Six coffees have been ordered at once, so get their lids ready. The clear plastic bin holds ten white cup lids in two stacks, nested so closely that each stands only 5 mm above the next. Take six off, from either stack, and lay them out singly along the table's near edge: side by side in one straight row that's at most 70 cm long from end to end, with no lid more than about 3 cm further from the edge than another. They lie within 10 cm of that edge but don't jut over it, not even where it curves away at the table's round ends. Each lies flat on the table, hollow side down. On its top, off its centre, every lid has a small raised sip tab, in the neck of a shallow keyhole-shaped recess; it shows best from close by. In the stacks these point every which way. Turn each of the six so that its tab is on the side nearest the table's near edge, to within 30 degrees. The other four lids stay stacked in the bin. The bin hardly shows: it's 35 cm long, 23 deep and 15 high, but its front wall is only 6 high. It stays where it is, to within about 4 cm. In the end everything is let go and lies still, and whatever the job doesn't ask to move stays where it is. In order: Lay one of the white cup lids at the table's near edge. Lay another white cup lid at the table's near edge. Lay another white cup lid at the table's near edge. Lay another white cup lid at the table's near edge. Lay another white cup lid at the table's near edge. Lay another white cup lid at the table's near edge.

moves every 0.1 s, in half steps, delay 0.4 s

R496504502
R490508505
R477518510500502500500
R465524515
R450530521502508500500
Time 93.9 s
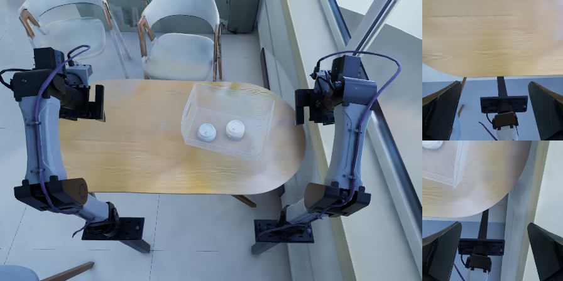C560 R582664365500588547600499502087 L408664366503589546600499496087

R444530527506512497500
R438530530508516497500
R441526533510518497500
R451520532512520497500
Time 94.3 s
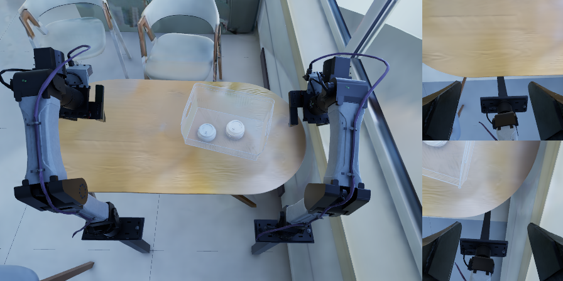C560 R578669367497590544600501505087 L408664366503589546600499496087

R449522535512520497500
R447530537510520497500
R441538539508518497500
R440544543504518498500
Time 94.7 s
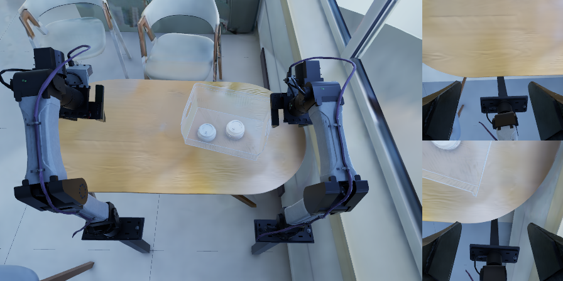C560 R566676370498590543600501504087 L408664366503589546600499496087

R440548545504518498500
R440548545504518498500
R463534533506516495500
R461534532506516495500
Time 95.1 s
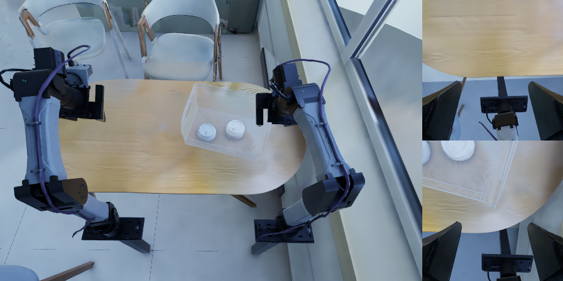C560 R555681374499589546600501501087 L408664366503589546600499496087

R457536534506516495500
R443546537504516496500
R458538530504514496500
R459534532506514497500
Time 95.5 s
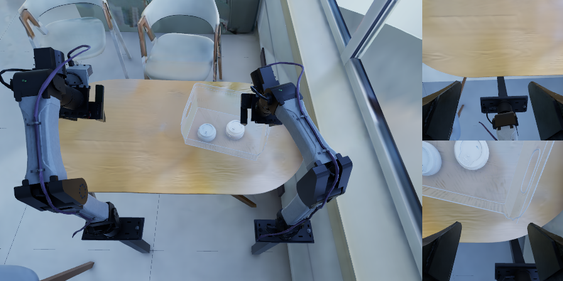C560 R545688379501589545600501497087 L408664366503589546600499496087

R453530536508514497500
R441538541508514497500
R453530534506512497500
R453522538508512497500
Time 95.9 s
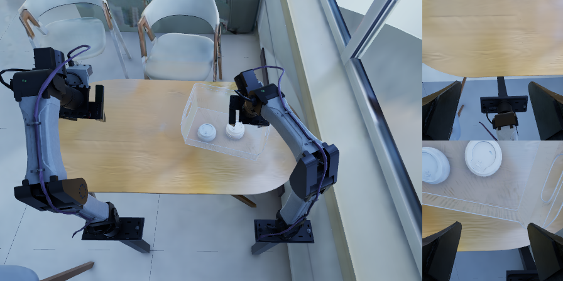C560 R537694382503590544600500495087 L408664366503589546600499496087

R450514543512514499500
R434520550512514499500
R428532547508512497500
R430536544508514497500
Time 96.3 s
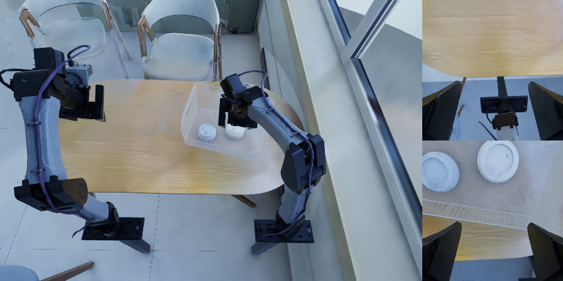C560 R528703385505590543600499491087 L408664366503589546600499496087

R439530541508514497500
R449524537508512497500
R457518534508512497500
R464516527508510495500
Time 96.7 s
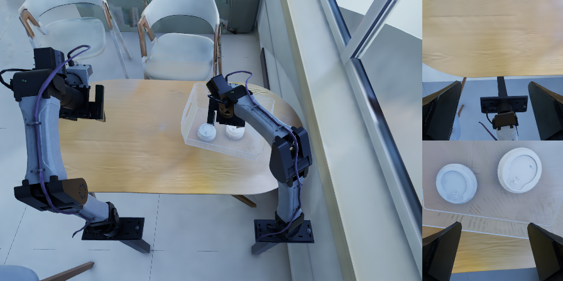C560 R517708391505590544599500489087 L408664366503589546600499496087

R476514520505510493500
R481514516503508494500
R487512513503508494500
R491512511503506494500
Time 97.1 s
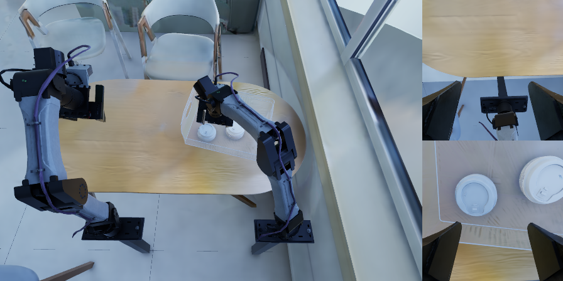C560 R508713396506589545599501486087 L408664366503589546600499496087

R493512509501506492500
R491512509501506492500
R495508507501506492500
R498510500501506490500
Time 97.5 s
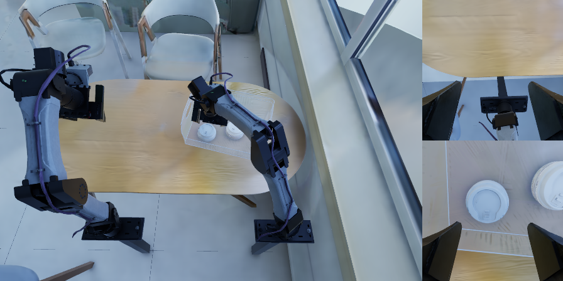C560 R503716398506588546599502484087 L408664366503589546600499496087

R500512500499504490500
R502510500499504490500
R506510497499504490500
R510508495499504490500
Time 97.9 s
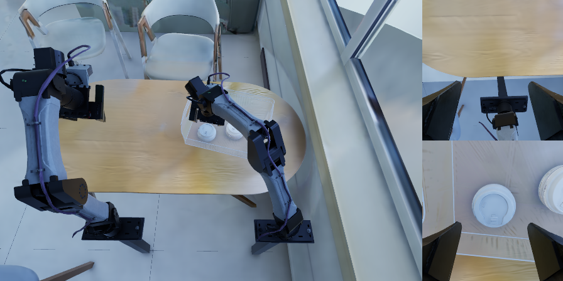C560 R501717400505588547599503484087 L408664366503589546600499496087

R510506495499504490500
R510506495499504490500
R510504495499504490500
R508504497499504492500
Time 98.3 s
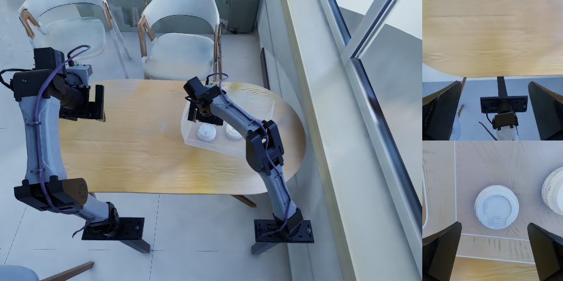C560 R500718400505588547599503484087 L408664366503589546600499496087

R508504497499504494500
R506502497
R504500500
hold
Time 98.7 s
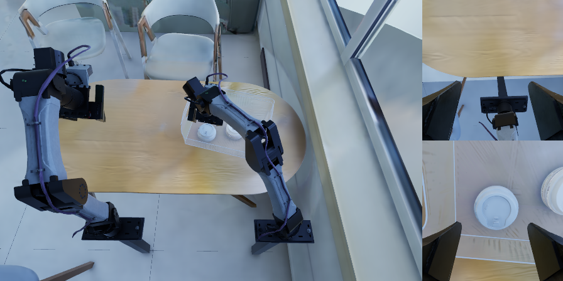C560 R500718400507588548599501483087 L408664366503589546600499496087

hold
hold
hold
R498510500
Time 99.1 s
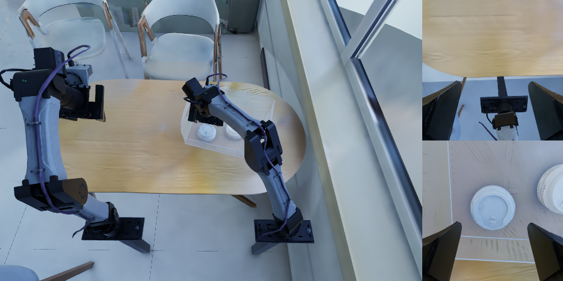C560 R501718400510587547598499481087 L408664366503589546600499496087

R498518502
R498530504
R498544504
R499554506
R499558508
R497552508
R497544508
R497534510
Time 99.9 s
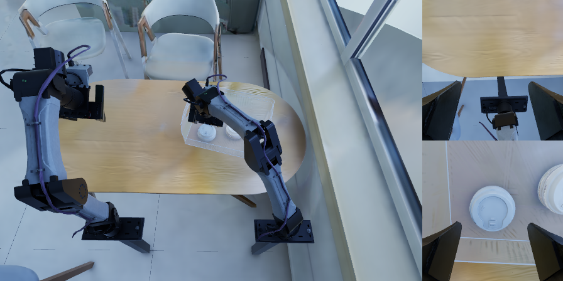C560 R501720400511588547598498481087 L408664366503589546600499496087

R497530508
R497530508
R499532506
R500532504
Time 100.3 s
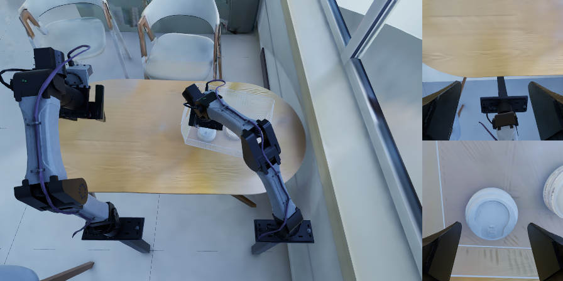C560 R501727400511588546598497481087 L408664366503589546600499496087

R500532504
R502528504
R500526504
R502522504
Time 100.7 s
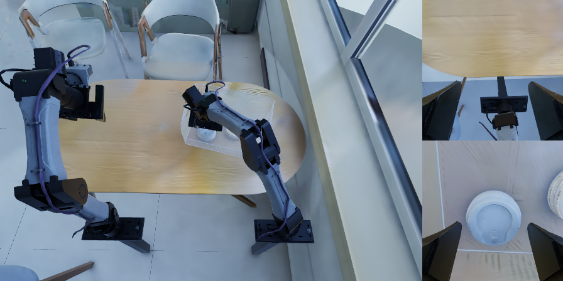C560 R501729401511588547598498481087 L408664366503589546600499496087

R502518502
R502516502
R502516502
R502516502
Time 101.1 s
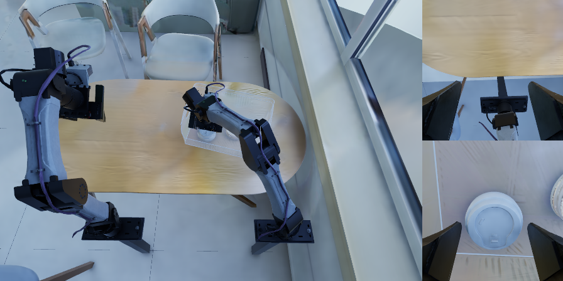C560 R500731401511588547598498481087 L408664366503589546600499496087

R502512502
R500508502
R500502504
hold
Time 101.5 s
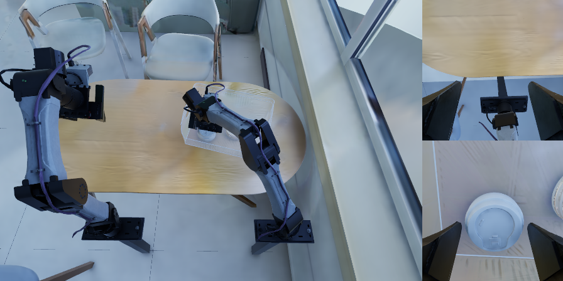C560 R500732401511588547598498481087 L408664366503589546600499496087

hold
hold
hold
R500502498498500500495
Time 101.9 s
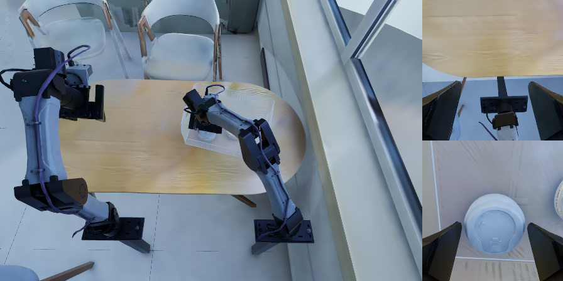C560 R500733401510587547598499481087 L408664366503589546600499496087

R500502498498500500495
R500502498498500500493
R500500498498498500493
R500498498498498500495
R500500498498498500495
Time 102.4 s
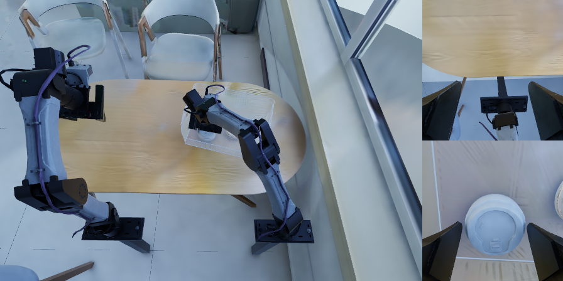C560 R500733401510587548598499481086 L408664366503589546600499496087

R500490498498500500506 L504500502
R500480498 L508500503500504500500
R500452498 L519500506502508500500
R498426500 L531500511502512500500
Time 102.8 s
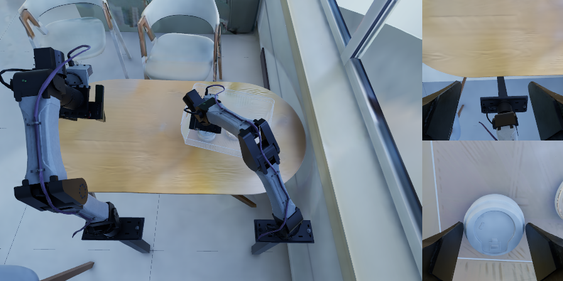C560 R500733401510587547598499481082 L408664366503589546600499496087

R502404498 L546500518504518500500
R509398493 L552500522506522499500
R515420485 L540500519506518499500
R526426480496498498500 L550502526506520497500
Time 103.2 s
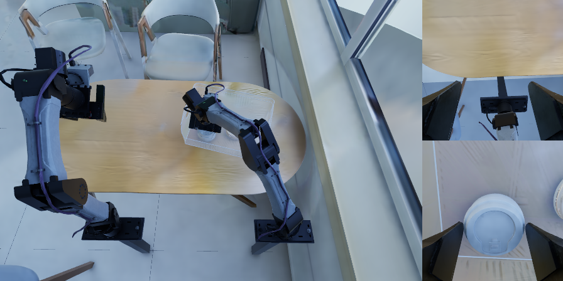C560 R500731401510587547598499481082 L409664366503588547600500494087

R536428475496496498500 L567502530508524497500
R544430474 L586504537510530497500
R548424474502494504500 L592502538512528495500
R544426474504494504500 L573502534510522495500
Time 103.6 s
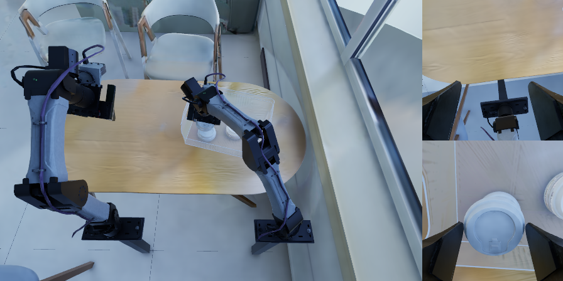C560 R499719403509587549598500481082 L416664368508587548599500484087

R546436474507494505500 L573500536509518493500
R548450474507492505500 L578500539509520493500
R544458474507492505500 L575498536509518493500
R542452480511492509500 L580494537511520491500
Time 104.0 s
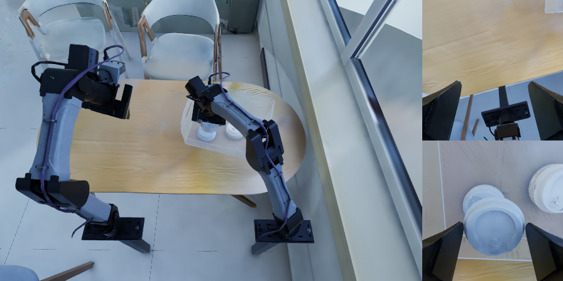C560 R504718400511589545598496482082 L427664372515586550595501470087

R542450480513492511500 L584486539515520491500
R538450481513492511500 L580482537515518491500
R538450479513492511500 L586482541513520489500
R536452477515492511500 L588484542513520489500
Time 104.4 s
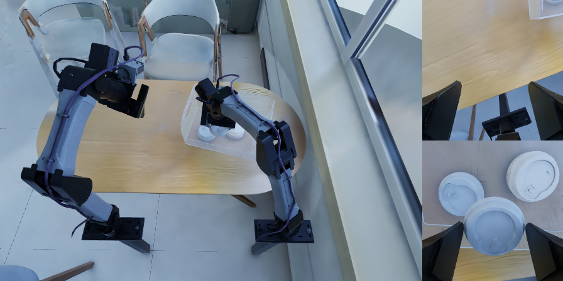C560 R514716393513590542599493485082 L439666376522584549590501457087

R534458475513492509500 L582486539511520489500
R532458473513492511500 L585498535509522489500
R530458473513492511500 L587504534509524489500
R527462469513492509500 L587508534507524491500
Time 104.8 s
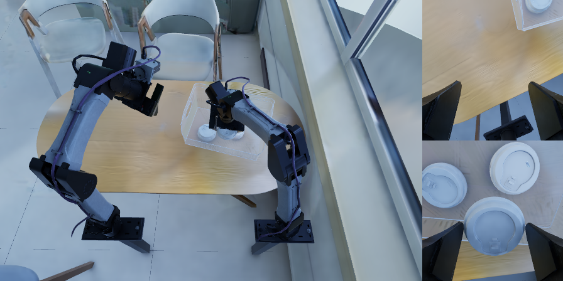C560 R522714389511590542599494487082 L451667381529582549586501448087

R523460468513492509500 L589516534507526491500
R521462466513492509500 L588522536507526491500
R521466462511494509500 L587526534507526491500
R514466475511496509500 L567516528507520491500
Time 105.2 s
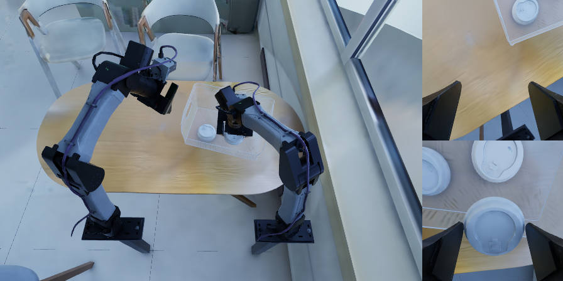C560 R528714382509590542599495490082 L462670385534581547580501440087

R510468475511496509500 L569520526507522493500
R511470469511494507500 L571524528507522493500
R514472457511494507500 L581538531505526493500
R509470467511494507500 L573532526505522493500
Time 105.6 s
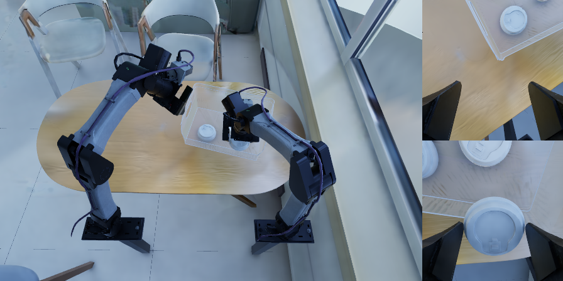C560 R533712376508590543600495492082 L473677389539581543574500433087

R507470465511494509500 L569534526505522493500
R504474457511494507500 L569532526507522493500
R505480443509492507500 L575544528505524493500
R498476460509494507500 L562536521503520494500
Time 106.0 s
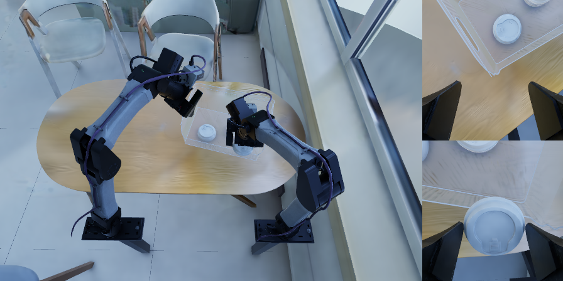C560 R536712370507590543600496493082 L481684393542582539568500427087

R500486460509496507500 L560540521503520494500
R502498454507496505500 L558540521503518494500
R503508446507496505500 L560546523503518494500
R500514452509498507500 L560564519502518498500
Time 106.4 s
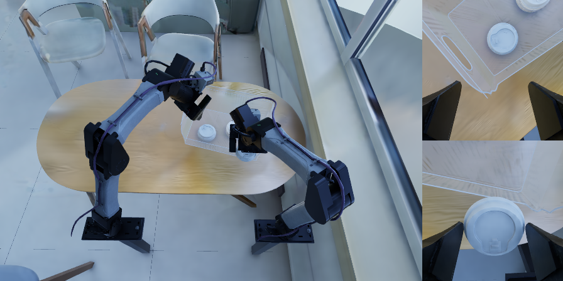C560 R538711363505589545600497496082 L488693395544582535562500422087

R498526458511500509500 L558568517502516498500
R497524470511502509500 L550552516502512498500
R496528478513504509500 L541552510502510498500
R491526491515504511500 L531554509500508500500
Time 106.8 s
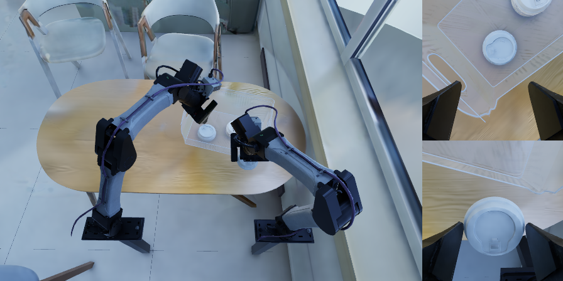C560 R539714355504590543600496500082 L494702398545583532558500418087

R491528493515504509500 L527552508500506500500
R492522501517506509500 L520554502498506502500
R491514509517506509500 L514552499496504504500
R491508513517506509500 L512546497496504504500
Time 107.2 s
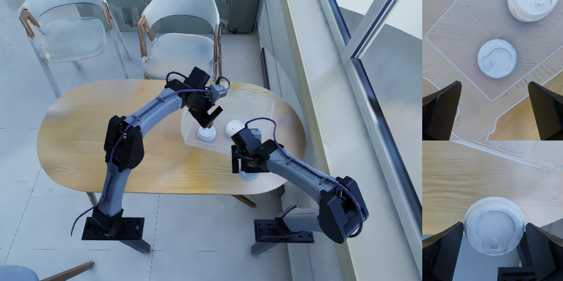C560 R540722348503591542600495502082 L499711399545584529555500416087

R491502515517506509500 L510540499498504504500
R491502513517506507500 L508536497498504504500
R493498513515506507500 L508532497498504504500
R495500512512506505500 L506534497497504506500
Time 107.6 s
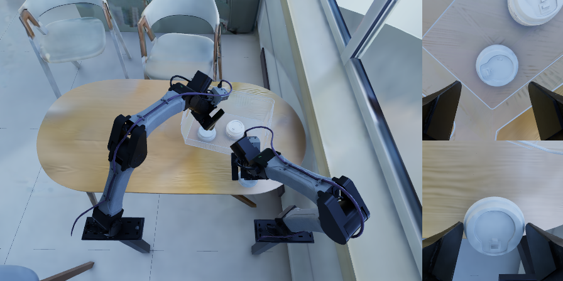C560 R541729345503591541600496502082 L501716400545585529554500416087

R497502512512506505500 L506536497497504508500
R497506512510506505500 L506536497495504510500
R499504510510504503500 L506526499497504508500
R497498512510504503500 L506512499499504506500
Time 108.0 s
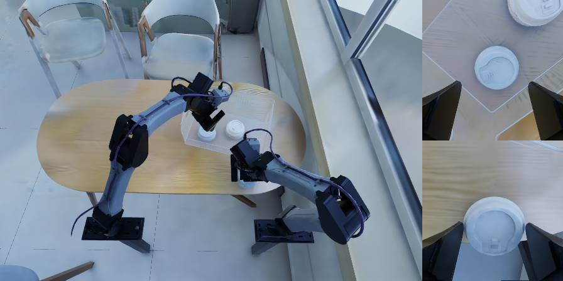C560 R540731345502590543600497502082 L501718400545585528554499416087

R497494512510504503500 L504502496
R499494510510504503500 L502500496
R501494508508504503500 L502502496
R501494508508504501500 L501504494
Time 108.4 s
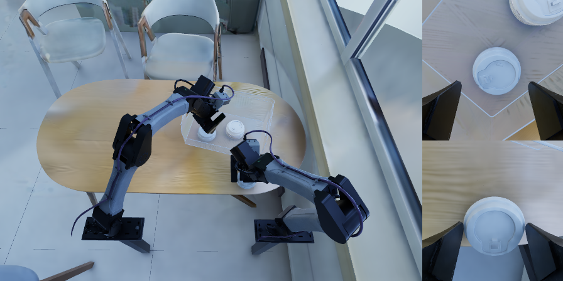C560 R540733345501590544600498502082 L502723401543586526554499416087

R499492508508504503500 L499508494
R499490508508504503500 L497508494
R498492504506502503500 L498504498
R498492502
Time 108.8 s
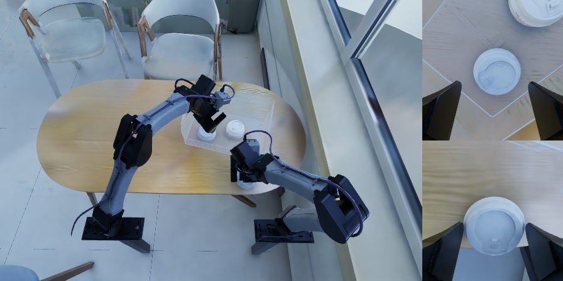C560 R540733345501589545600498502082 L502722401543586526553500415087

R498496500
hold
hold
hold
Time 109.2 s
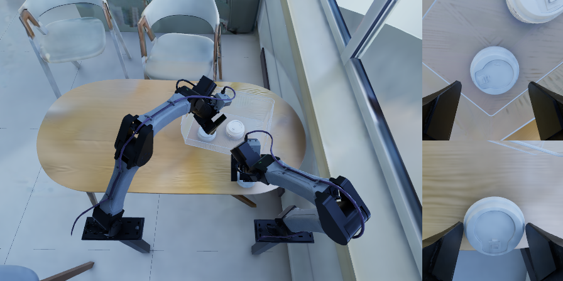C560 R540733346501588547600499500082 L502724400541588525552499415087

R500504500 L502508502
R500508498 L502516502
R500512498 L504526502
R500516498498502498500 L504536502
R498516500 L506546501
R498518500 L504552500
R500518500 L504542500
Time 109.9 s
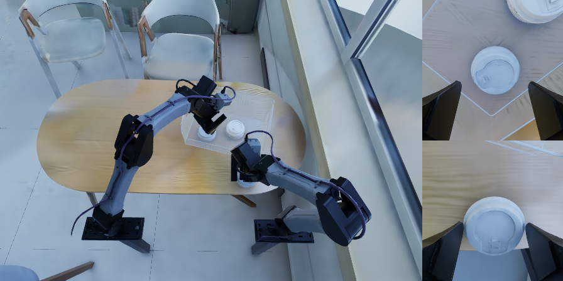C560 R540733346501588548600499500082 L502724400541588525552500415087

R502518498 L506536501
R502516500 L506530503
R502516500 L506530503
R502518498 L504536500
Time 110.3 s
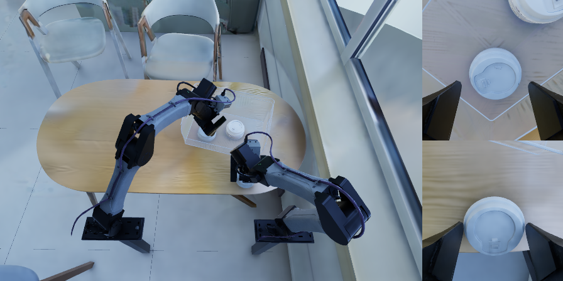C560 R539734346501587549600500499082 L502728400541588524552499415087

R502518498 L504536500
R502516498 L502534498
R502514500 L504528500
R502512500 L502522500
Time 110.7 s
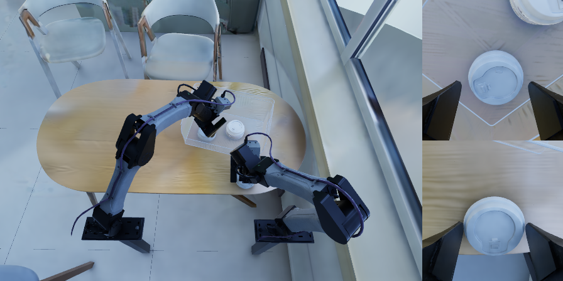C560 R539735346501587549600500499082 L502730400541588525552500415087

R502512498 L504518500
R504510498 L502518498
R504510498 L502518498
R502508498 L502518498
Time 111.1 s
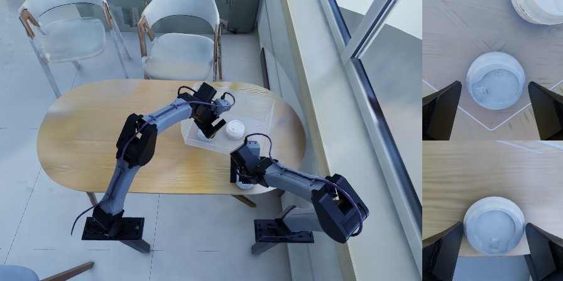C560 R539736346500587549600500499082 L502732400541588525552500415087

R502504500 L502514498
L502508500
L502504500
hold
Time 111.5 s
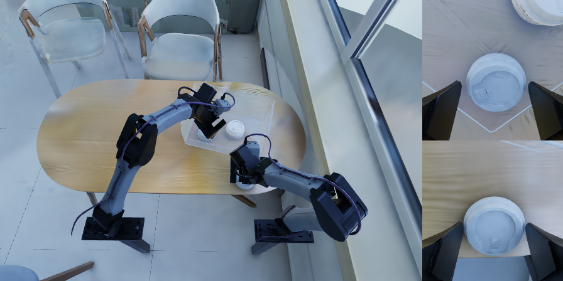C560 R539737346501588548600499499082 L502733400541588525552500415087

hold
hold
hold
R500500500500500500514 L500500498500498500495
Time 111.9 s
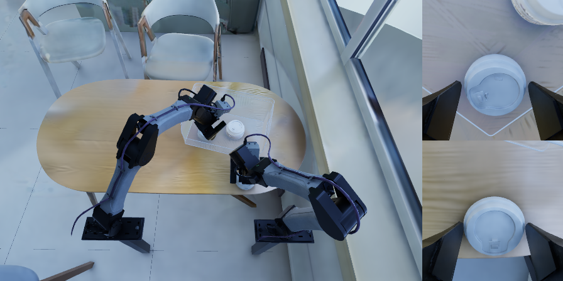C560 R540737346502588547600499499082 L502735400541588525552500414087

R500500500500500500505 L500500498500498500495
L500498500500500500493
L500494502500500498493
L500494502500500498493
L500494502500500498493
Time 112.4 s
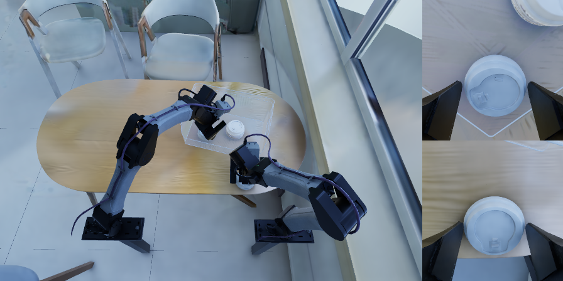C560 R540737346502588547600499499084 L503735400542587525552500414084

L500494502500498500495
L500494504500498500506
R500490500 L500484504
R500480500 L500476502
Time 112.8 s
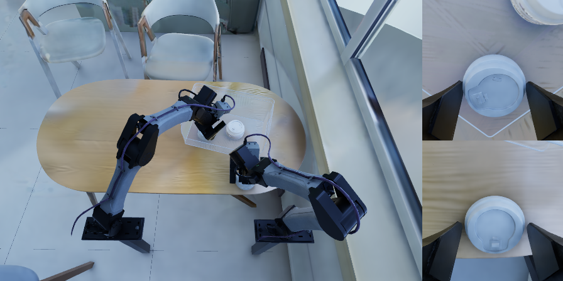C560 R540737346502588547600499499086 L503736399541588525552500414080

R500454500 L500448502
R500426500 L498424500
R497396506 L494396497500492500500
R500384504 L489384491498486500500
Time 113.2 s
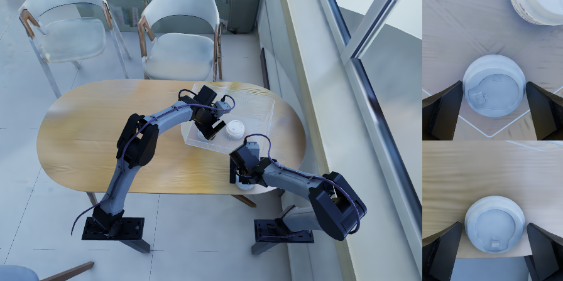C560 R540737346502588547600499499086 L503735400542587525552500415080

R508392501498502498500 L478378478496470502500
R514404497495504494500 L473364470496458502500
R518430500495506494500 L466360461498452502500
R517450507497506494500 L466356457500452500500
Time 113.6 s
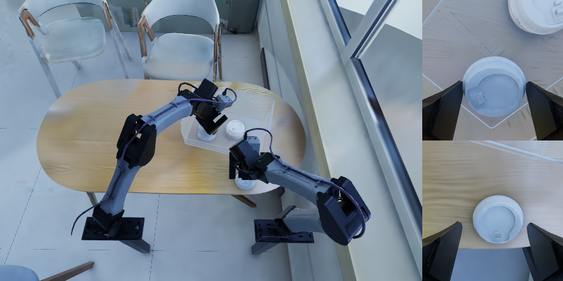C560 R538727348500587549600501499086 L504727401543586527553500415080

R517470507497506494500 L464372459502458500500
R512482517497506494500 L460380457502456500500
R506486528499508494500 L454388452502454500500
R504488528502508496500 L456402454502458502500
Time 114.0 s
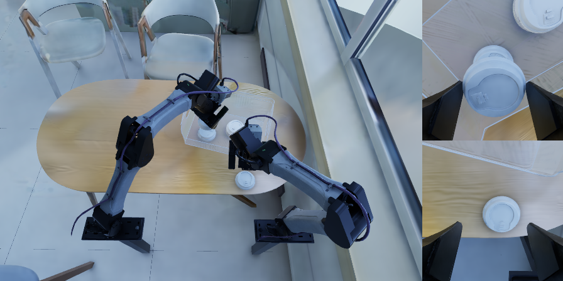C560 R536714351500586551600502497086 L502714400536588532568499426080

R500486540504508498500 L449408444502454500500
R497484554506510499500 L442414437504450500500
R492482571508512501500 L431432426504444500500
R489480577512512503500 L427452420502440502500
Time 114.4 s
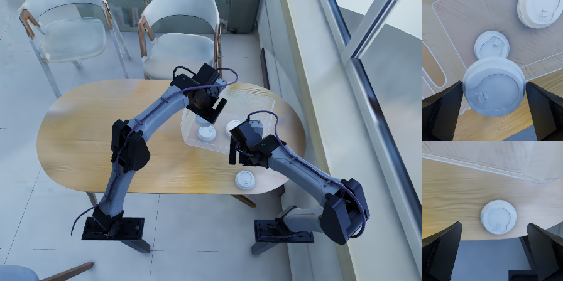C560 R538712354503586550600500494086 L499703396529588537580499440080

R487480579512510503500 L427468422502438502500
R485478582514510503500 L429476428504438502500
R485480584514510503500 L425484428504436502500
R487480583514510501500 L425488428504436502500
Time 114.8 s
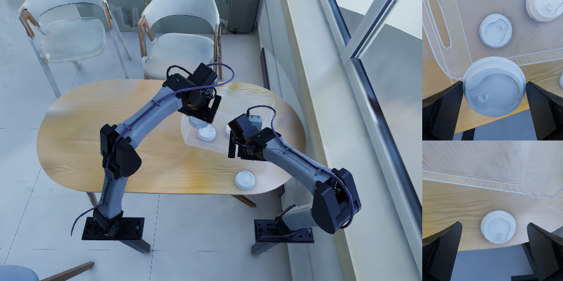C560 R538713361508587549599497488086 L493693387519588544592500462080

R489482581512510501500 L426502430504438502500
R489482579512512501500 L426516432504438502500
R491482561512508501500 L439514447504452502500
R493486555510508501500 L444520453506456501500
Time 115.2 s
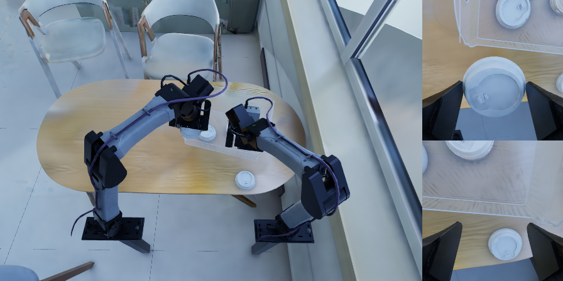C560 R536713372511585552598497483086 L485693376505588547599500489080

R493490555510510501500 L446526453508456501500
R493492559510510501500 L448530454508458501500
R493496559510510503500 L454532460510458499500
R493496559510510503500 L457536464512458499500
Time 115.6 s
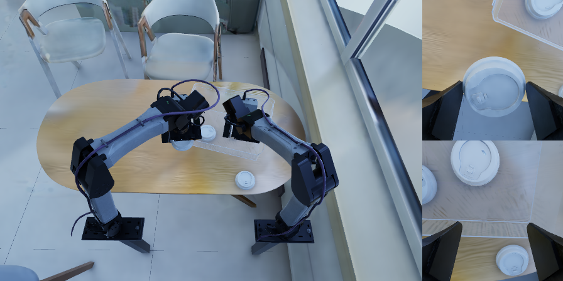C560 R535713381514583554598497479086 L477698366492589545599501515080

R491494559510510503500 L457540464512458499500
R491496559512510503500 L459544463512458499500
R491500557512510503500 L461546467512456497500
R493500553510510503500 L465540471512458497500
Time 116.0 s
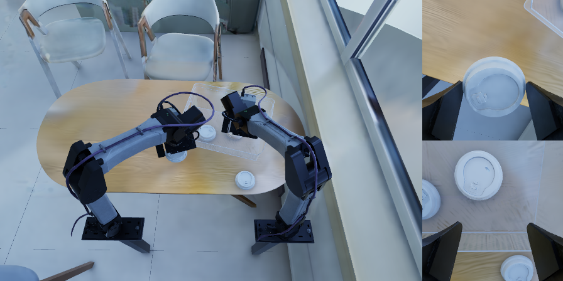C560 R534715388517582554597496475086 L470707358481589542594504534080

R494500551510510503500 L466540475512458499500
R494498547510510503500 L470536479512460499500
R496496541508508503500 L470536481510462499500
R495492535508506501500 L475522486508472501500
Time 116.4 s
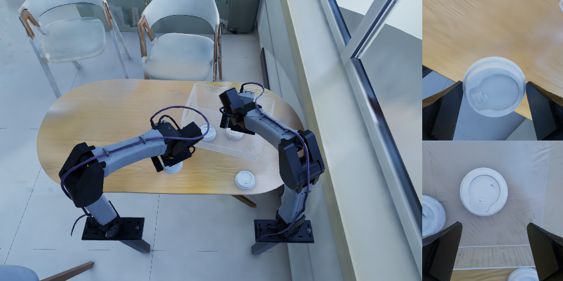C560 R533717394519581556596496472086 L465717352472588538585505552080

R495492531508506501500 L477520488506472503500
R496492528508506503500 L479520488505474506500
R496494526506506503500 L475526484503476508500
R496494526506504503500 L472526482499478510500
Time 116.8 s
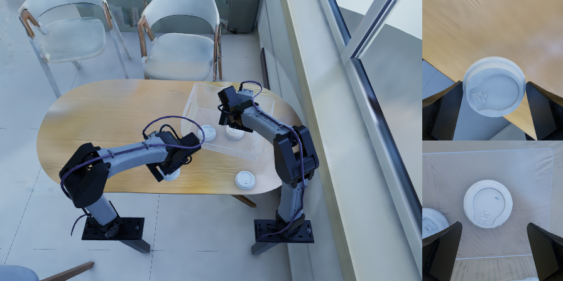C560 R533720399521580556595497470086 L462725348467588534574502567080

R496494526506504503500 L472522482499482508500
R496492522506504503500 L475516484499486508500
R496492522506504501500 L474516482497486508500
R496492522506504501500 L474518480497484508500
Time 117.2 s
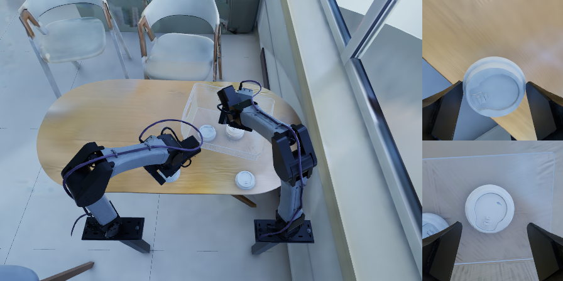C560 R533720400522579557595497469086 L462728348465588532565498576080

R496492524506504503500 L474520480495484508500
R496492520504502504500 L474514480495488508500
R496490520504502504500 L478510482495494508500
R496490518504502504500 L478506482493496509500
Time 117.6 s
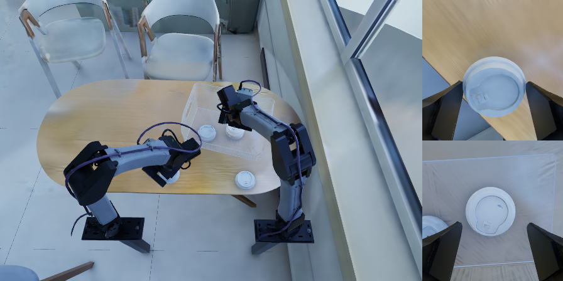C560 R533721401522579557595497468086 L461730347462588530558497581080

R495490516504502504500 L478506482493498509500
R495492514 L478504480493500511500
R495492514 L478504480493500509500
R495492512 L478504482493500509500
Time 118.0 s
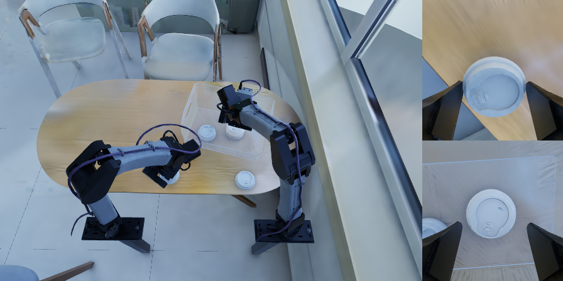C560 R533721402522579557595497468086 L461732347461587529554496584080

R497494508 L480502484493500509500
R498498504 L485498487495500507500
L489498489495500507500
L491498493
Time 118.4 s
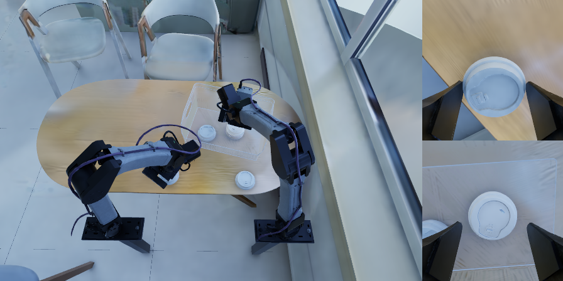C560 R532720403522579558595498468086 L460732346460587528553497585080

L496498496
hold
hold
L504498502
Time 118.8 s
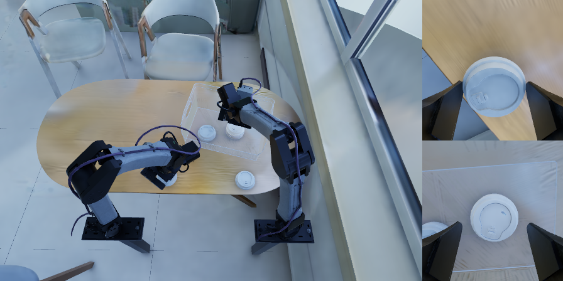C560 R532720404522578558594498467086 L458732345458587527553500585080

L504498502
L504498502
L504498504
L504498504
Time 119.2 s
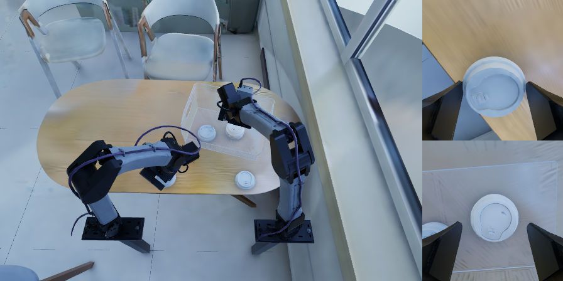C560 R532720404522578558594499467086 L457732344456586525553502585080

L504498504
L504498504
R498502500500492500500 L504502504
R498504502500484500500 L506506503
R498516502500468500500 L506512503
R498528496498452498500 L508514503
R497534492498446496500 L508516505504500496500
R490520497502444500500 L508518505505500493500
R484498503506456501500 L509516507505500493500
R484490503508468503500 L507518505504500496500
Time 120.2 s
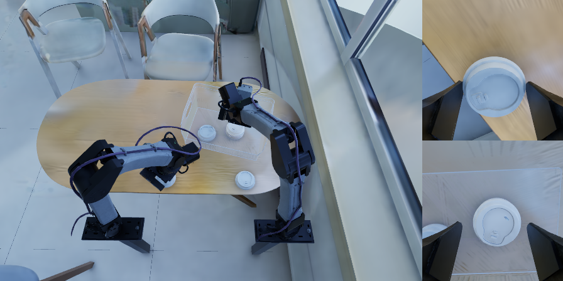C560 R532722406518578560596500472086 L457733344455586525553503585080

R486488501508478503500 L504520504
R490494497506484501500 L504520502
R495498494504488502500 L504520502
R495500494502490502500 L502520502
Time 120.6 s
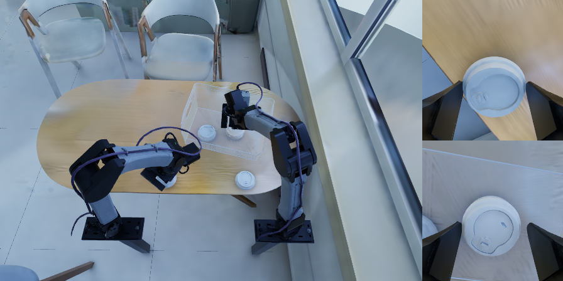C560 R533729405507580560600498492086 L458734344456586525553503585080

R497502490502490500500 L502520502
R499502490500492500500 L500518502
R499506488500492500500 L502516502
R499504488500492500500 L500514502
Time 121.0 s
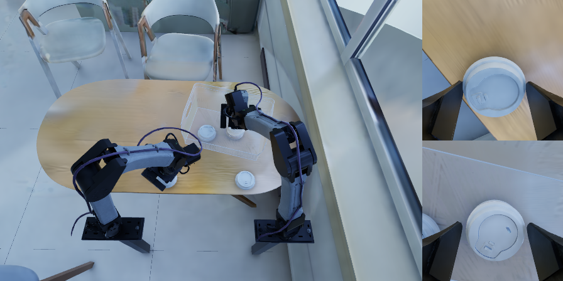C560 R532730406503579562600499496086 L458735345456586525554503584080

R499504488500492500500 L500514502
R499502488500492500500 L500514502
R499500488500492500500 L500510502
R499500488498492500500 L502506502
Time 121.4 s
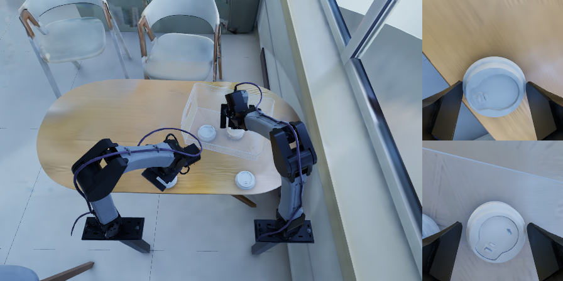C560 R532730406503578562600499497086 L458736345456586525554502584080

R499500488498492500500 L502502502
R499496490500494500500
R499492494
R500488498
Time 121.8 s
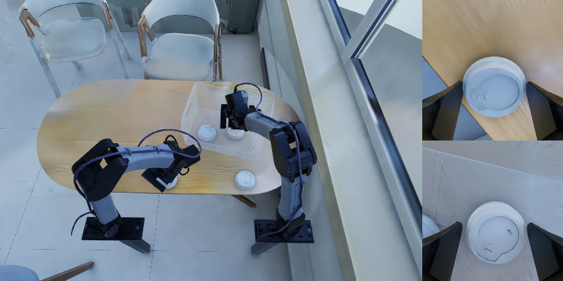C560 R532731406502578563600499497086 L458737344457586526554502584080

R498482504
R498482504
R498490504
hold
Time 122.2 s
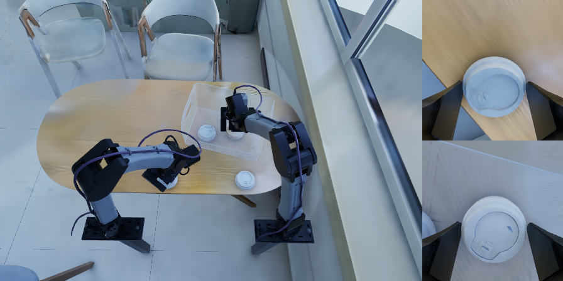C560 R532733404501579561600499500086 L458738345457587526554501584080

hold
hold
R500502500498500500495 L498500500500500500514
R500502500498500500495 L498500500500500500507
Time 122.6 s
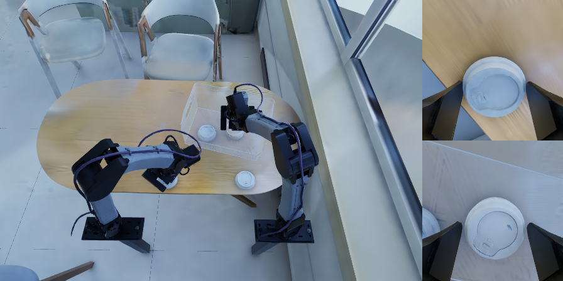C560 R532730405500578563600500500086 L458738345457587526553501585080

R500502500498500500493 L500500500500500500505
R500502500498500498493
R500502500500500498493
R500502500500500498495
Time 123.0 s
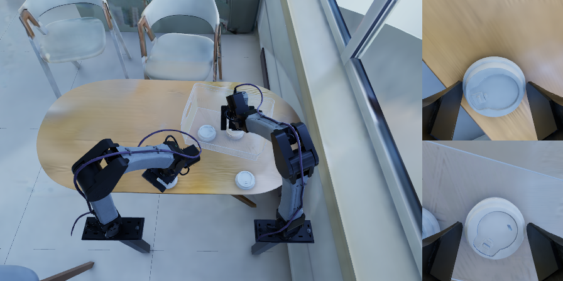C560 R532730405500578563600500500083 L458738345457587526553501585084

R500502500498500498506
R500492500 L500488502
R500484500 L500480502
R500458500 L500452502
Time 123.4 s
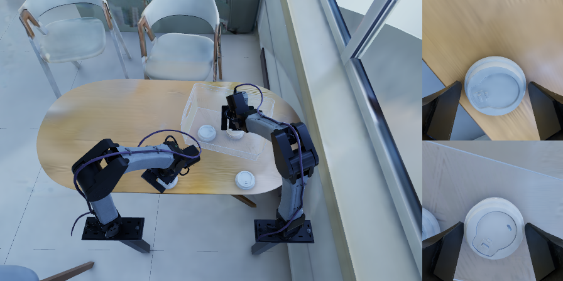C560 R532730405500578563600500500080 L458738345457587526553501585086

R502436498 L500424502
R503412490 L507392507502504498500
R504394482500498500500 L507374511502510498500
R507408465500496500500 L507378515498518502500
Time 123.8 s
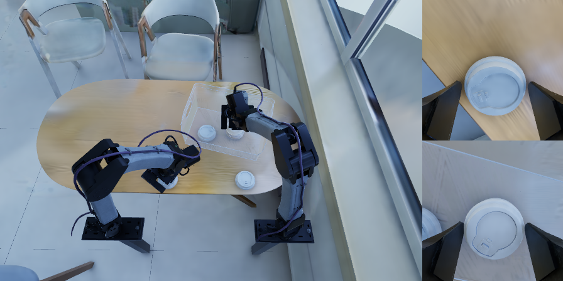C560 R531729405500578562600500500080 L458738344457586526553501585086

R508430453498492498500 L506390520497526506500
R510458449496490496500 L502408520495530508500
R509482439494488497500 L507416530497534510500
R510500429492486497500 L509420539497538510500
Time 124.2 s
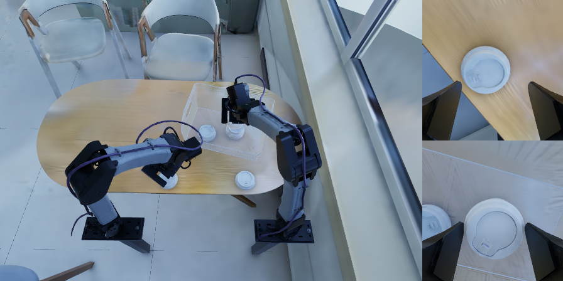C560 R531717406500577563600500500080 L462725347461587529554497584086

R509512419492484497500 L517420553499540510500
R503510440492486497500 L506446540497530512500
R496508434494484499500 L508462545497532514500
R495506424496482498500 L515468555497536516500
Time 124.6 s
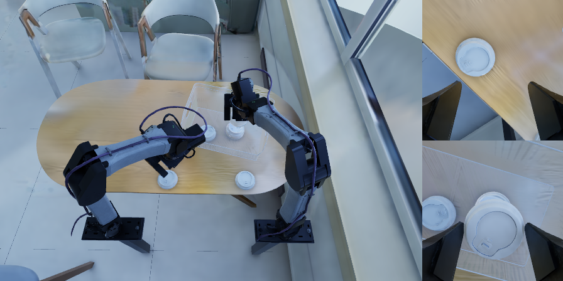C560 R532708402498576565600501503080 L466714350465588532563497577086

R498510408496480498500 L526464568501540512500
R492504404498480500500 L535470577503542510500
R488502405498478500500 L537480579503544508500
R488508411498480500500 L541486579505542506500
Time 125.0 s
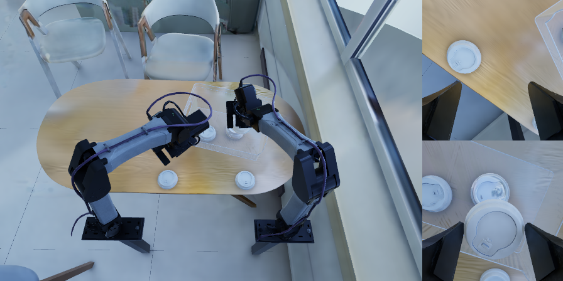C560 R535708392495578563600500509080 L472704357471588537576497565086

R484512413496480498500 L548492584504544504500
R480516411494480499500 L556490589506546499500
R479518418494482497500 L558488587506544497500
R473518420494482497500 L562490589506544495500
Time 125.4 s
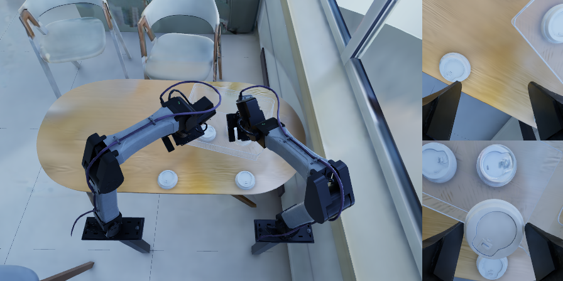C560 R534707379489577563598500518080 L477701367475588541586501550086

R467518425494484497500 L564490589504546496500
R468518433494486497500 L562490585506544495500
R462524437494490497500 L558494583504546496500
R455530442495490494500 L557498581504548498500
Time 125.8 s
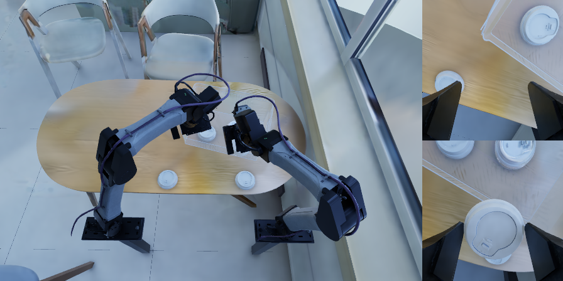C560 R530706367481576562596500528080 L484701377481588545595503532086

R462532451495494494500 L548498570504544498500
R458540462497496494500 L535512555502542500500
R453552470497498494500 L526524542500542500500
R441560473497496494500 L526526542500540500500
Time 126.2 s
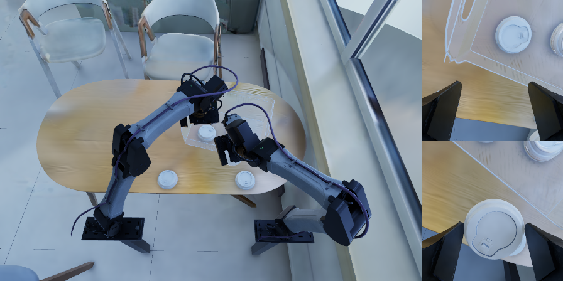C560 R521706357473577558591501541080 L493701389492588548599502513086

R432560480500496496500 L530534546504536496500
R429556490502498500500 L530542546507532493500
R425554495504498502500 L528546542509528491500
R446536501 L523528536509520491500
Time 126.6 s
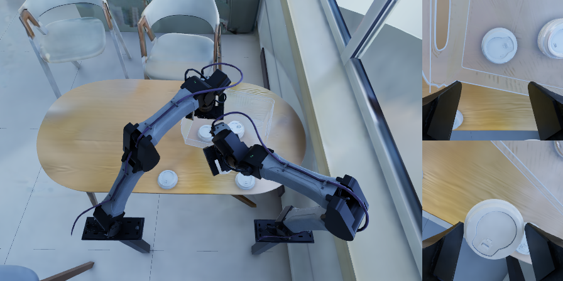C560 R512710350469578554587500549080 L498704395500588547600503494086

R442532505506502503500 L525510538515514485500
R440530507507502505500 L526504540517510482500
R436534506507502505500 L519516532515508487500
R448524507507502505500 L519492534517506484500
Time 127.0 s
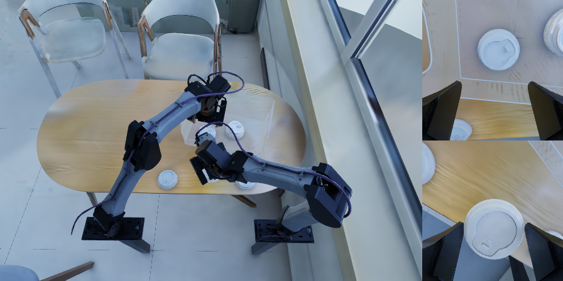C560 R502719346468581550584499555080 L499715396503591542598506481086

R455516510507504507500 L521480538519504482500
R459512512507506507500 L521474538519504482500
R461518509507506505500 L517476535517504482500
R466518507506506503500 L517474533517504484500
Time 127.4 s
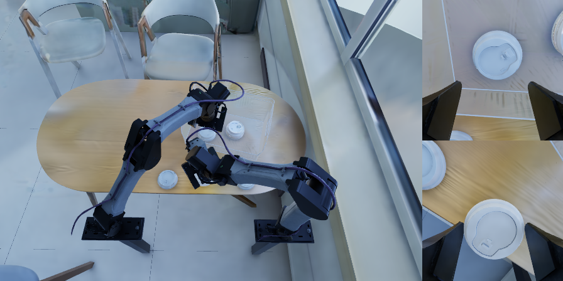C560 R495725344467581549582498557080 L499724396503591540597507477086

R470516507506506503500 L515470533517504484500
R475510508506506503500 L517462535517504484500
R475510508504506504500 L517462533517504484500
R477512508504506504500 L517464533517502484500
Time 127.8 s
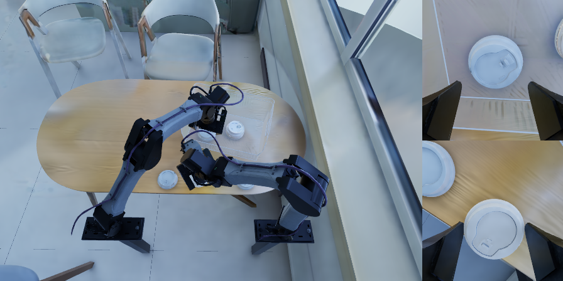C560 R491728345466580549581499558080 L500729396504591541597506477086

R476516506504506504500 L515470531515502485500
R480514504504506502500 L515464531515502485500
R484510505504506502500 L515458531517502484500
R487506507504506504500 L515454531515502485500
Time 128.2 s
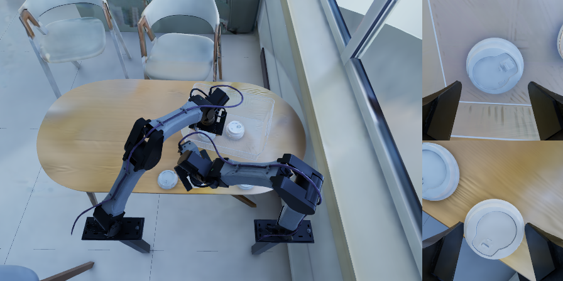C560 R488729345465580549581499558080 L500731397505591542597506476086

R489504507504508504500 L513452529515502487500
R491504507504508502500 L515448531515502485500
R491506507504506502500 L515448531515502485500
R492504505504506502500 L515452529515502487500
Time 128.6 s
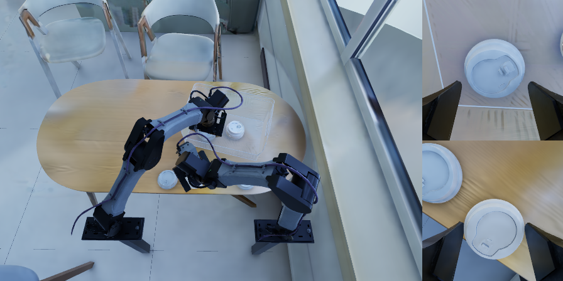C560 R487731344465580549581499559080 L500733397505591542597505476086

R494502505 L510464521511502491500
L509484511506502495500
L504500502
L502506500
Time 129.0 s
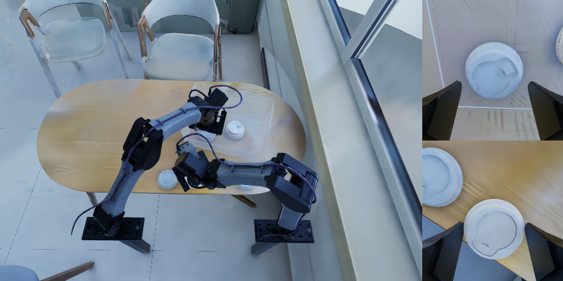C560 R486731345465579550582499557080 L500732398507590543597504476086

L502506500
L502506500
L500506500
L500506500
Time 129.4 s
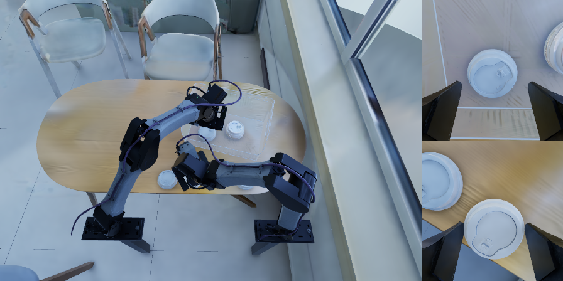C560 R485731345466578552583499556080 L502726401511587548597501476086

L502506500
L500506500
L500506500
L500506500
L500506498
L500508498
L498510498
L498510496
R502506498 L498518498
R502510500 L496526498
R502516500 L494536499
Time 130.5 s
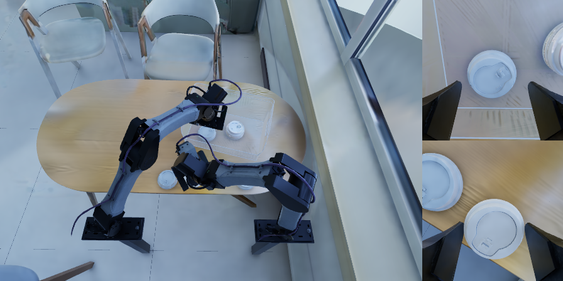C560 R485731346466578552583499556080 L502726401512587548597500476086

R502520500 L494546501
R504520500 L492546497
R508520497 L492546499
R510522497500498498500 L492544499
R512524497 L490546499
R516528495 L490550499496498504500
R519532492497498494500 L490550497496498504500
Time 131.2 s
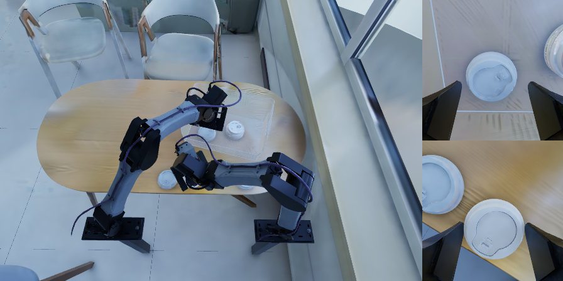C560 R484733346465578552583500556080 L502728401512586549597500476086

R519528492497498494500 L490544497496498504500
R517526492497498494500 L490540495
R517524492497498494500 L492534497
R518522494497498494500 L492534497
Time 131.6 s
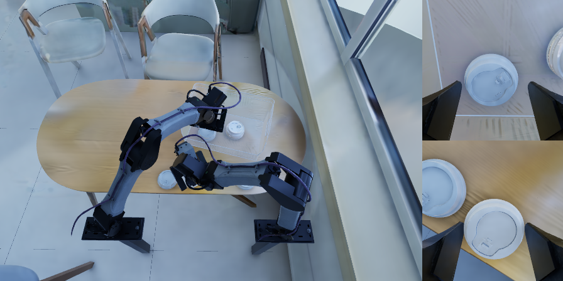C560 R483733346464577553583500556080 L502731401512586549597500476086

R519522492497498494500 L492532495
R519522492497498494500 L489532493
R518518494497498494500 L489530493
R510510497 L489530493
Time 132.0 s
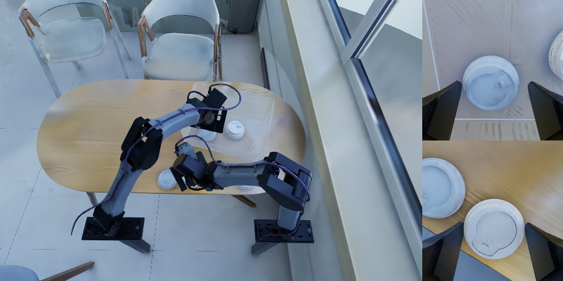C560 R483734346464577553583500556080 L502732402512586549597500476086

R504504500 L492524495
L494516499
L498506500
hold
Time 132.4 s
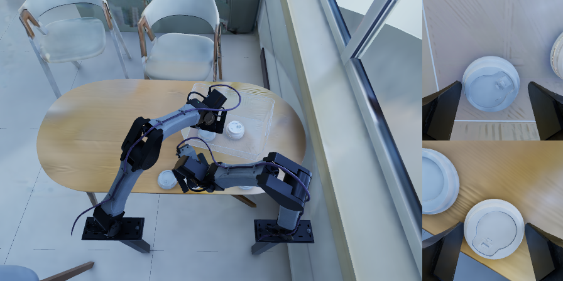C560 R485737346466578552583499556080 L502734401512587548597500476086

hold
hold
hold
R498500498498500500514 L500500500500500500495
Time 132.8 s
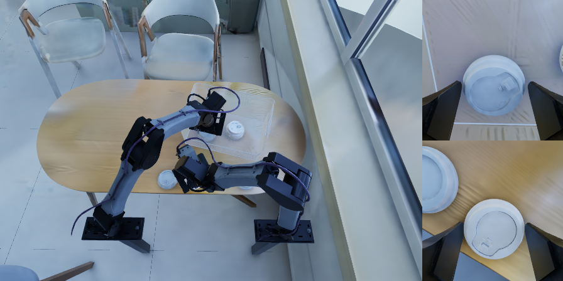C560 R486737345466578552583498556080 L501736401510587547597501476086

R500500498500500500507 L500500500500500500495
R500500500500500500506 L500500500500500500493
L500500500500500500493
L500500500500500500495
L500500500500500500495
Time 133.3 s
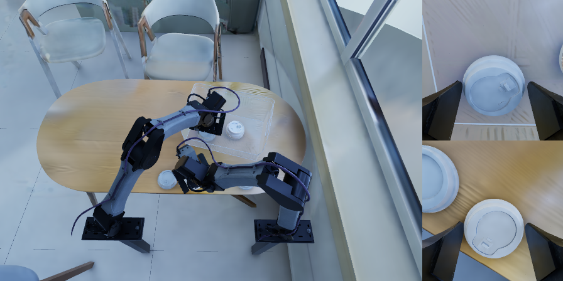C560 R486737345466578552582499557083 L501736401511587547597501476084

R500490500 L500490500500500500506
R500480500 L500480500
R500452500 L500452500
R500424500 L500424500
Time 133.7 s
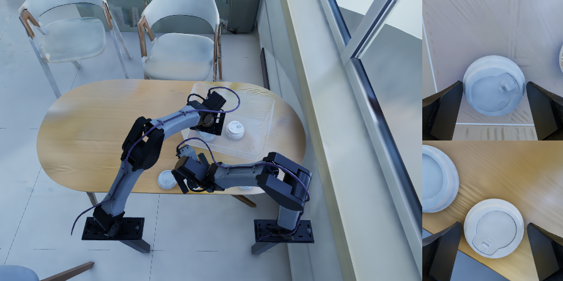C560 R486737345466578552582499557086 L501736401511587547597501476082

R504390502500498502500 L498394496500506500500
R506362503501496506500 L495378488500510500500
R530356497500490504500 L483372469498524502500
R554364493498486498500 L476360456498536502500
R579394487495482492500 L471362444500544500500
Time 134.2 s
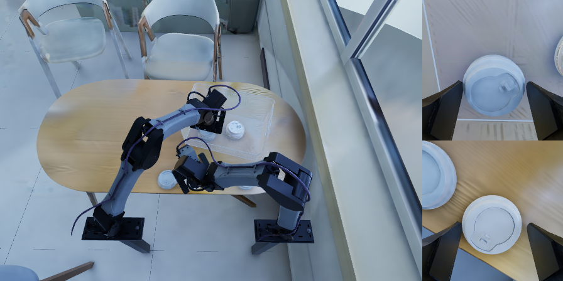C560 R486735345468580551582497557086 L502732402511587548597501476082

R587414482493478493500 L473362442504546498500
R581434481493478493500 L473384444504544496500
R586456476493474493500 L468422435502542500500
R592474474493472491500 L466452429498542502500
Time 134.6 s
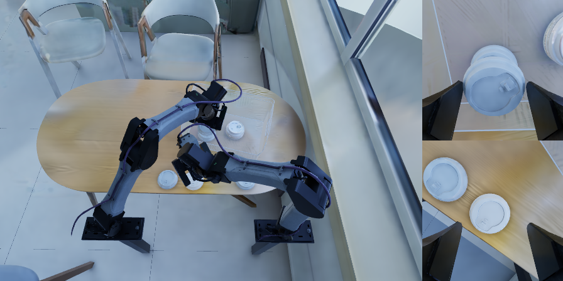C560 R489716346462578550580500560086 L501722399514589545594502467082

R602486473491470491500 L465462425500544500500
R574490475493476493500 L482454451504534496500
R570492476493474493500 L484444455509534491500
R576496477493472493500 L484442455511534489500
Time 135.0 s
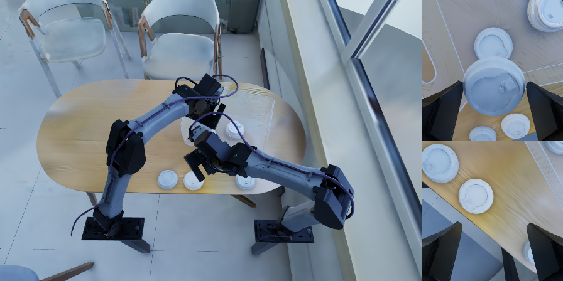C560 R500706346459579545575500566086 L497710392523588541586501450082

R593498480493470493500 L470450438509538489500
R574492479496474496500 L482448455509532489500
R567492482496468496500 L480448456511536487500
R571494486493464495500 L473452448511540487500
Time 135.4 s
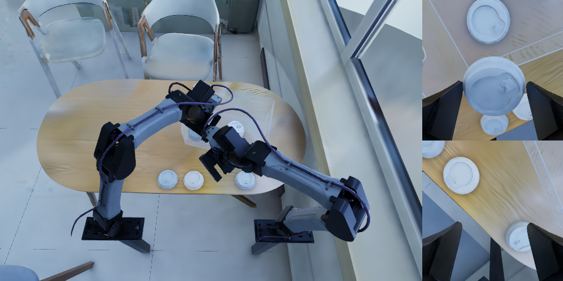C560 R512705345458582540568499573086 L492711383526590534577501437082

R571498490492468495500 L467460441507540489500
R566494496492464495500 L461454439509544489500
R556490503494458497500 L459454439509548489500
R541486506496460498500 L459462443507544491500
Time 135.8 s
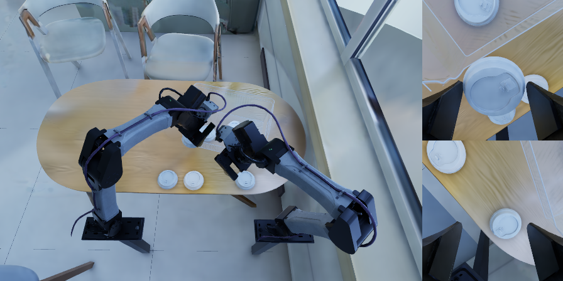C560 R525705347457583535562499579086 L487710375532590529567500426082

R528484526496460498500 L453466442507546491500
R519482534496458498500 L444472437503550492500
R513480535496464500500 L446476436501544494500
R508488543498466500500 L442484437501546494500
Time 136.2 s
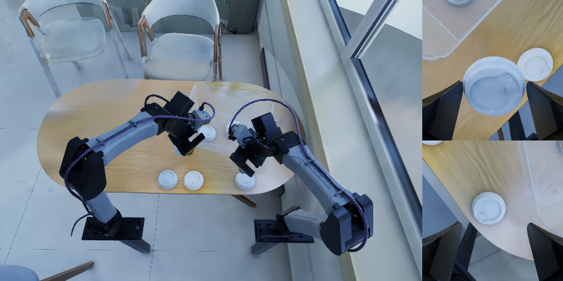C560 R537707350457586527553500585086 L480708366538589523552499415082

R498492548496464500500 L438496433502550496500
R492496551496466500500 L436504433500548496500
R487502555496470500500 L438508437500546496500
R483502554496472498500 L443512441499546494500
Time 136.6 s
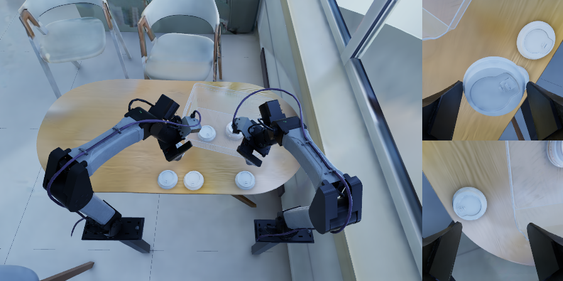C560 R542707359456588519539499592086 L472707360544588517536500407082

R479504562496472498500 L441518441499546494500
R482500546496478500500 L455512448497540494500
R479506540494478501500 L459514449499540494500
R475506540492480499500 L460518451499542494500
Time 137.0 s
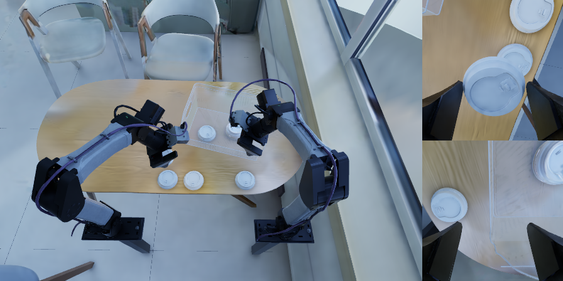C560 R541710369456589513527499596086 L462710355546588510521500402082

R471510555492478499500 L449528446497544494500
R477508536492482499500 L462518451497538494500
R474512528492482499500 L466522453497542492500
R474512522490484499500 L470524452497544492500
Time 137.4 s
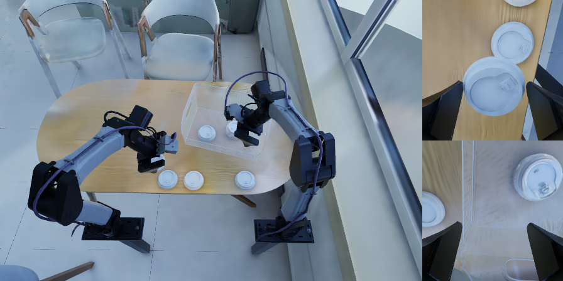C560 R538714382457590508516498599086 L453716351547588502503500400082

R473512531492484499500 L468530451495542494500
R479512514490488499500 L478524454492534495500
R482508504490490499500 L484520455492532495500
R484504499490492499500 L486516459492530495500
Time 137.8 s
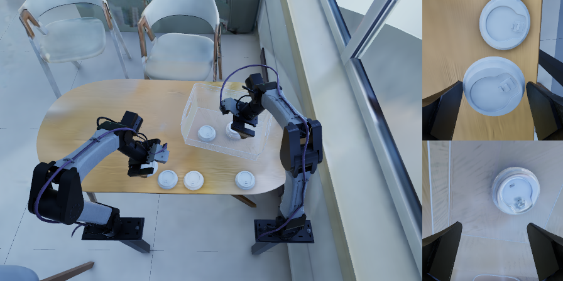C560 R535718393458590506508498600086 L445722349547588496487502401082

R484502501490494499500 L488516457490528495500
R486504497490494499500 L490514457488526495500
R489504491490496499500 L490510457488522495500
R491500489490496499500 L492504459488518497500
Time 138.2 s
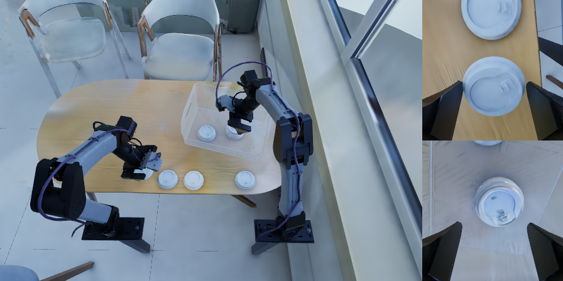C560 R532721400458591504503497600086 L440727347546588490473503404082

R491500489490496499500 L492504459488516497500
R489500491490496499500 L492506457488514497500
R489502491490496499500 L490508455486514499500
R491500485490496499500 L492504459486512499500
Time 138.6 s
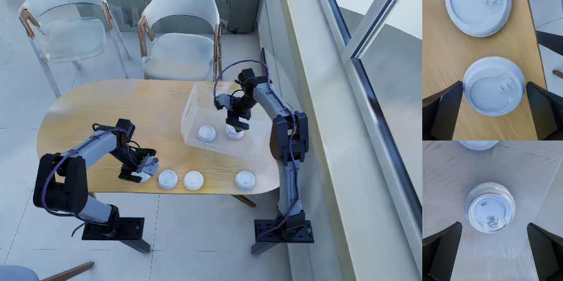C560 R531723403458591503502497600086 L438731347545588486464504407082

R492498481490498499500 L497498464488508499500
R494494478490498499500 L497494464488506499500
R494494478490498499500 L497492464488504499500
R494494478490498499500 L497492464488504501500
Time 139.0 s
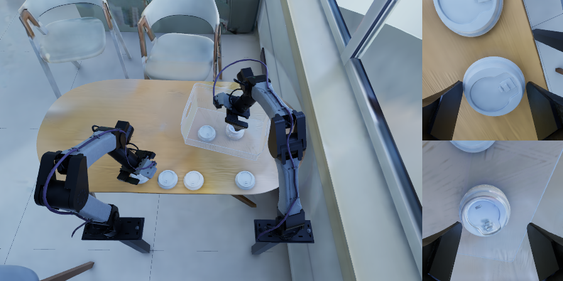C560 R530724405458591503502497600086 L437733345545588483458504409082

R496494478490498499500 L497492464488502501500
R496496480490498499500 L497492464488502501500
R499498484492498501500 L497492470490502501500
R499500488 L498490478492502501500
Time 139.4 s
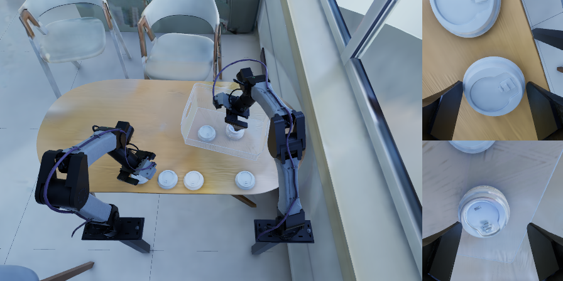C560 R530724405458591503501497600086 L437733345545588482456504410082

R499502492 L499492488
L499494494
L500496500
L502496504
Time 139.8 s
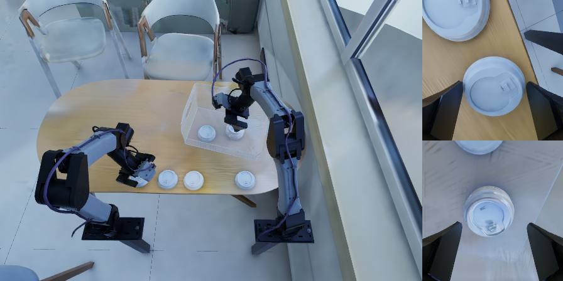C560 R530723403459591500501501600086 L437733342544587478455500410082

L500498504
L501498506
L501500506
L501498506
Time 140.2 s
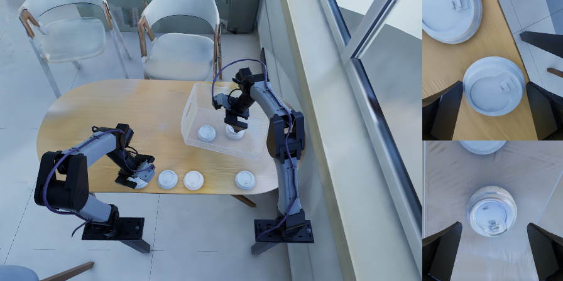C560 R530723403459591499500502600086 L436733340544586476455498411082

L503500506
L501500506
L501500506
L501498506
R502510500500504498500 L501504508
R500516500502508498500 L501508508
R500522500502514500500 L501514512504500498500
R499520506506518499500 L501520514
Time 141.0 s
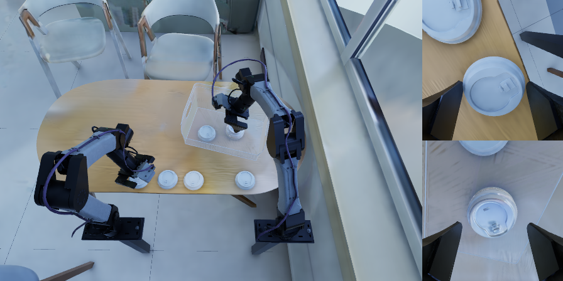C560 R529723403458591498500502600086 L436733340544586476455498411082

R495500514510516501500 L501520514
R494488521514514501500 L501524512
R494480523514510501500 L501524510
R496482520514508501500 L501526508
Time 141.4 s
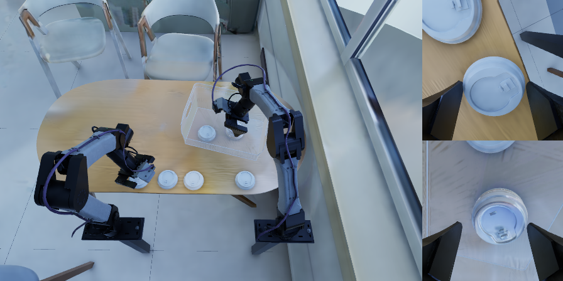C560 R530729400459591495502506600086 L436733340544586476455499411082

R496480518514508499500 L500528504
R495484516512506499500 L500528502
R496478518512506499500 L500526498
R496476518512506499500 L500524498
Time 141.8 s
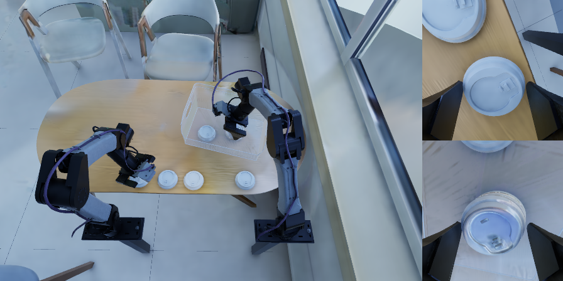C560 R530734399459591496506507600086 L437734342544587477455500411082

R497478516512506499500 L500524498
R497478514512506499500 L500522498
R497476514510506499500 L500522496
R497470516512504499500 L500520496
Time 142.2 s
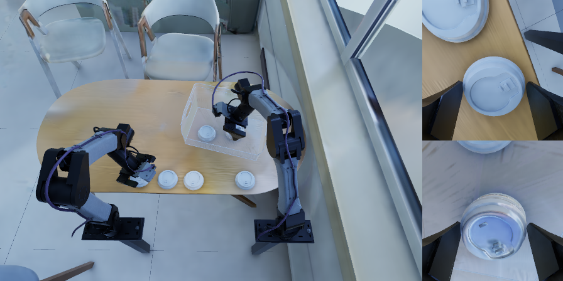C560 R530735400458591497506506600086 L437735343544587478455500411082

R497468516512504499500 L500520496
R497468516512504499500 L500514496
R497470516510504499500 L500508500
R499472512510504499500
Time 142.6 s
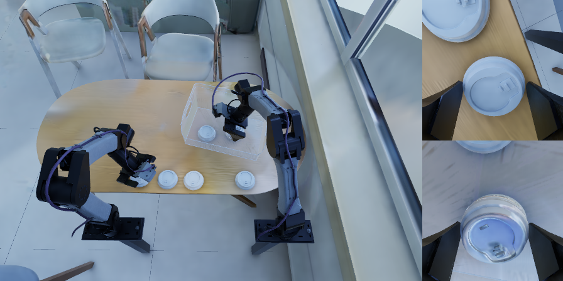C560 R530737399458591497507507600086 L437736343544587478455501411082

R501480510508502497500
R503490508
hold
R502504502
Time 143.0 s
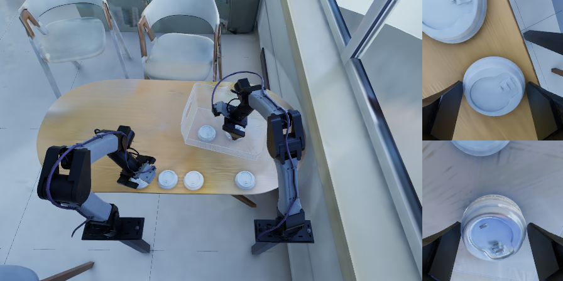C560 R529735400458591500508504600086 L436738342544587477455500411082

R500504500
hold
hold
hold
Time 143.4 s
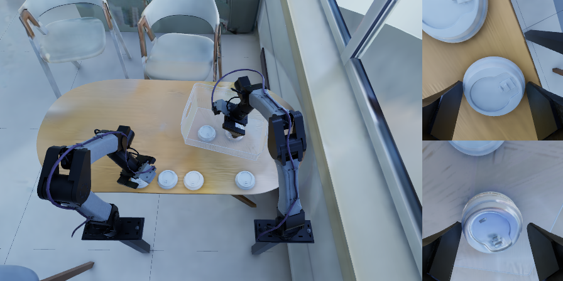C560 R529732401459591502509501600086 L436738342545587478455500411082

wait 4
R500504502498500502495 L500500500500498500514
R500502502498500502495 L500500500500498500506
R500502502500500502493 L500500500500498500505
R500504500498500502493
R500506500498500500493
R500506498498500500493
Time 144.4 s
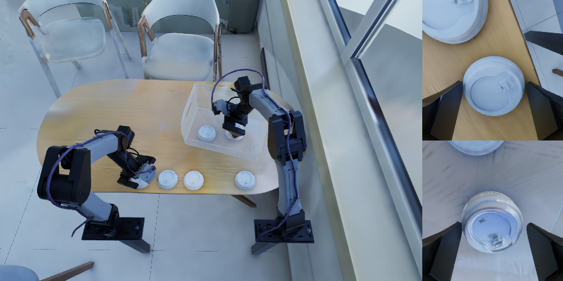C560 R529732401459591503509501600083 L437738342545586478455500411084

R500506500498500500495
R500506498498500500495
R500496498498500500506 L500490502
R500486498 L500480502
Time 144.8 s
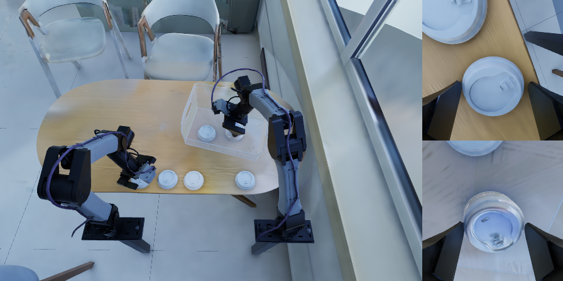C560 R529732402459591503509501600079 L437738342545586478455500411086

R500460498 L500452502
R501438492 L500424502
R506416481494504499500 L507392505500496502500
R511406471490508499500 L512378503498492502500
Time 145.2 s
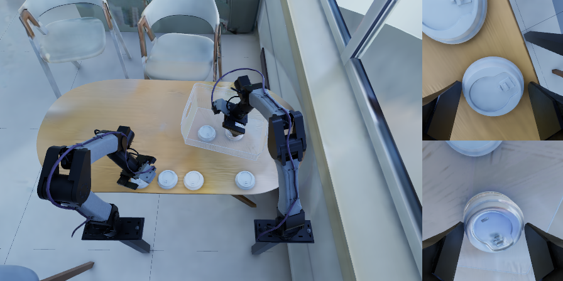C560 R529731402459591504509500600079 L437738342545586478455500411086

R520398456488522499500 L528376498494480501500
R527386447488532499500 L543378492490470501500
R536376433490544499500 L568380496490458501500
R544360430494552499500 L583382505490448501500
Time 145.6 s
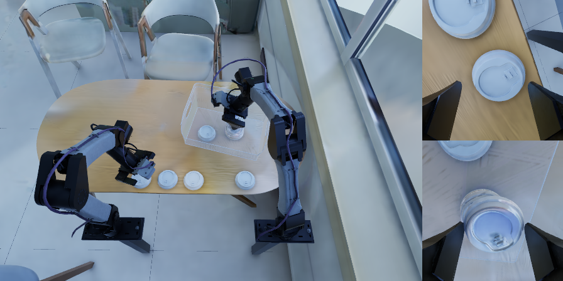C560 R528723406458590507509496600079 L437731344545587480456503410086

R552370429498554496500 L585406511492446499500
R554396431498552496500 L582430517492446499500
R554424431495548494500 L579448525494448501500
R554458425492548495500 L584460545502450500500
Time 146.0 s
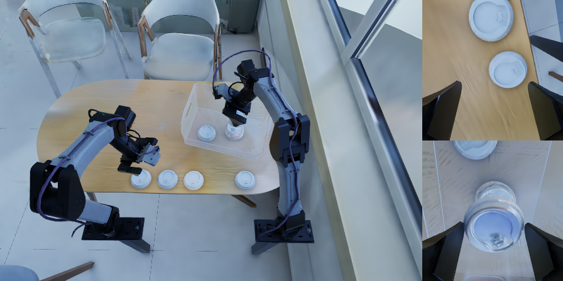C560 R529709401458590508522501598079 L444712348547587487468503405086

R553476423491548493500 L586474563506450501500
R552480425493546495500 L583484571508452501500
R546480434500546496500 L581484581512450501500
R541480442504546496500 L582480589516450501500
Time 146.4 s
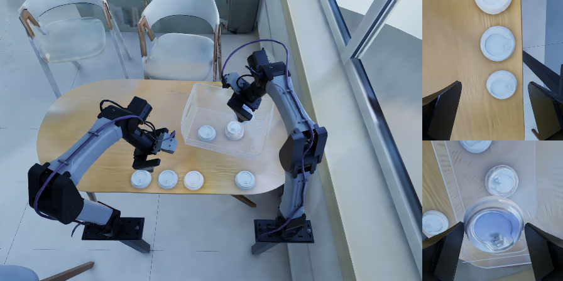C560 R535692393460590519543500590079 L457702348550586492490496401086

R536484449506544495500 L580478589518452500500
R528486453508546495500 L579478595518454498500
R522490454508546495500 L577478600518452498500
R520492456508546497500 L573478600518454498500
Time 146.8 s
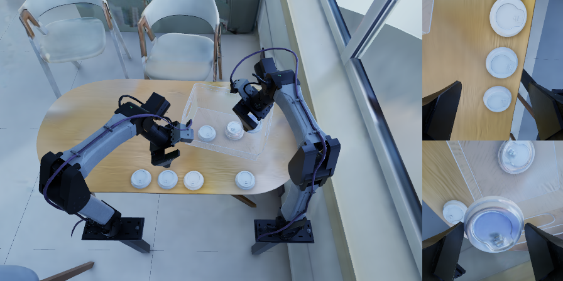C560 R540691381466592520560505580079 L469703353548588498510492401086

R508494457510544497500 L571478602518454498500
R502498458510546497500 L567478604518456498500
R498500460508546495500 L565478603518456498500
R493510462508548495500 L561478605518456498500
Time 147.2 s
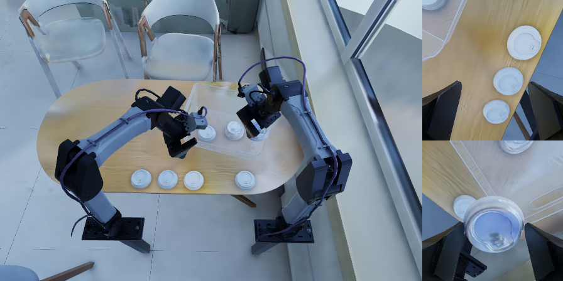C560 R544690373471592525575505566079 L479703363545589508530493405086

R487522465510548495500 L559478605518456498500
R487528467510548497500 L555480602516456501500
R479536470510550497500 L546486592514454503500
R472542476512554497500 L537494581510454505500
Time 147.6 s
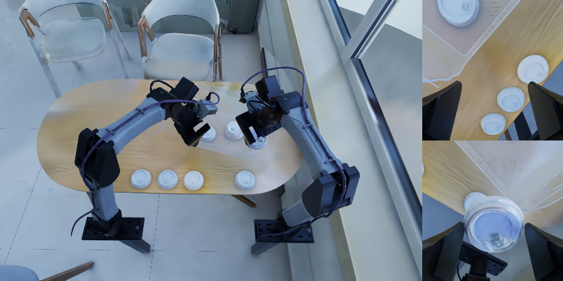C560 R543691366477593529584504554079 L486703373542589516547494412086

R472544478514550497500 L528498568508458505500
R468548483514550499500 L521510556508458505500
R467548489516552499500 L516520547508458505500
R461550489516552501500 L516526545508456505500
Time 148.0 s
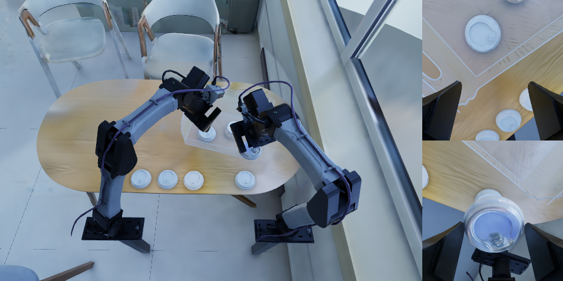C560 R537697357486594531594503535079 L496702389539588528565496424086

R476536498516542499500 L517516539510468505500
R478546500514542497500 L517522535512466503500
R476558500512546495500 L513528529512464503500
R469568493510546495500 L515536531512460503500
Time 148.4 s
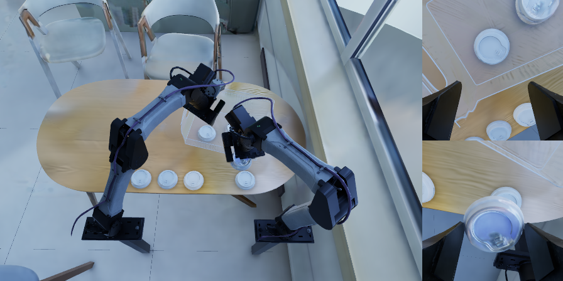C560 R530706352493594533598501518079 L498705396532589534578496437086

R469574493510548495500 L515554531512458503500
R476566496512550497500 L515562531514460503500
R482558500514546497500 L512562527514462503500
R494540505512536497500 L517540531518472502500
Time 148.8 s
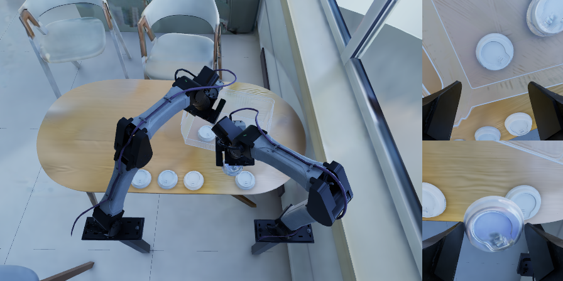C560 R523713349499593536600500501079 L498710398525590537587497450086

R501534506512530495500 L519530532520478500500
R503532506512526495500 L519526532520482500500
R504532502509522493500 L517528529518484500500
R506530499509518493500 L517522529518486500500
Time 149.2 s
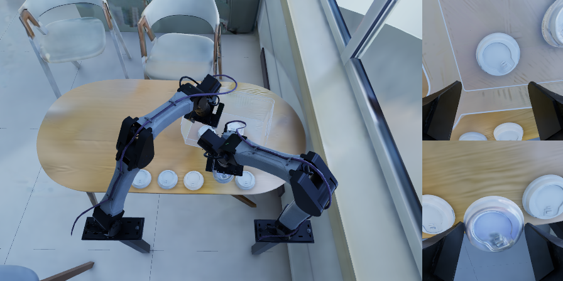C560 R516723346507594535598499482079 L498719398516591538594498465086

R510526501509516491500 L519520528518488500500
R512522503509512491500 L518518526516490503500
R514522503509510491500 L518518524516492503500
R514520503509508491500 L516522523516494503500
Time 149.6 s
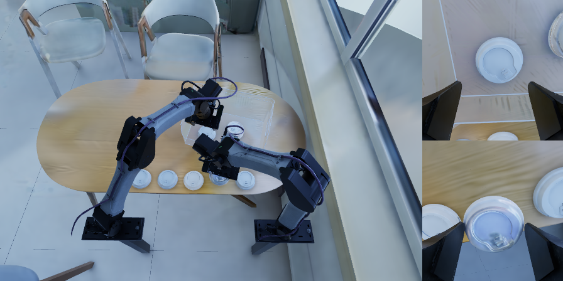C560 R514727346510593534596501472079 L498724399513591540596498472086

R514522501507508491500 L516522523516494503500
R518520500507506489500 L514516523516496503500
R520516500507504489500 L516506525516496503500
R522512502507504489500 L516504525516496503500
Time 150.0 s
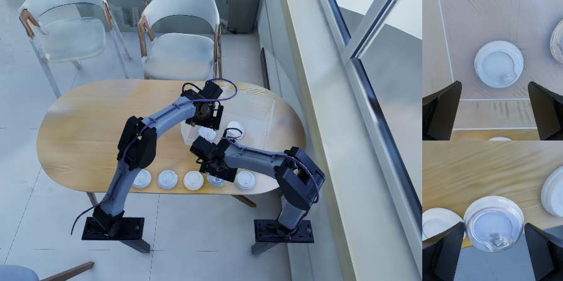C560 R512729346510593535594502467079 L498726399512590541597498475086

R522510502507502489500 L516504523516496503500
R524510502507502489500 L516504523516496503500
R524510502507502489500 L516504523516496503500
R520508502507502491500 L512504519512498503500
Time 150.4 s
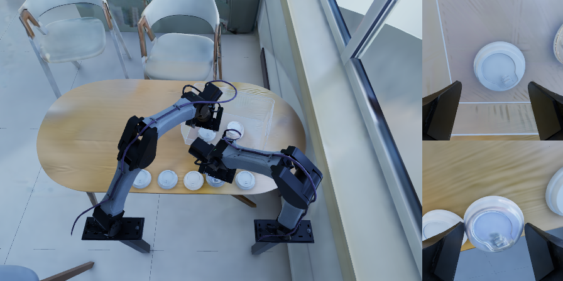C560 R511731346511593535594502466079 L498728399512590541597498476086

R512502503506502495500 L505504516508498503500
R506498503 L501500512506498501500
R502498502 L499494510
L501490506
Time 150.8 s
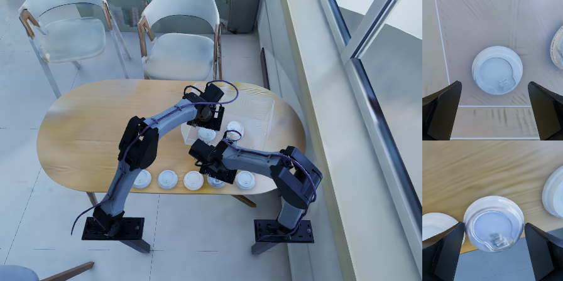C560 R513732346514592536594500465079 L500728400512589544597499476086

L500492502
L500492500
R500496498 L500492500
R500496498 L500492500
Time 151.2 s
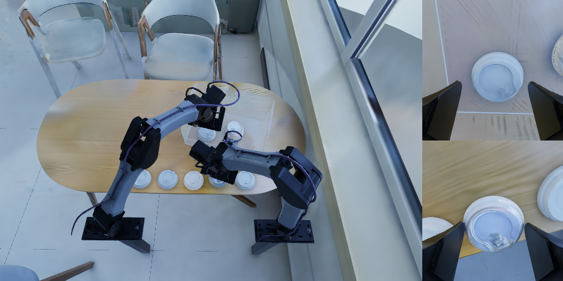C560 R514733346516591538593498464079 L500730402510588547597502477086

R498496498 L500492500
R498496500 L500492500
R498496500 L500494500
R498496500 L500494500
R498496500 L500494500
R498496500 L500494500
R498496500 L502494498
L502494498
L502494498
L500494500
R500504496 L502502498
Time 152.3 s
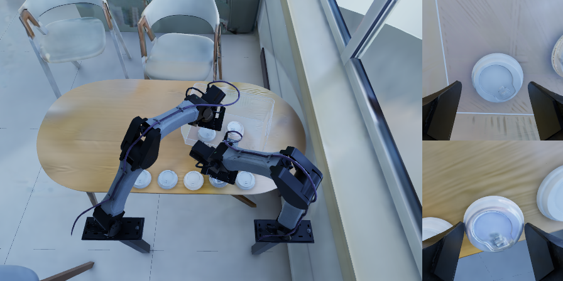C560 R514733346516591538593499464079 L500729402510587548597502477086

R499508494 L504508496
R501514490 L505518493
R503518486 L505526493
R501514488 L505526493
R497512492 L505530492
R496510498 L507530493
R496512498 L507532493
R498514498 L507532493
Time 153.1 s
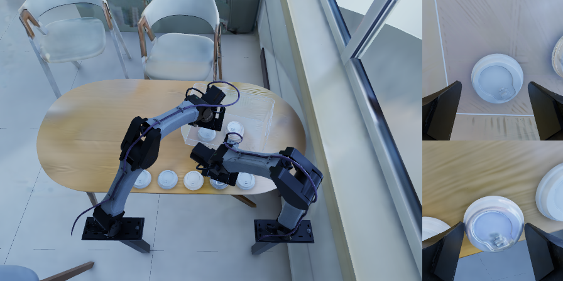C560 R515734345516591537594498465079 L500730402510587548597502477086

R498516498 L507534493
R500516496 L505534492
R500514496 L505532492
R500512496 L505530492
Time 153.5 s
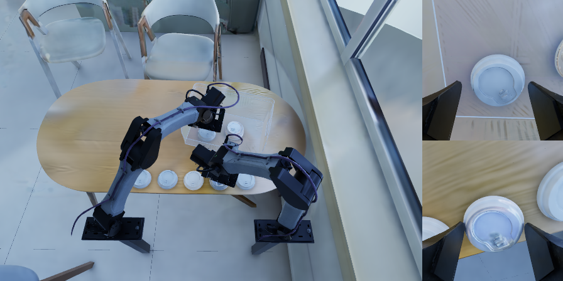C560 R514735344515591538594499465079 L500732402510587548597502477086

R500510498 L505528492
R500510496 L505528492
R500510496 L503528490
R502510496 L503524492
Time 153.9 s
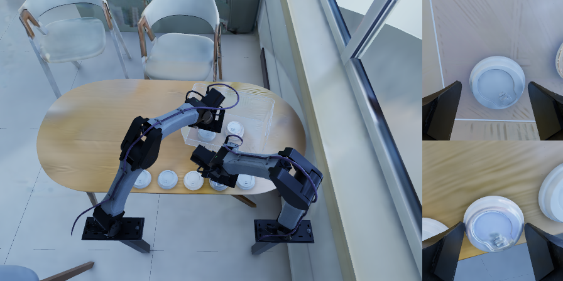C560 R514736344515591538594500465079 L500733402510587548597501477086

R502510498 L504518496
R504510498 L502514500
R502508498 L498514500
R504508498 L498514498
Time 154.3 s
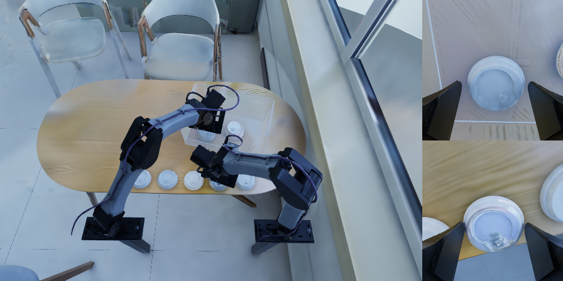C560 R514736344514591539594500465079 L500735401511587548597501477086

R502506498 L496514496
L496508496
L498504498
hold
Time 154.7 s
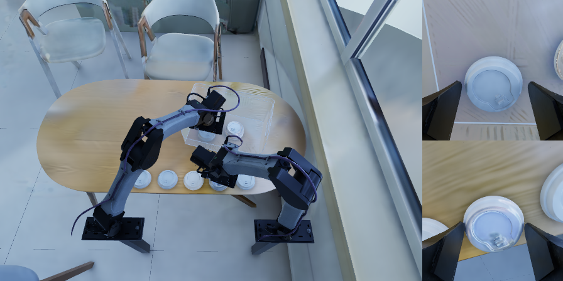C560 R514737344515591538593500464079 L501735401511587548597500477086

hold
R500500500500498498514 L500498500500502500495
R500500500500498498508 L500498500500502500495
R500500500500498500506 L500498500500502500493
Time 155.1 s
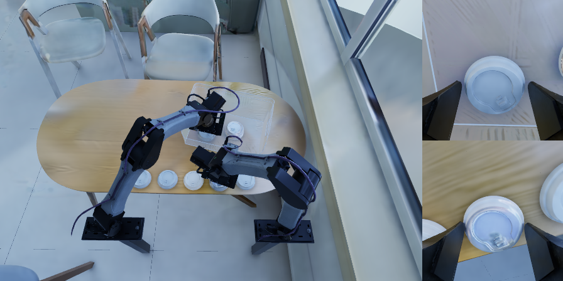C560 R514737344515591538593499464079 L501737401510587548597501477086

L500498500500502500493
L500498500500500500493
L500498500500500500493
L500498500500502500495
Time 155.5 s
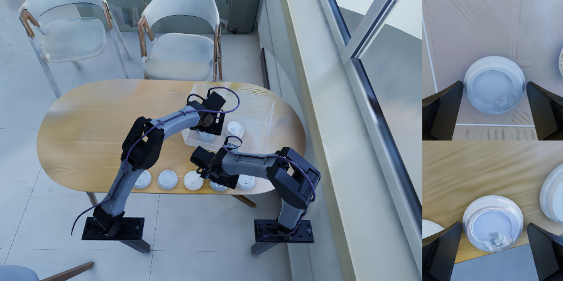C560 R514737344516591538593499465086 L501737401510587548597501477081

L500498500500502500495
R500488500 L500488500500500500506
R500478500 L500480500
R500452500 L500450500
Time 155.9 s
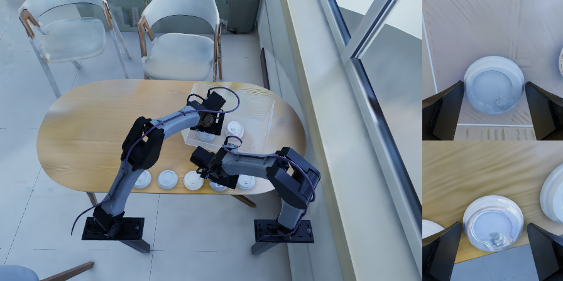C560 R514738344515591538593499465086 L501737401510587548597501477079

R500424500 L500422500
R498394502 L500390502
R498376502 L498374500
R508388495 L489370491498504500500
R515408491497500494500 L478374482496504502500
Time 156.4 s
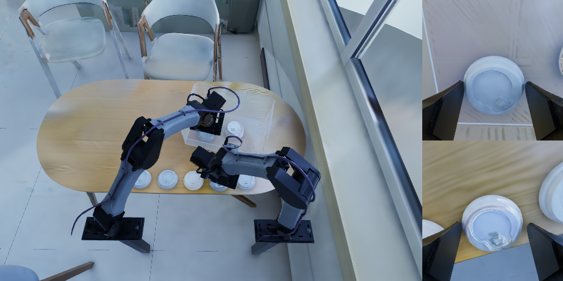C560 R514736344516591537593498465086 L501735401510588547597501477079

R521440486495500492500 L465388471493506507500
R519458488495500492500 L459394465493508507500
R517468490 L461414465493508507500
R510470495 L452418462493508507500
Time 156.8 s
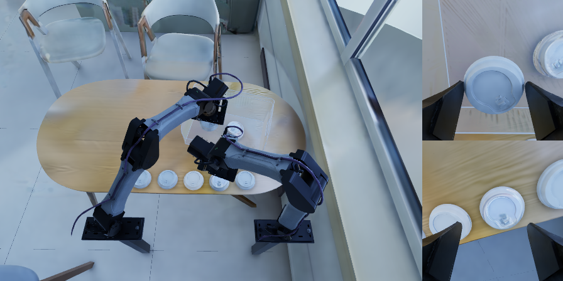C560 R511722346513591540593502465086 L503718404513585550597499476079

R506472497 L446408461494510505500
R504472498 L447402465496508500500
R502474500 L432396460500508498500
R502474500 L420388455504508496500
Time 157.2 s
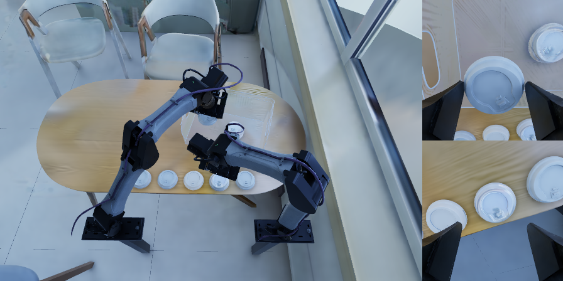C560 R513718344516591537593498465086 L502706402513586550597500474079

R502476500 L428400458505508493500
R504484500 L428420458505508493500
R504490498 L426448458505510493500
R502498500 L435466464504510496500
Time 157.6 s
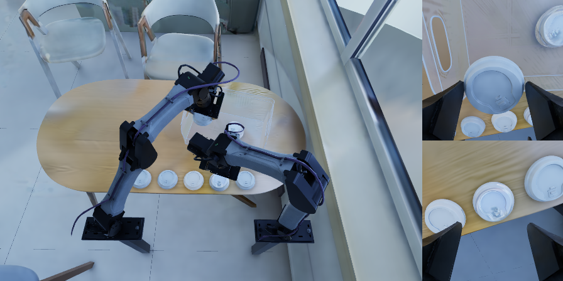C560 R514718344517591537593497465086 L497702398511589545595503470079

L435460468507510491500
L437450471513510489500
L437452469513510489500
L435450468513510489500
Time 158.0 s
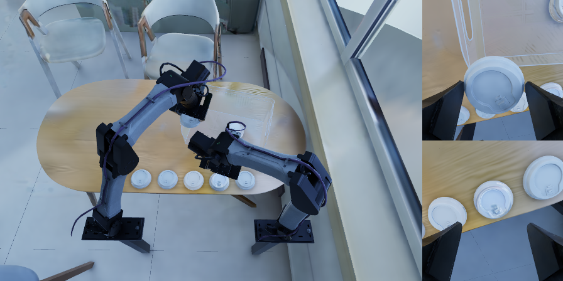C560 R514715344516591537593498465086 L483694389511590542594504467079

L433452468513510489500
L437460467511510489500
L435462466511510491500
L432464462511512491500
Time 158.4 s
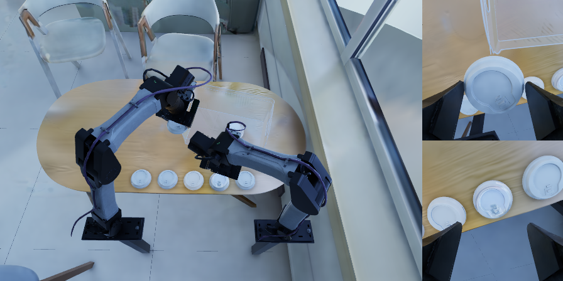C560 R514715344516591537593498465086 L473694383513590541593503464079

L439468463509512491500
L436472461509512491500
L434480460509512491500
L438486459509512493500
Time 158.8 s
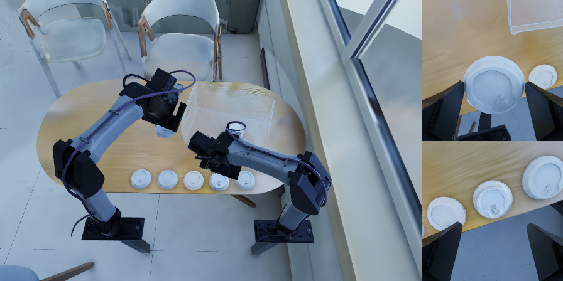C560 R514715344516591537593498465086 L462692377515590541592502461079

L438494459509512493500
L443502463511514493500
L440512461509514493500
L443518463511514493500
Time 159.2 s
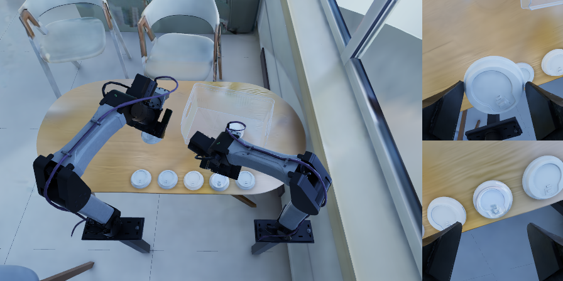C560 R514715344516591537593498465086 L452692372517590541591501459079

L447522467511514493500
L447526467513514493500
L464512479513514493500
L466516481513514493500
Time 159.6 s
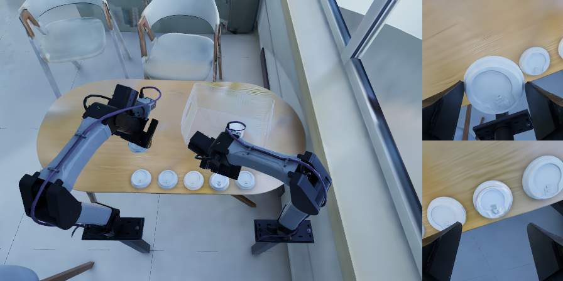C560 R514715344516591537594498465086 L439697364518590539590501456079

L466522483513516493500
L456536474511514493500
L466524479512514495500
L470526483514514495500
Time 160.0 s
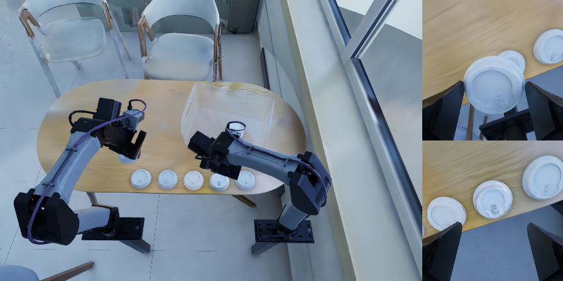C560 R514715344516591537594498465086 L430704357520590538589500454079

L471532485516516495500
L464542479514514495500
L466546481514514497500
L473540488516516497500
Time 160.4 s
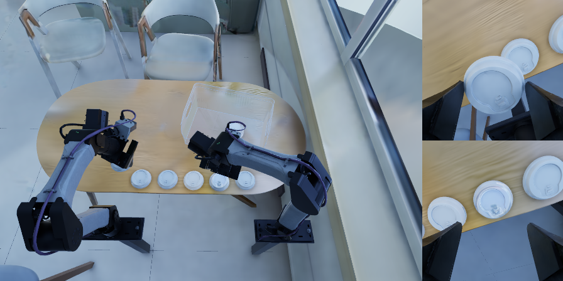C560 R514715344516591537594498465086 L422712353522590537588498452079

L477532494516514497500
L486514503518512496500
L490510505516512497500
L494512505514510497500
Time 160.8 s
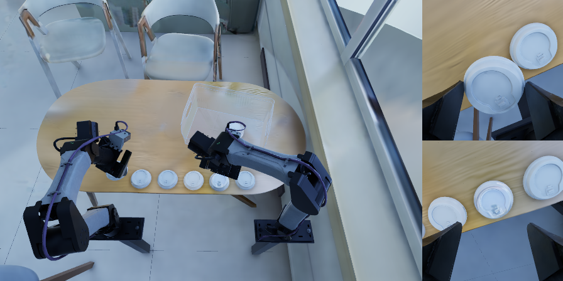C560 R514715344516591538594498465086 L415722347524590535587497450079

L494514501512508497500
L496512500510506497500
L496510500510504495500
L498506502508504495500
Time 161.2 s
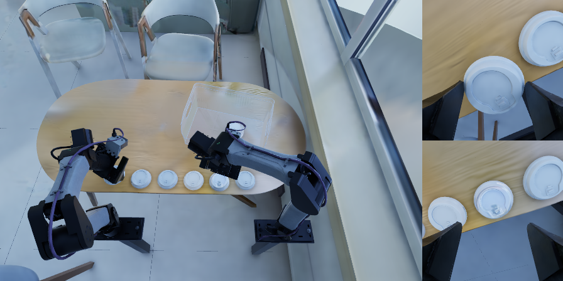C560 R514715344516591538594498465086 L412727346525589537585498447079

L500508500508504495500
L500508500506504495500
L500508498506504495500
L502504500506502495500
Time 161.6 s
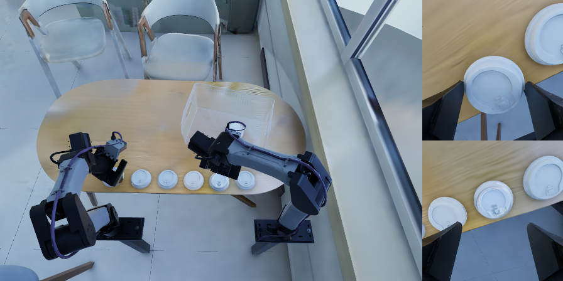C560 R514715344516591538594498465086 L410730345525589538584499446079

L504498502508502495500
L506496503508502495500
L506494503506502495500
L506494501505502493500
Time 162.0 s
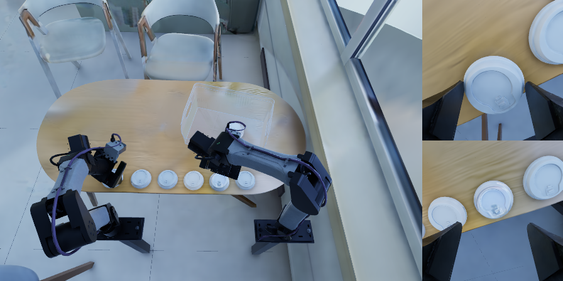C560 R514715344516591538594498465086 L409732345526589538584499445079

L508494501505502493500
L506494499504502496500
L506494499
L504494500
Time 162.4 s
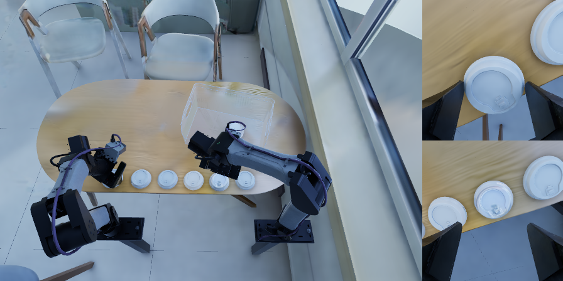C560 R514715344516591538594498465086 L409733345526589539584500445079

L502496498
hold
hold
L502502496
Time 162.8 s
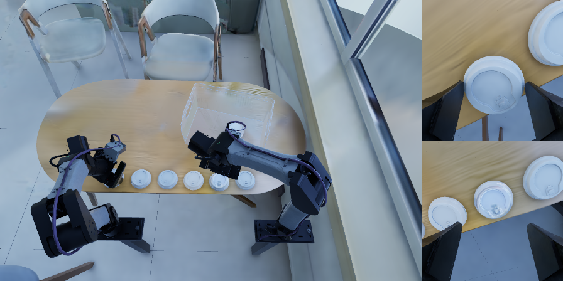C560 R514715344516591538594498465086 L409733345528587540583499445079

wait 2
L500506498
L502512500
L502518502
L502520504
L499516510
L497516512
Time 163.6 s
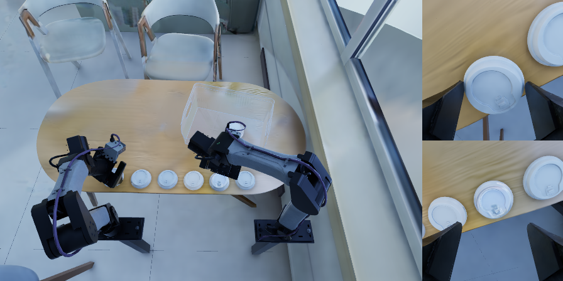C560 R514715344516591538594498465086 L410732345528587541583499444079

L497518512
L497516512
L497514512
L497510512
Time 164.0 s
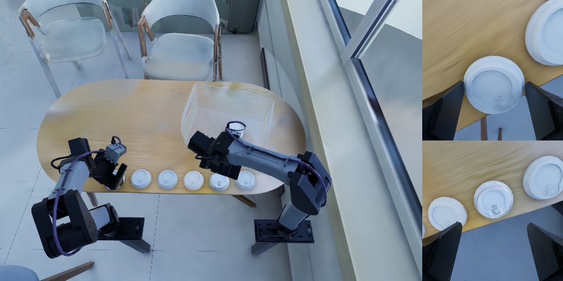C560 R514715344516591538594498465086 L410735344528587539583498444079

L497508510
L499506508
L499506508
L499506508
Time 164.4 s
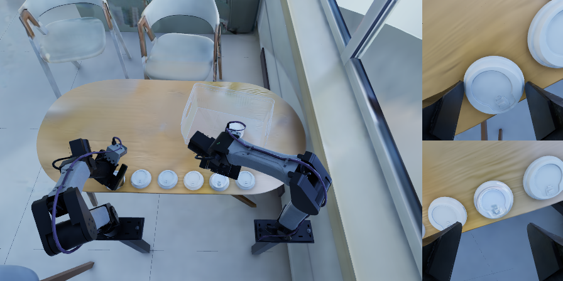C560 R514715344516591538594498465086 L410736344528587540583498444079

L499506508
L499504506
L498502504
hold
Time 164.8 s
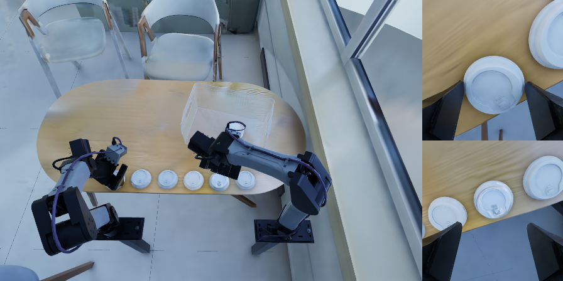C560 R514715344516591538594498465086 L410737345528587540583499444079

hold
hold
L498502498498498500514
L498500498500498500509
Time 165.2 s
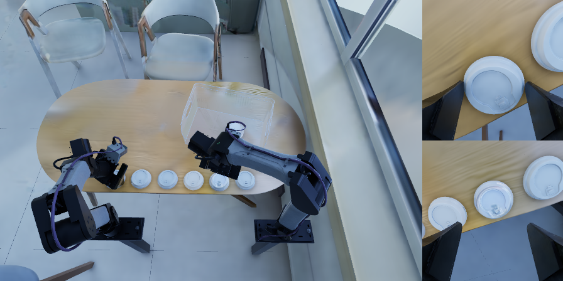C560 R514715344516591538594498465086 L410737346528587541583499444079

L498500498500500500507
hold
hold
hold
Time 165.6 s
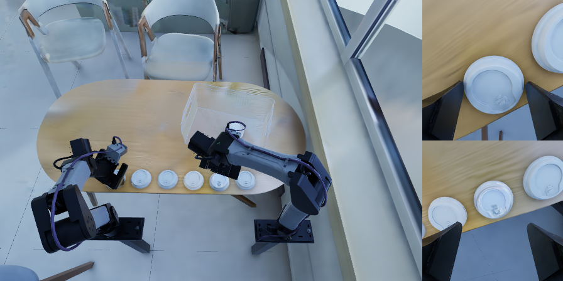C560 R514715344516591538594498465086 L410737346528587541583499445080

L500490500
L500480500
L500454500
L498426502
L499398506
L500388502
L503404490
L506424479492500497500
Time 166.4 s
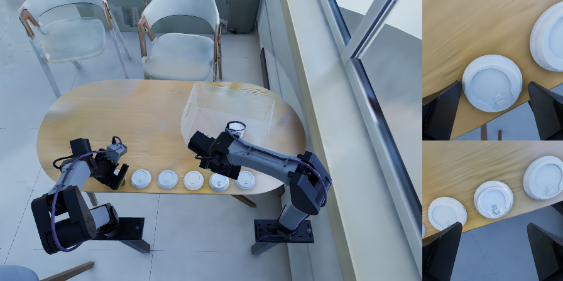C560 R514715344516591538594498465086 L410735346528587541583499445087

L508452477490498497500
L508468479492500499500
L505478486
L501480490
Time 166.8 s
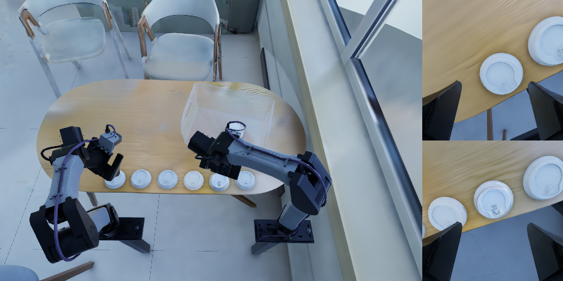C560 R514715344516591538594498465086 L409720349527586544583503445087

L500478496
L500478498
L498478500
L498480500
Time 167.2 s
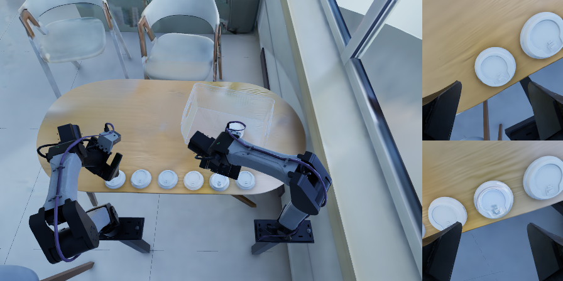C560 R514715344516591538594498465086 L409718347528587541583499445087

L500490498
hold
hold
hold
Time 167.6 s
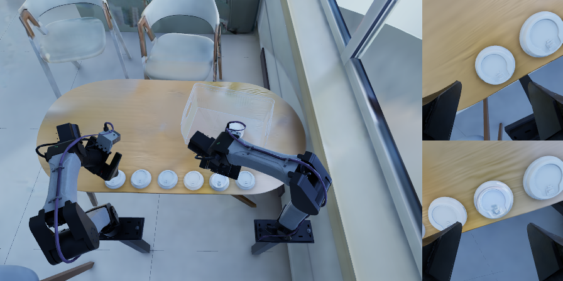C560 R514715344516591538594498465086 L409716347527587541584500445087

hold
hold
hold
hold
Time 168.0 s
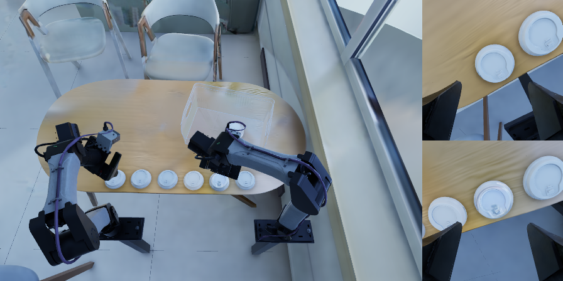C560 R514715344516591538594498465086 L409715346527587541584500445087

hold
hold
hold
hold
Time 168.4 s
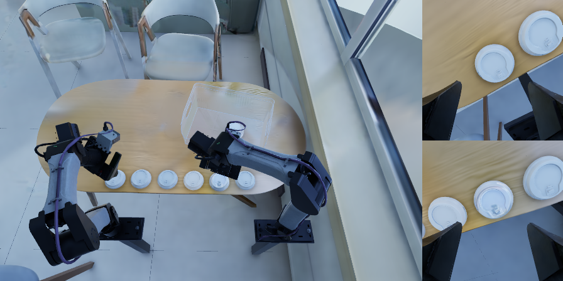C560 R514715344516591538594498465086 L409715346527587541584500445087

hold
hold
hold
hold
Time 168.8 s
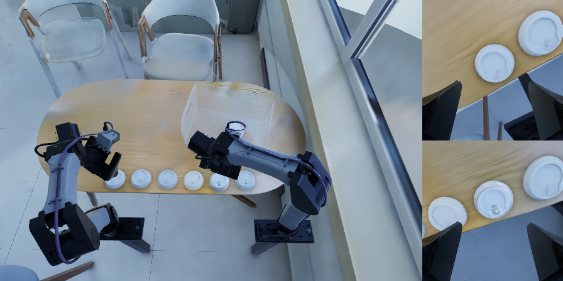C560 R514715344516591538594498465086 L409715346527587541584500445087

done
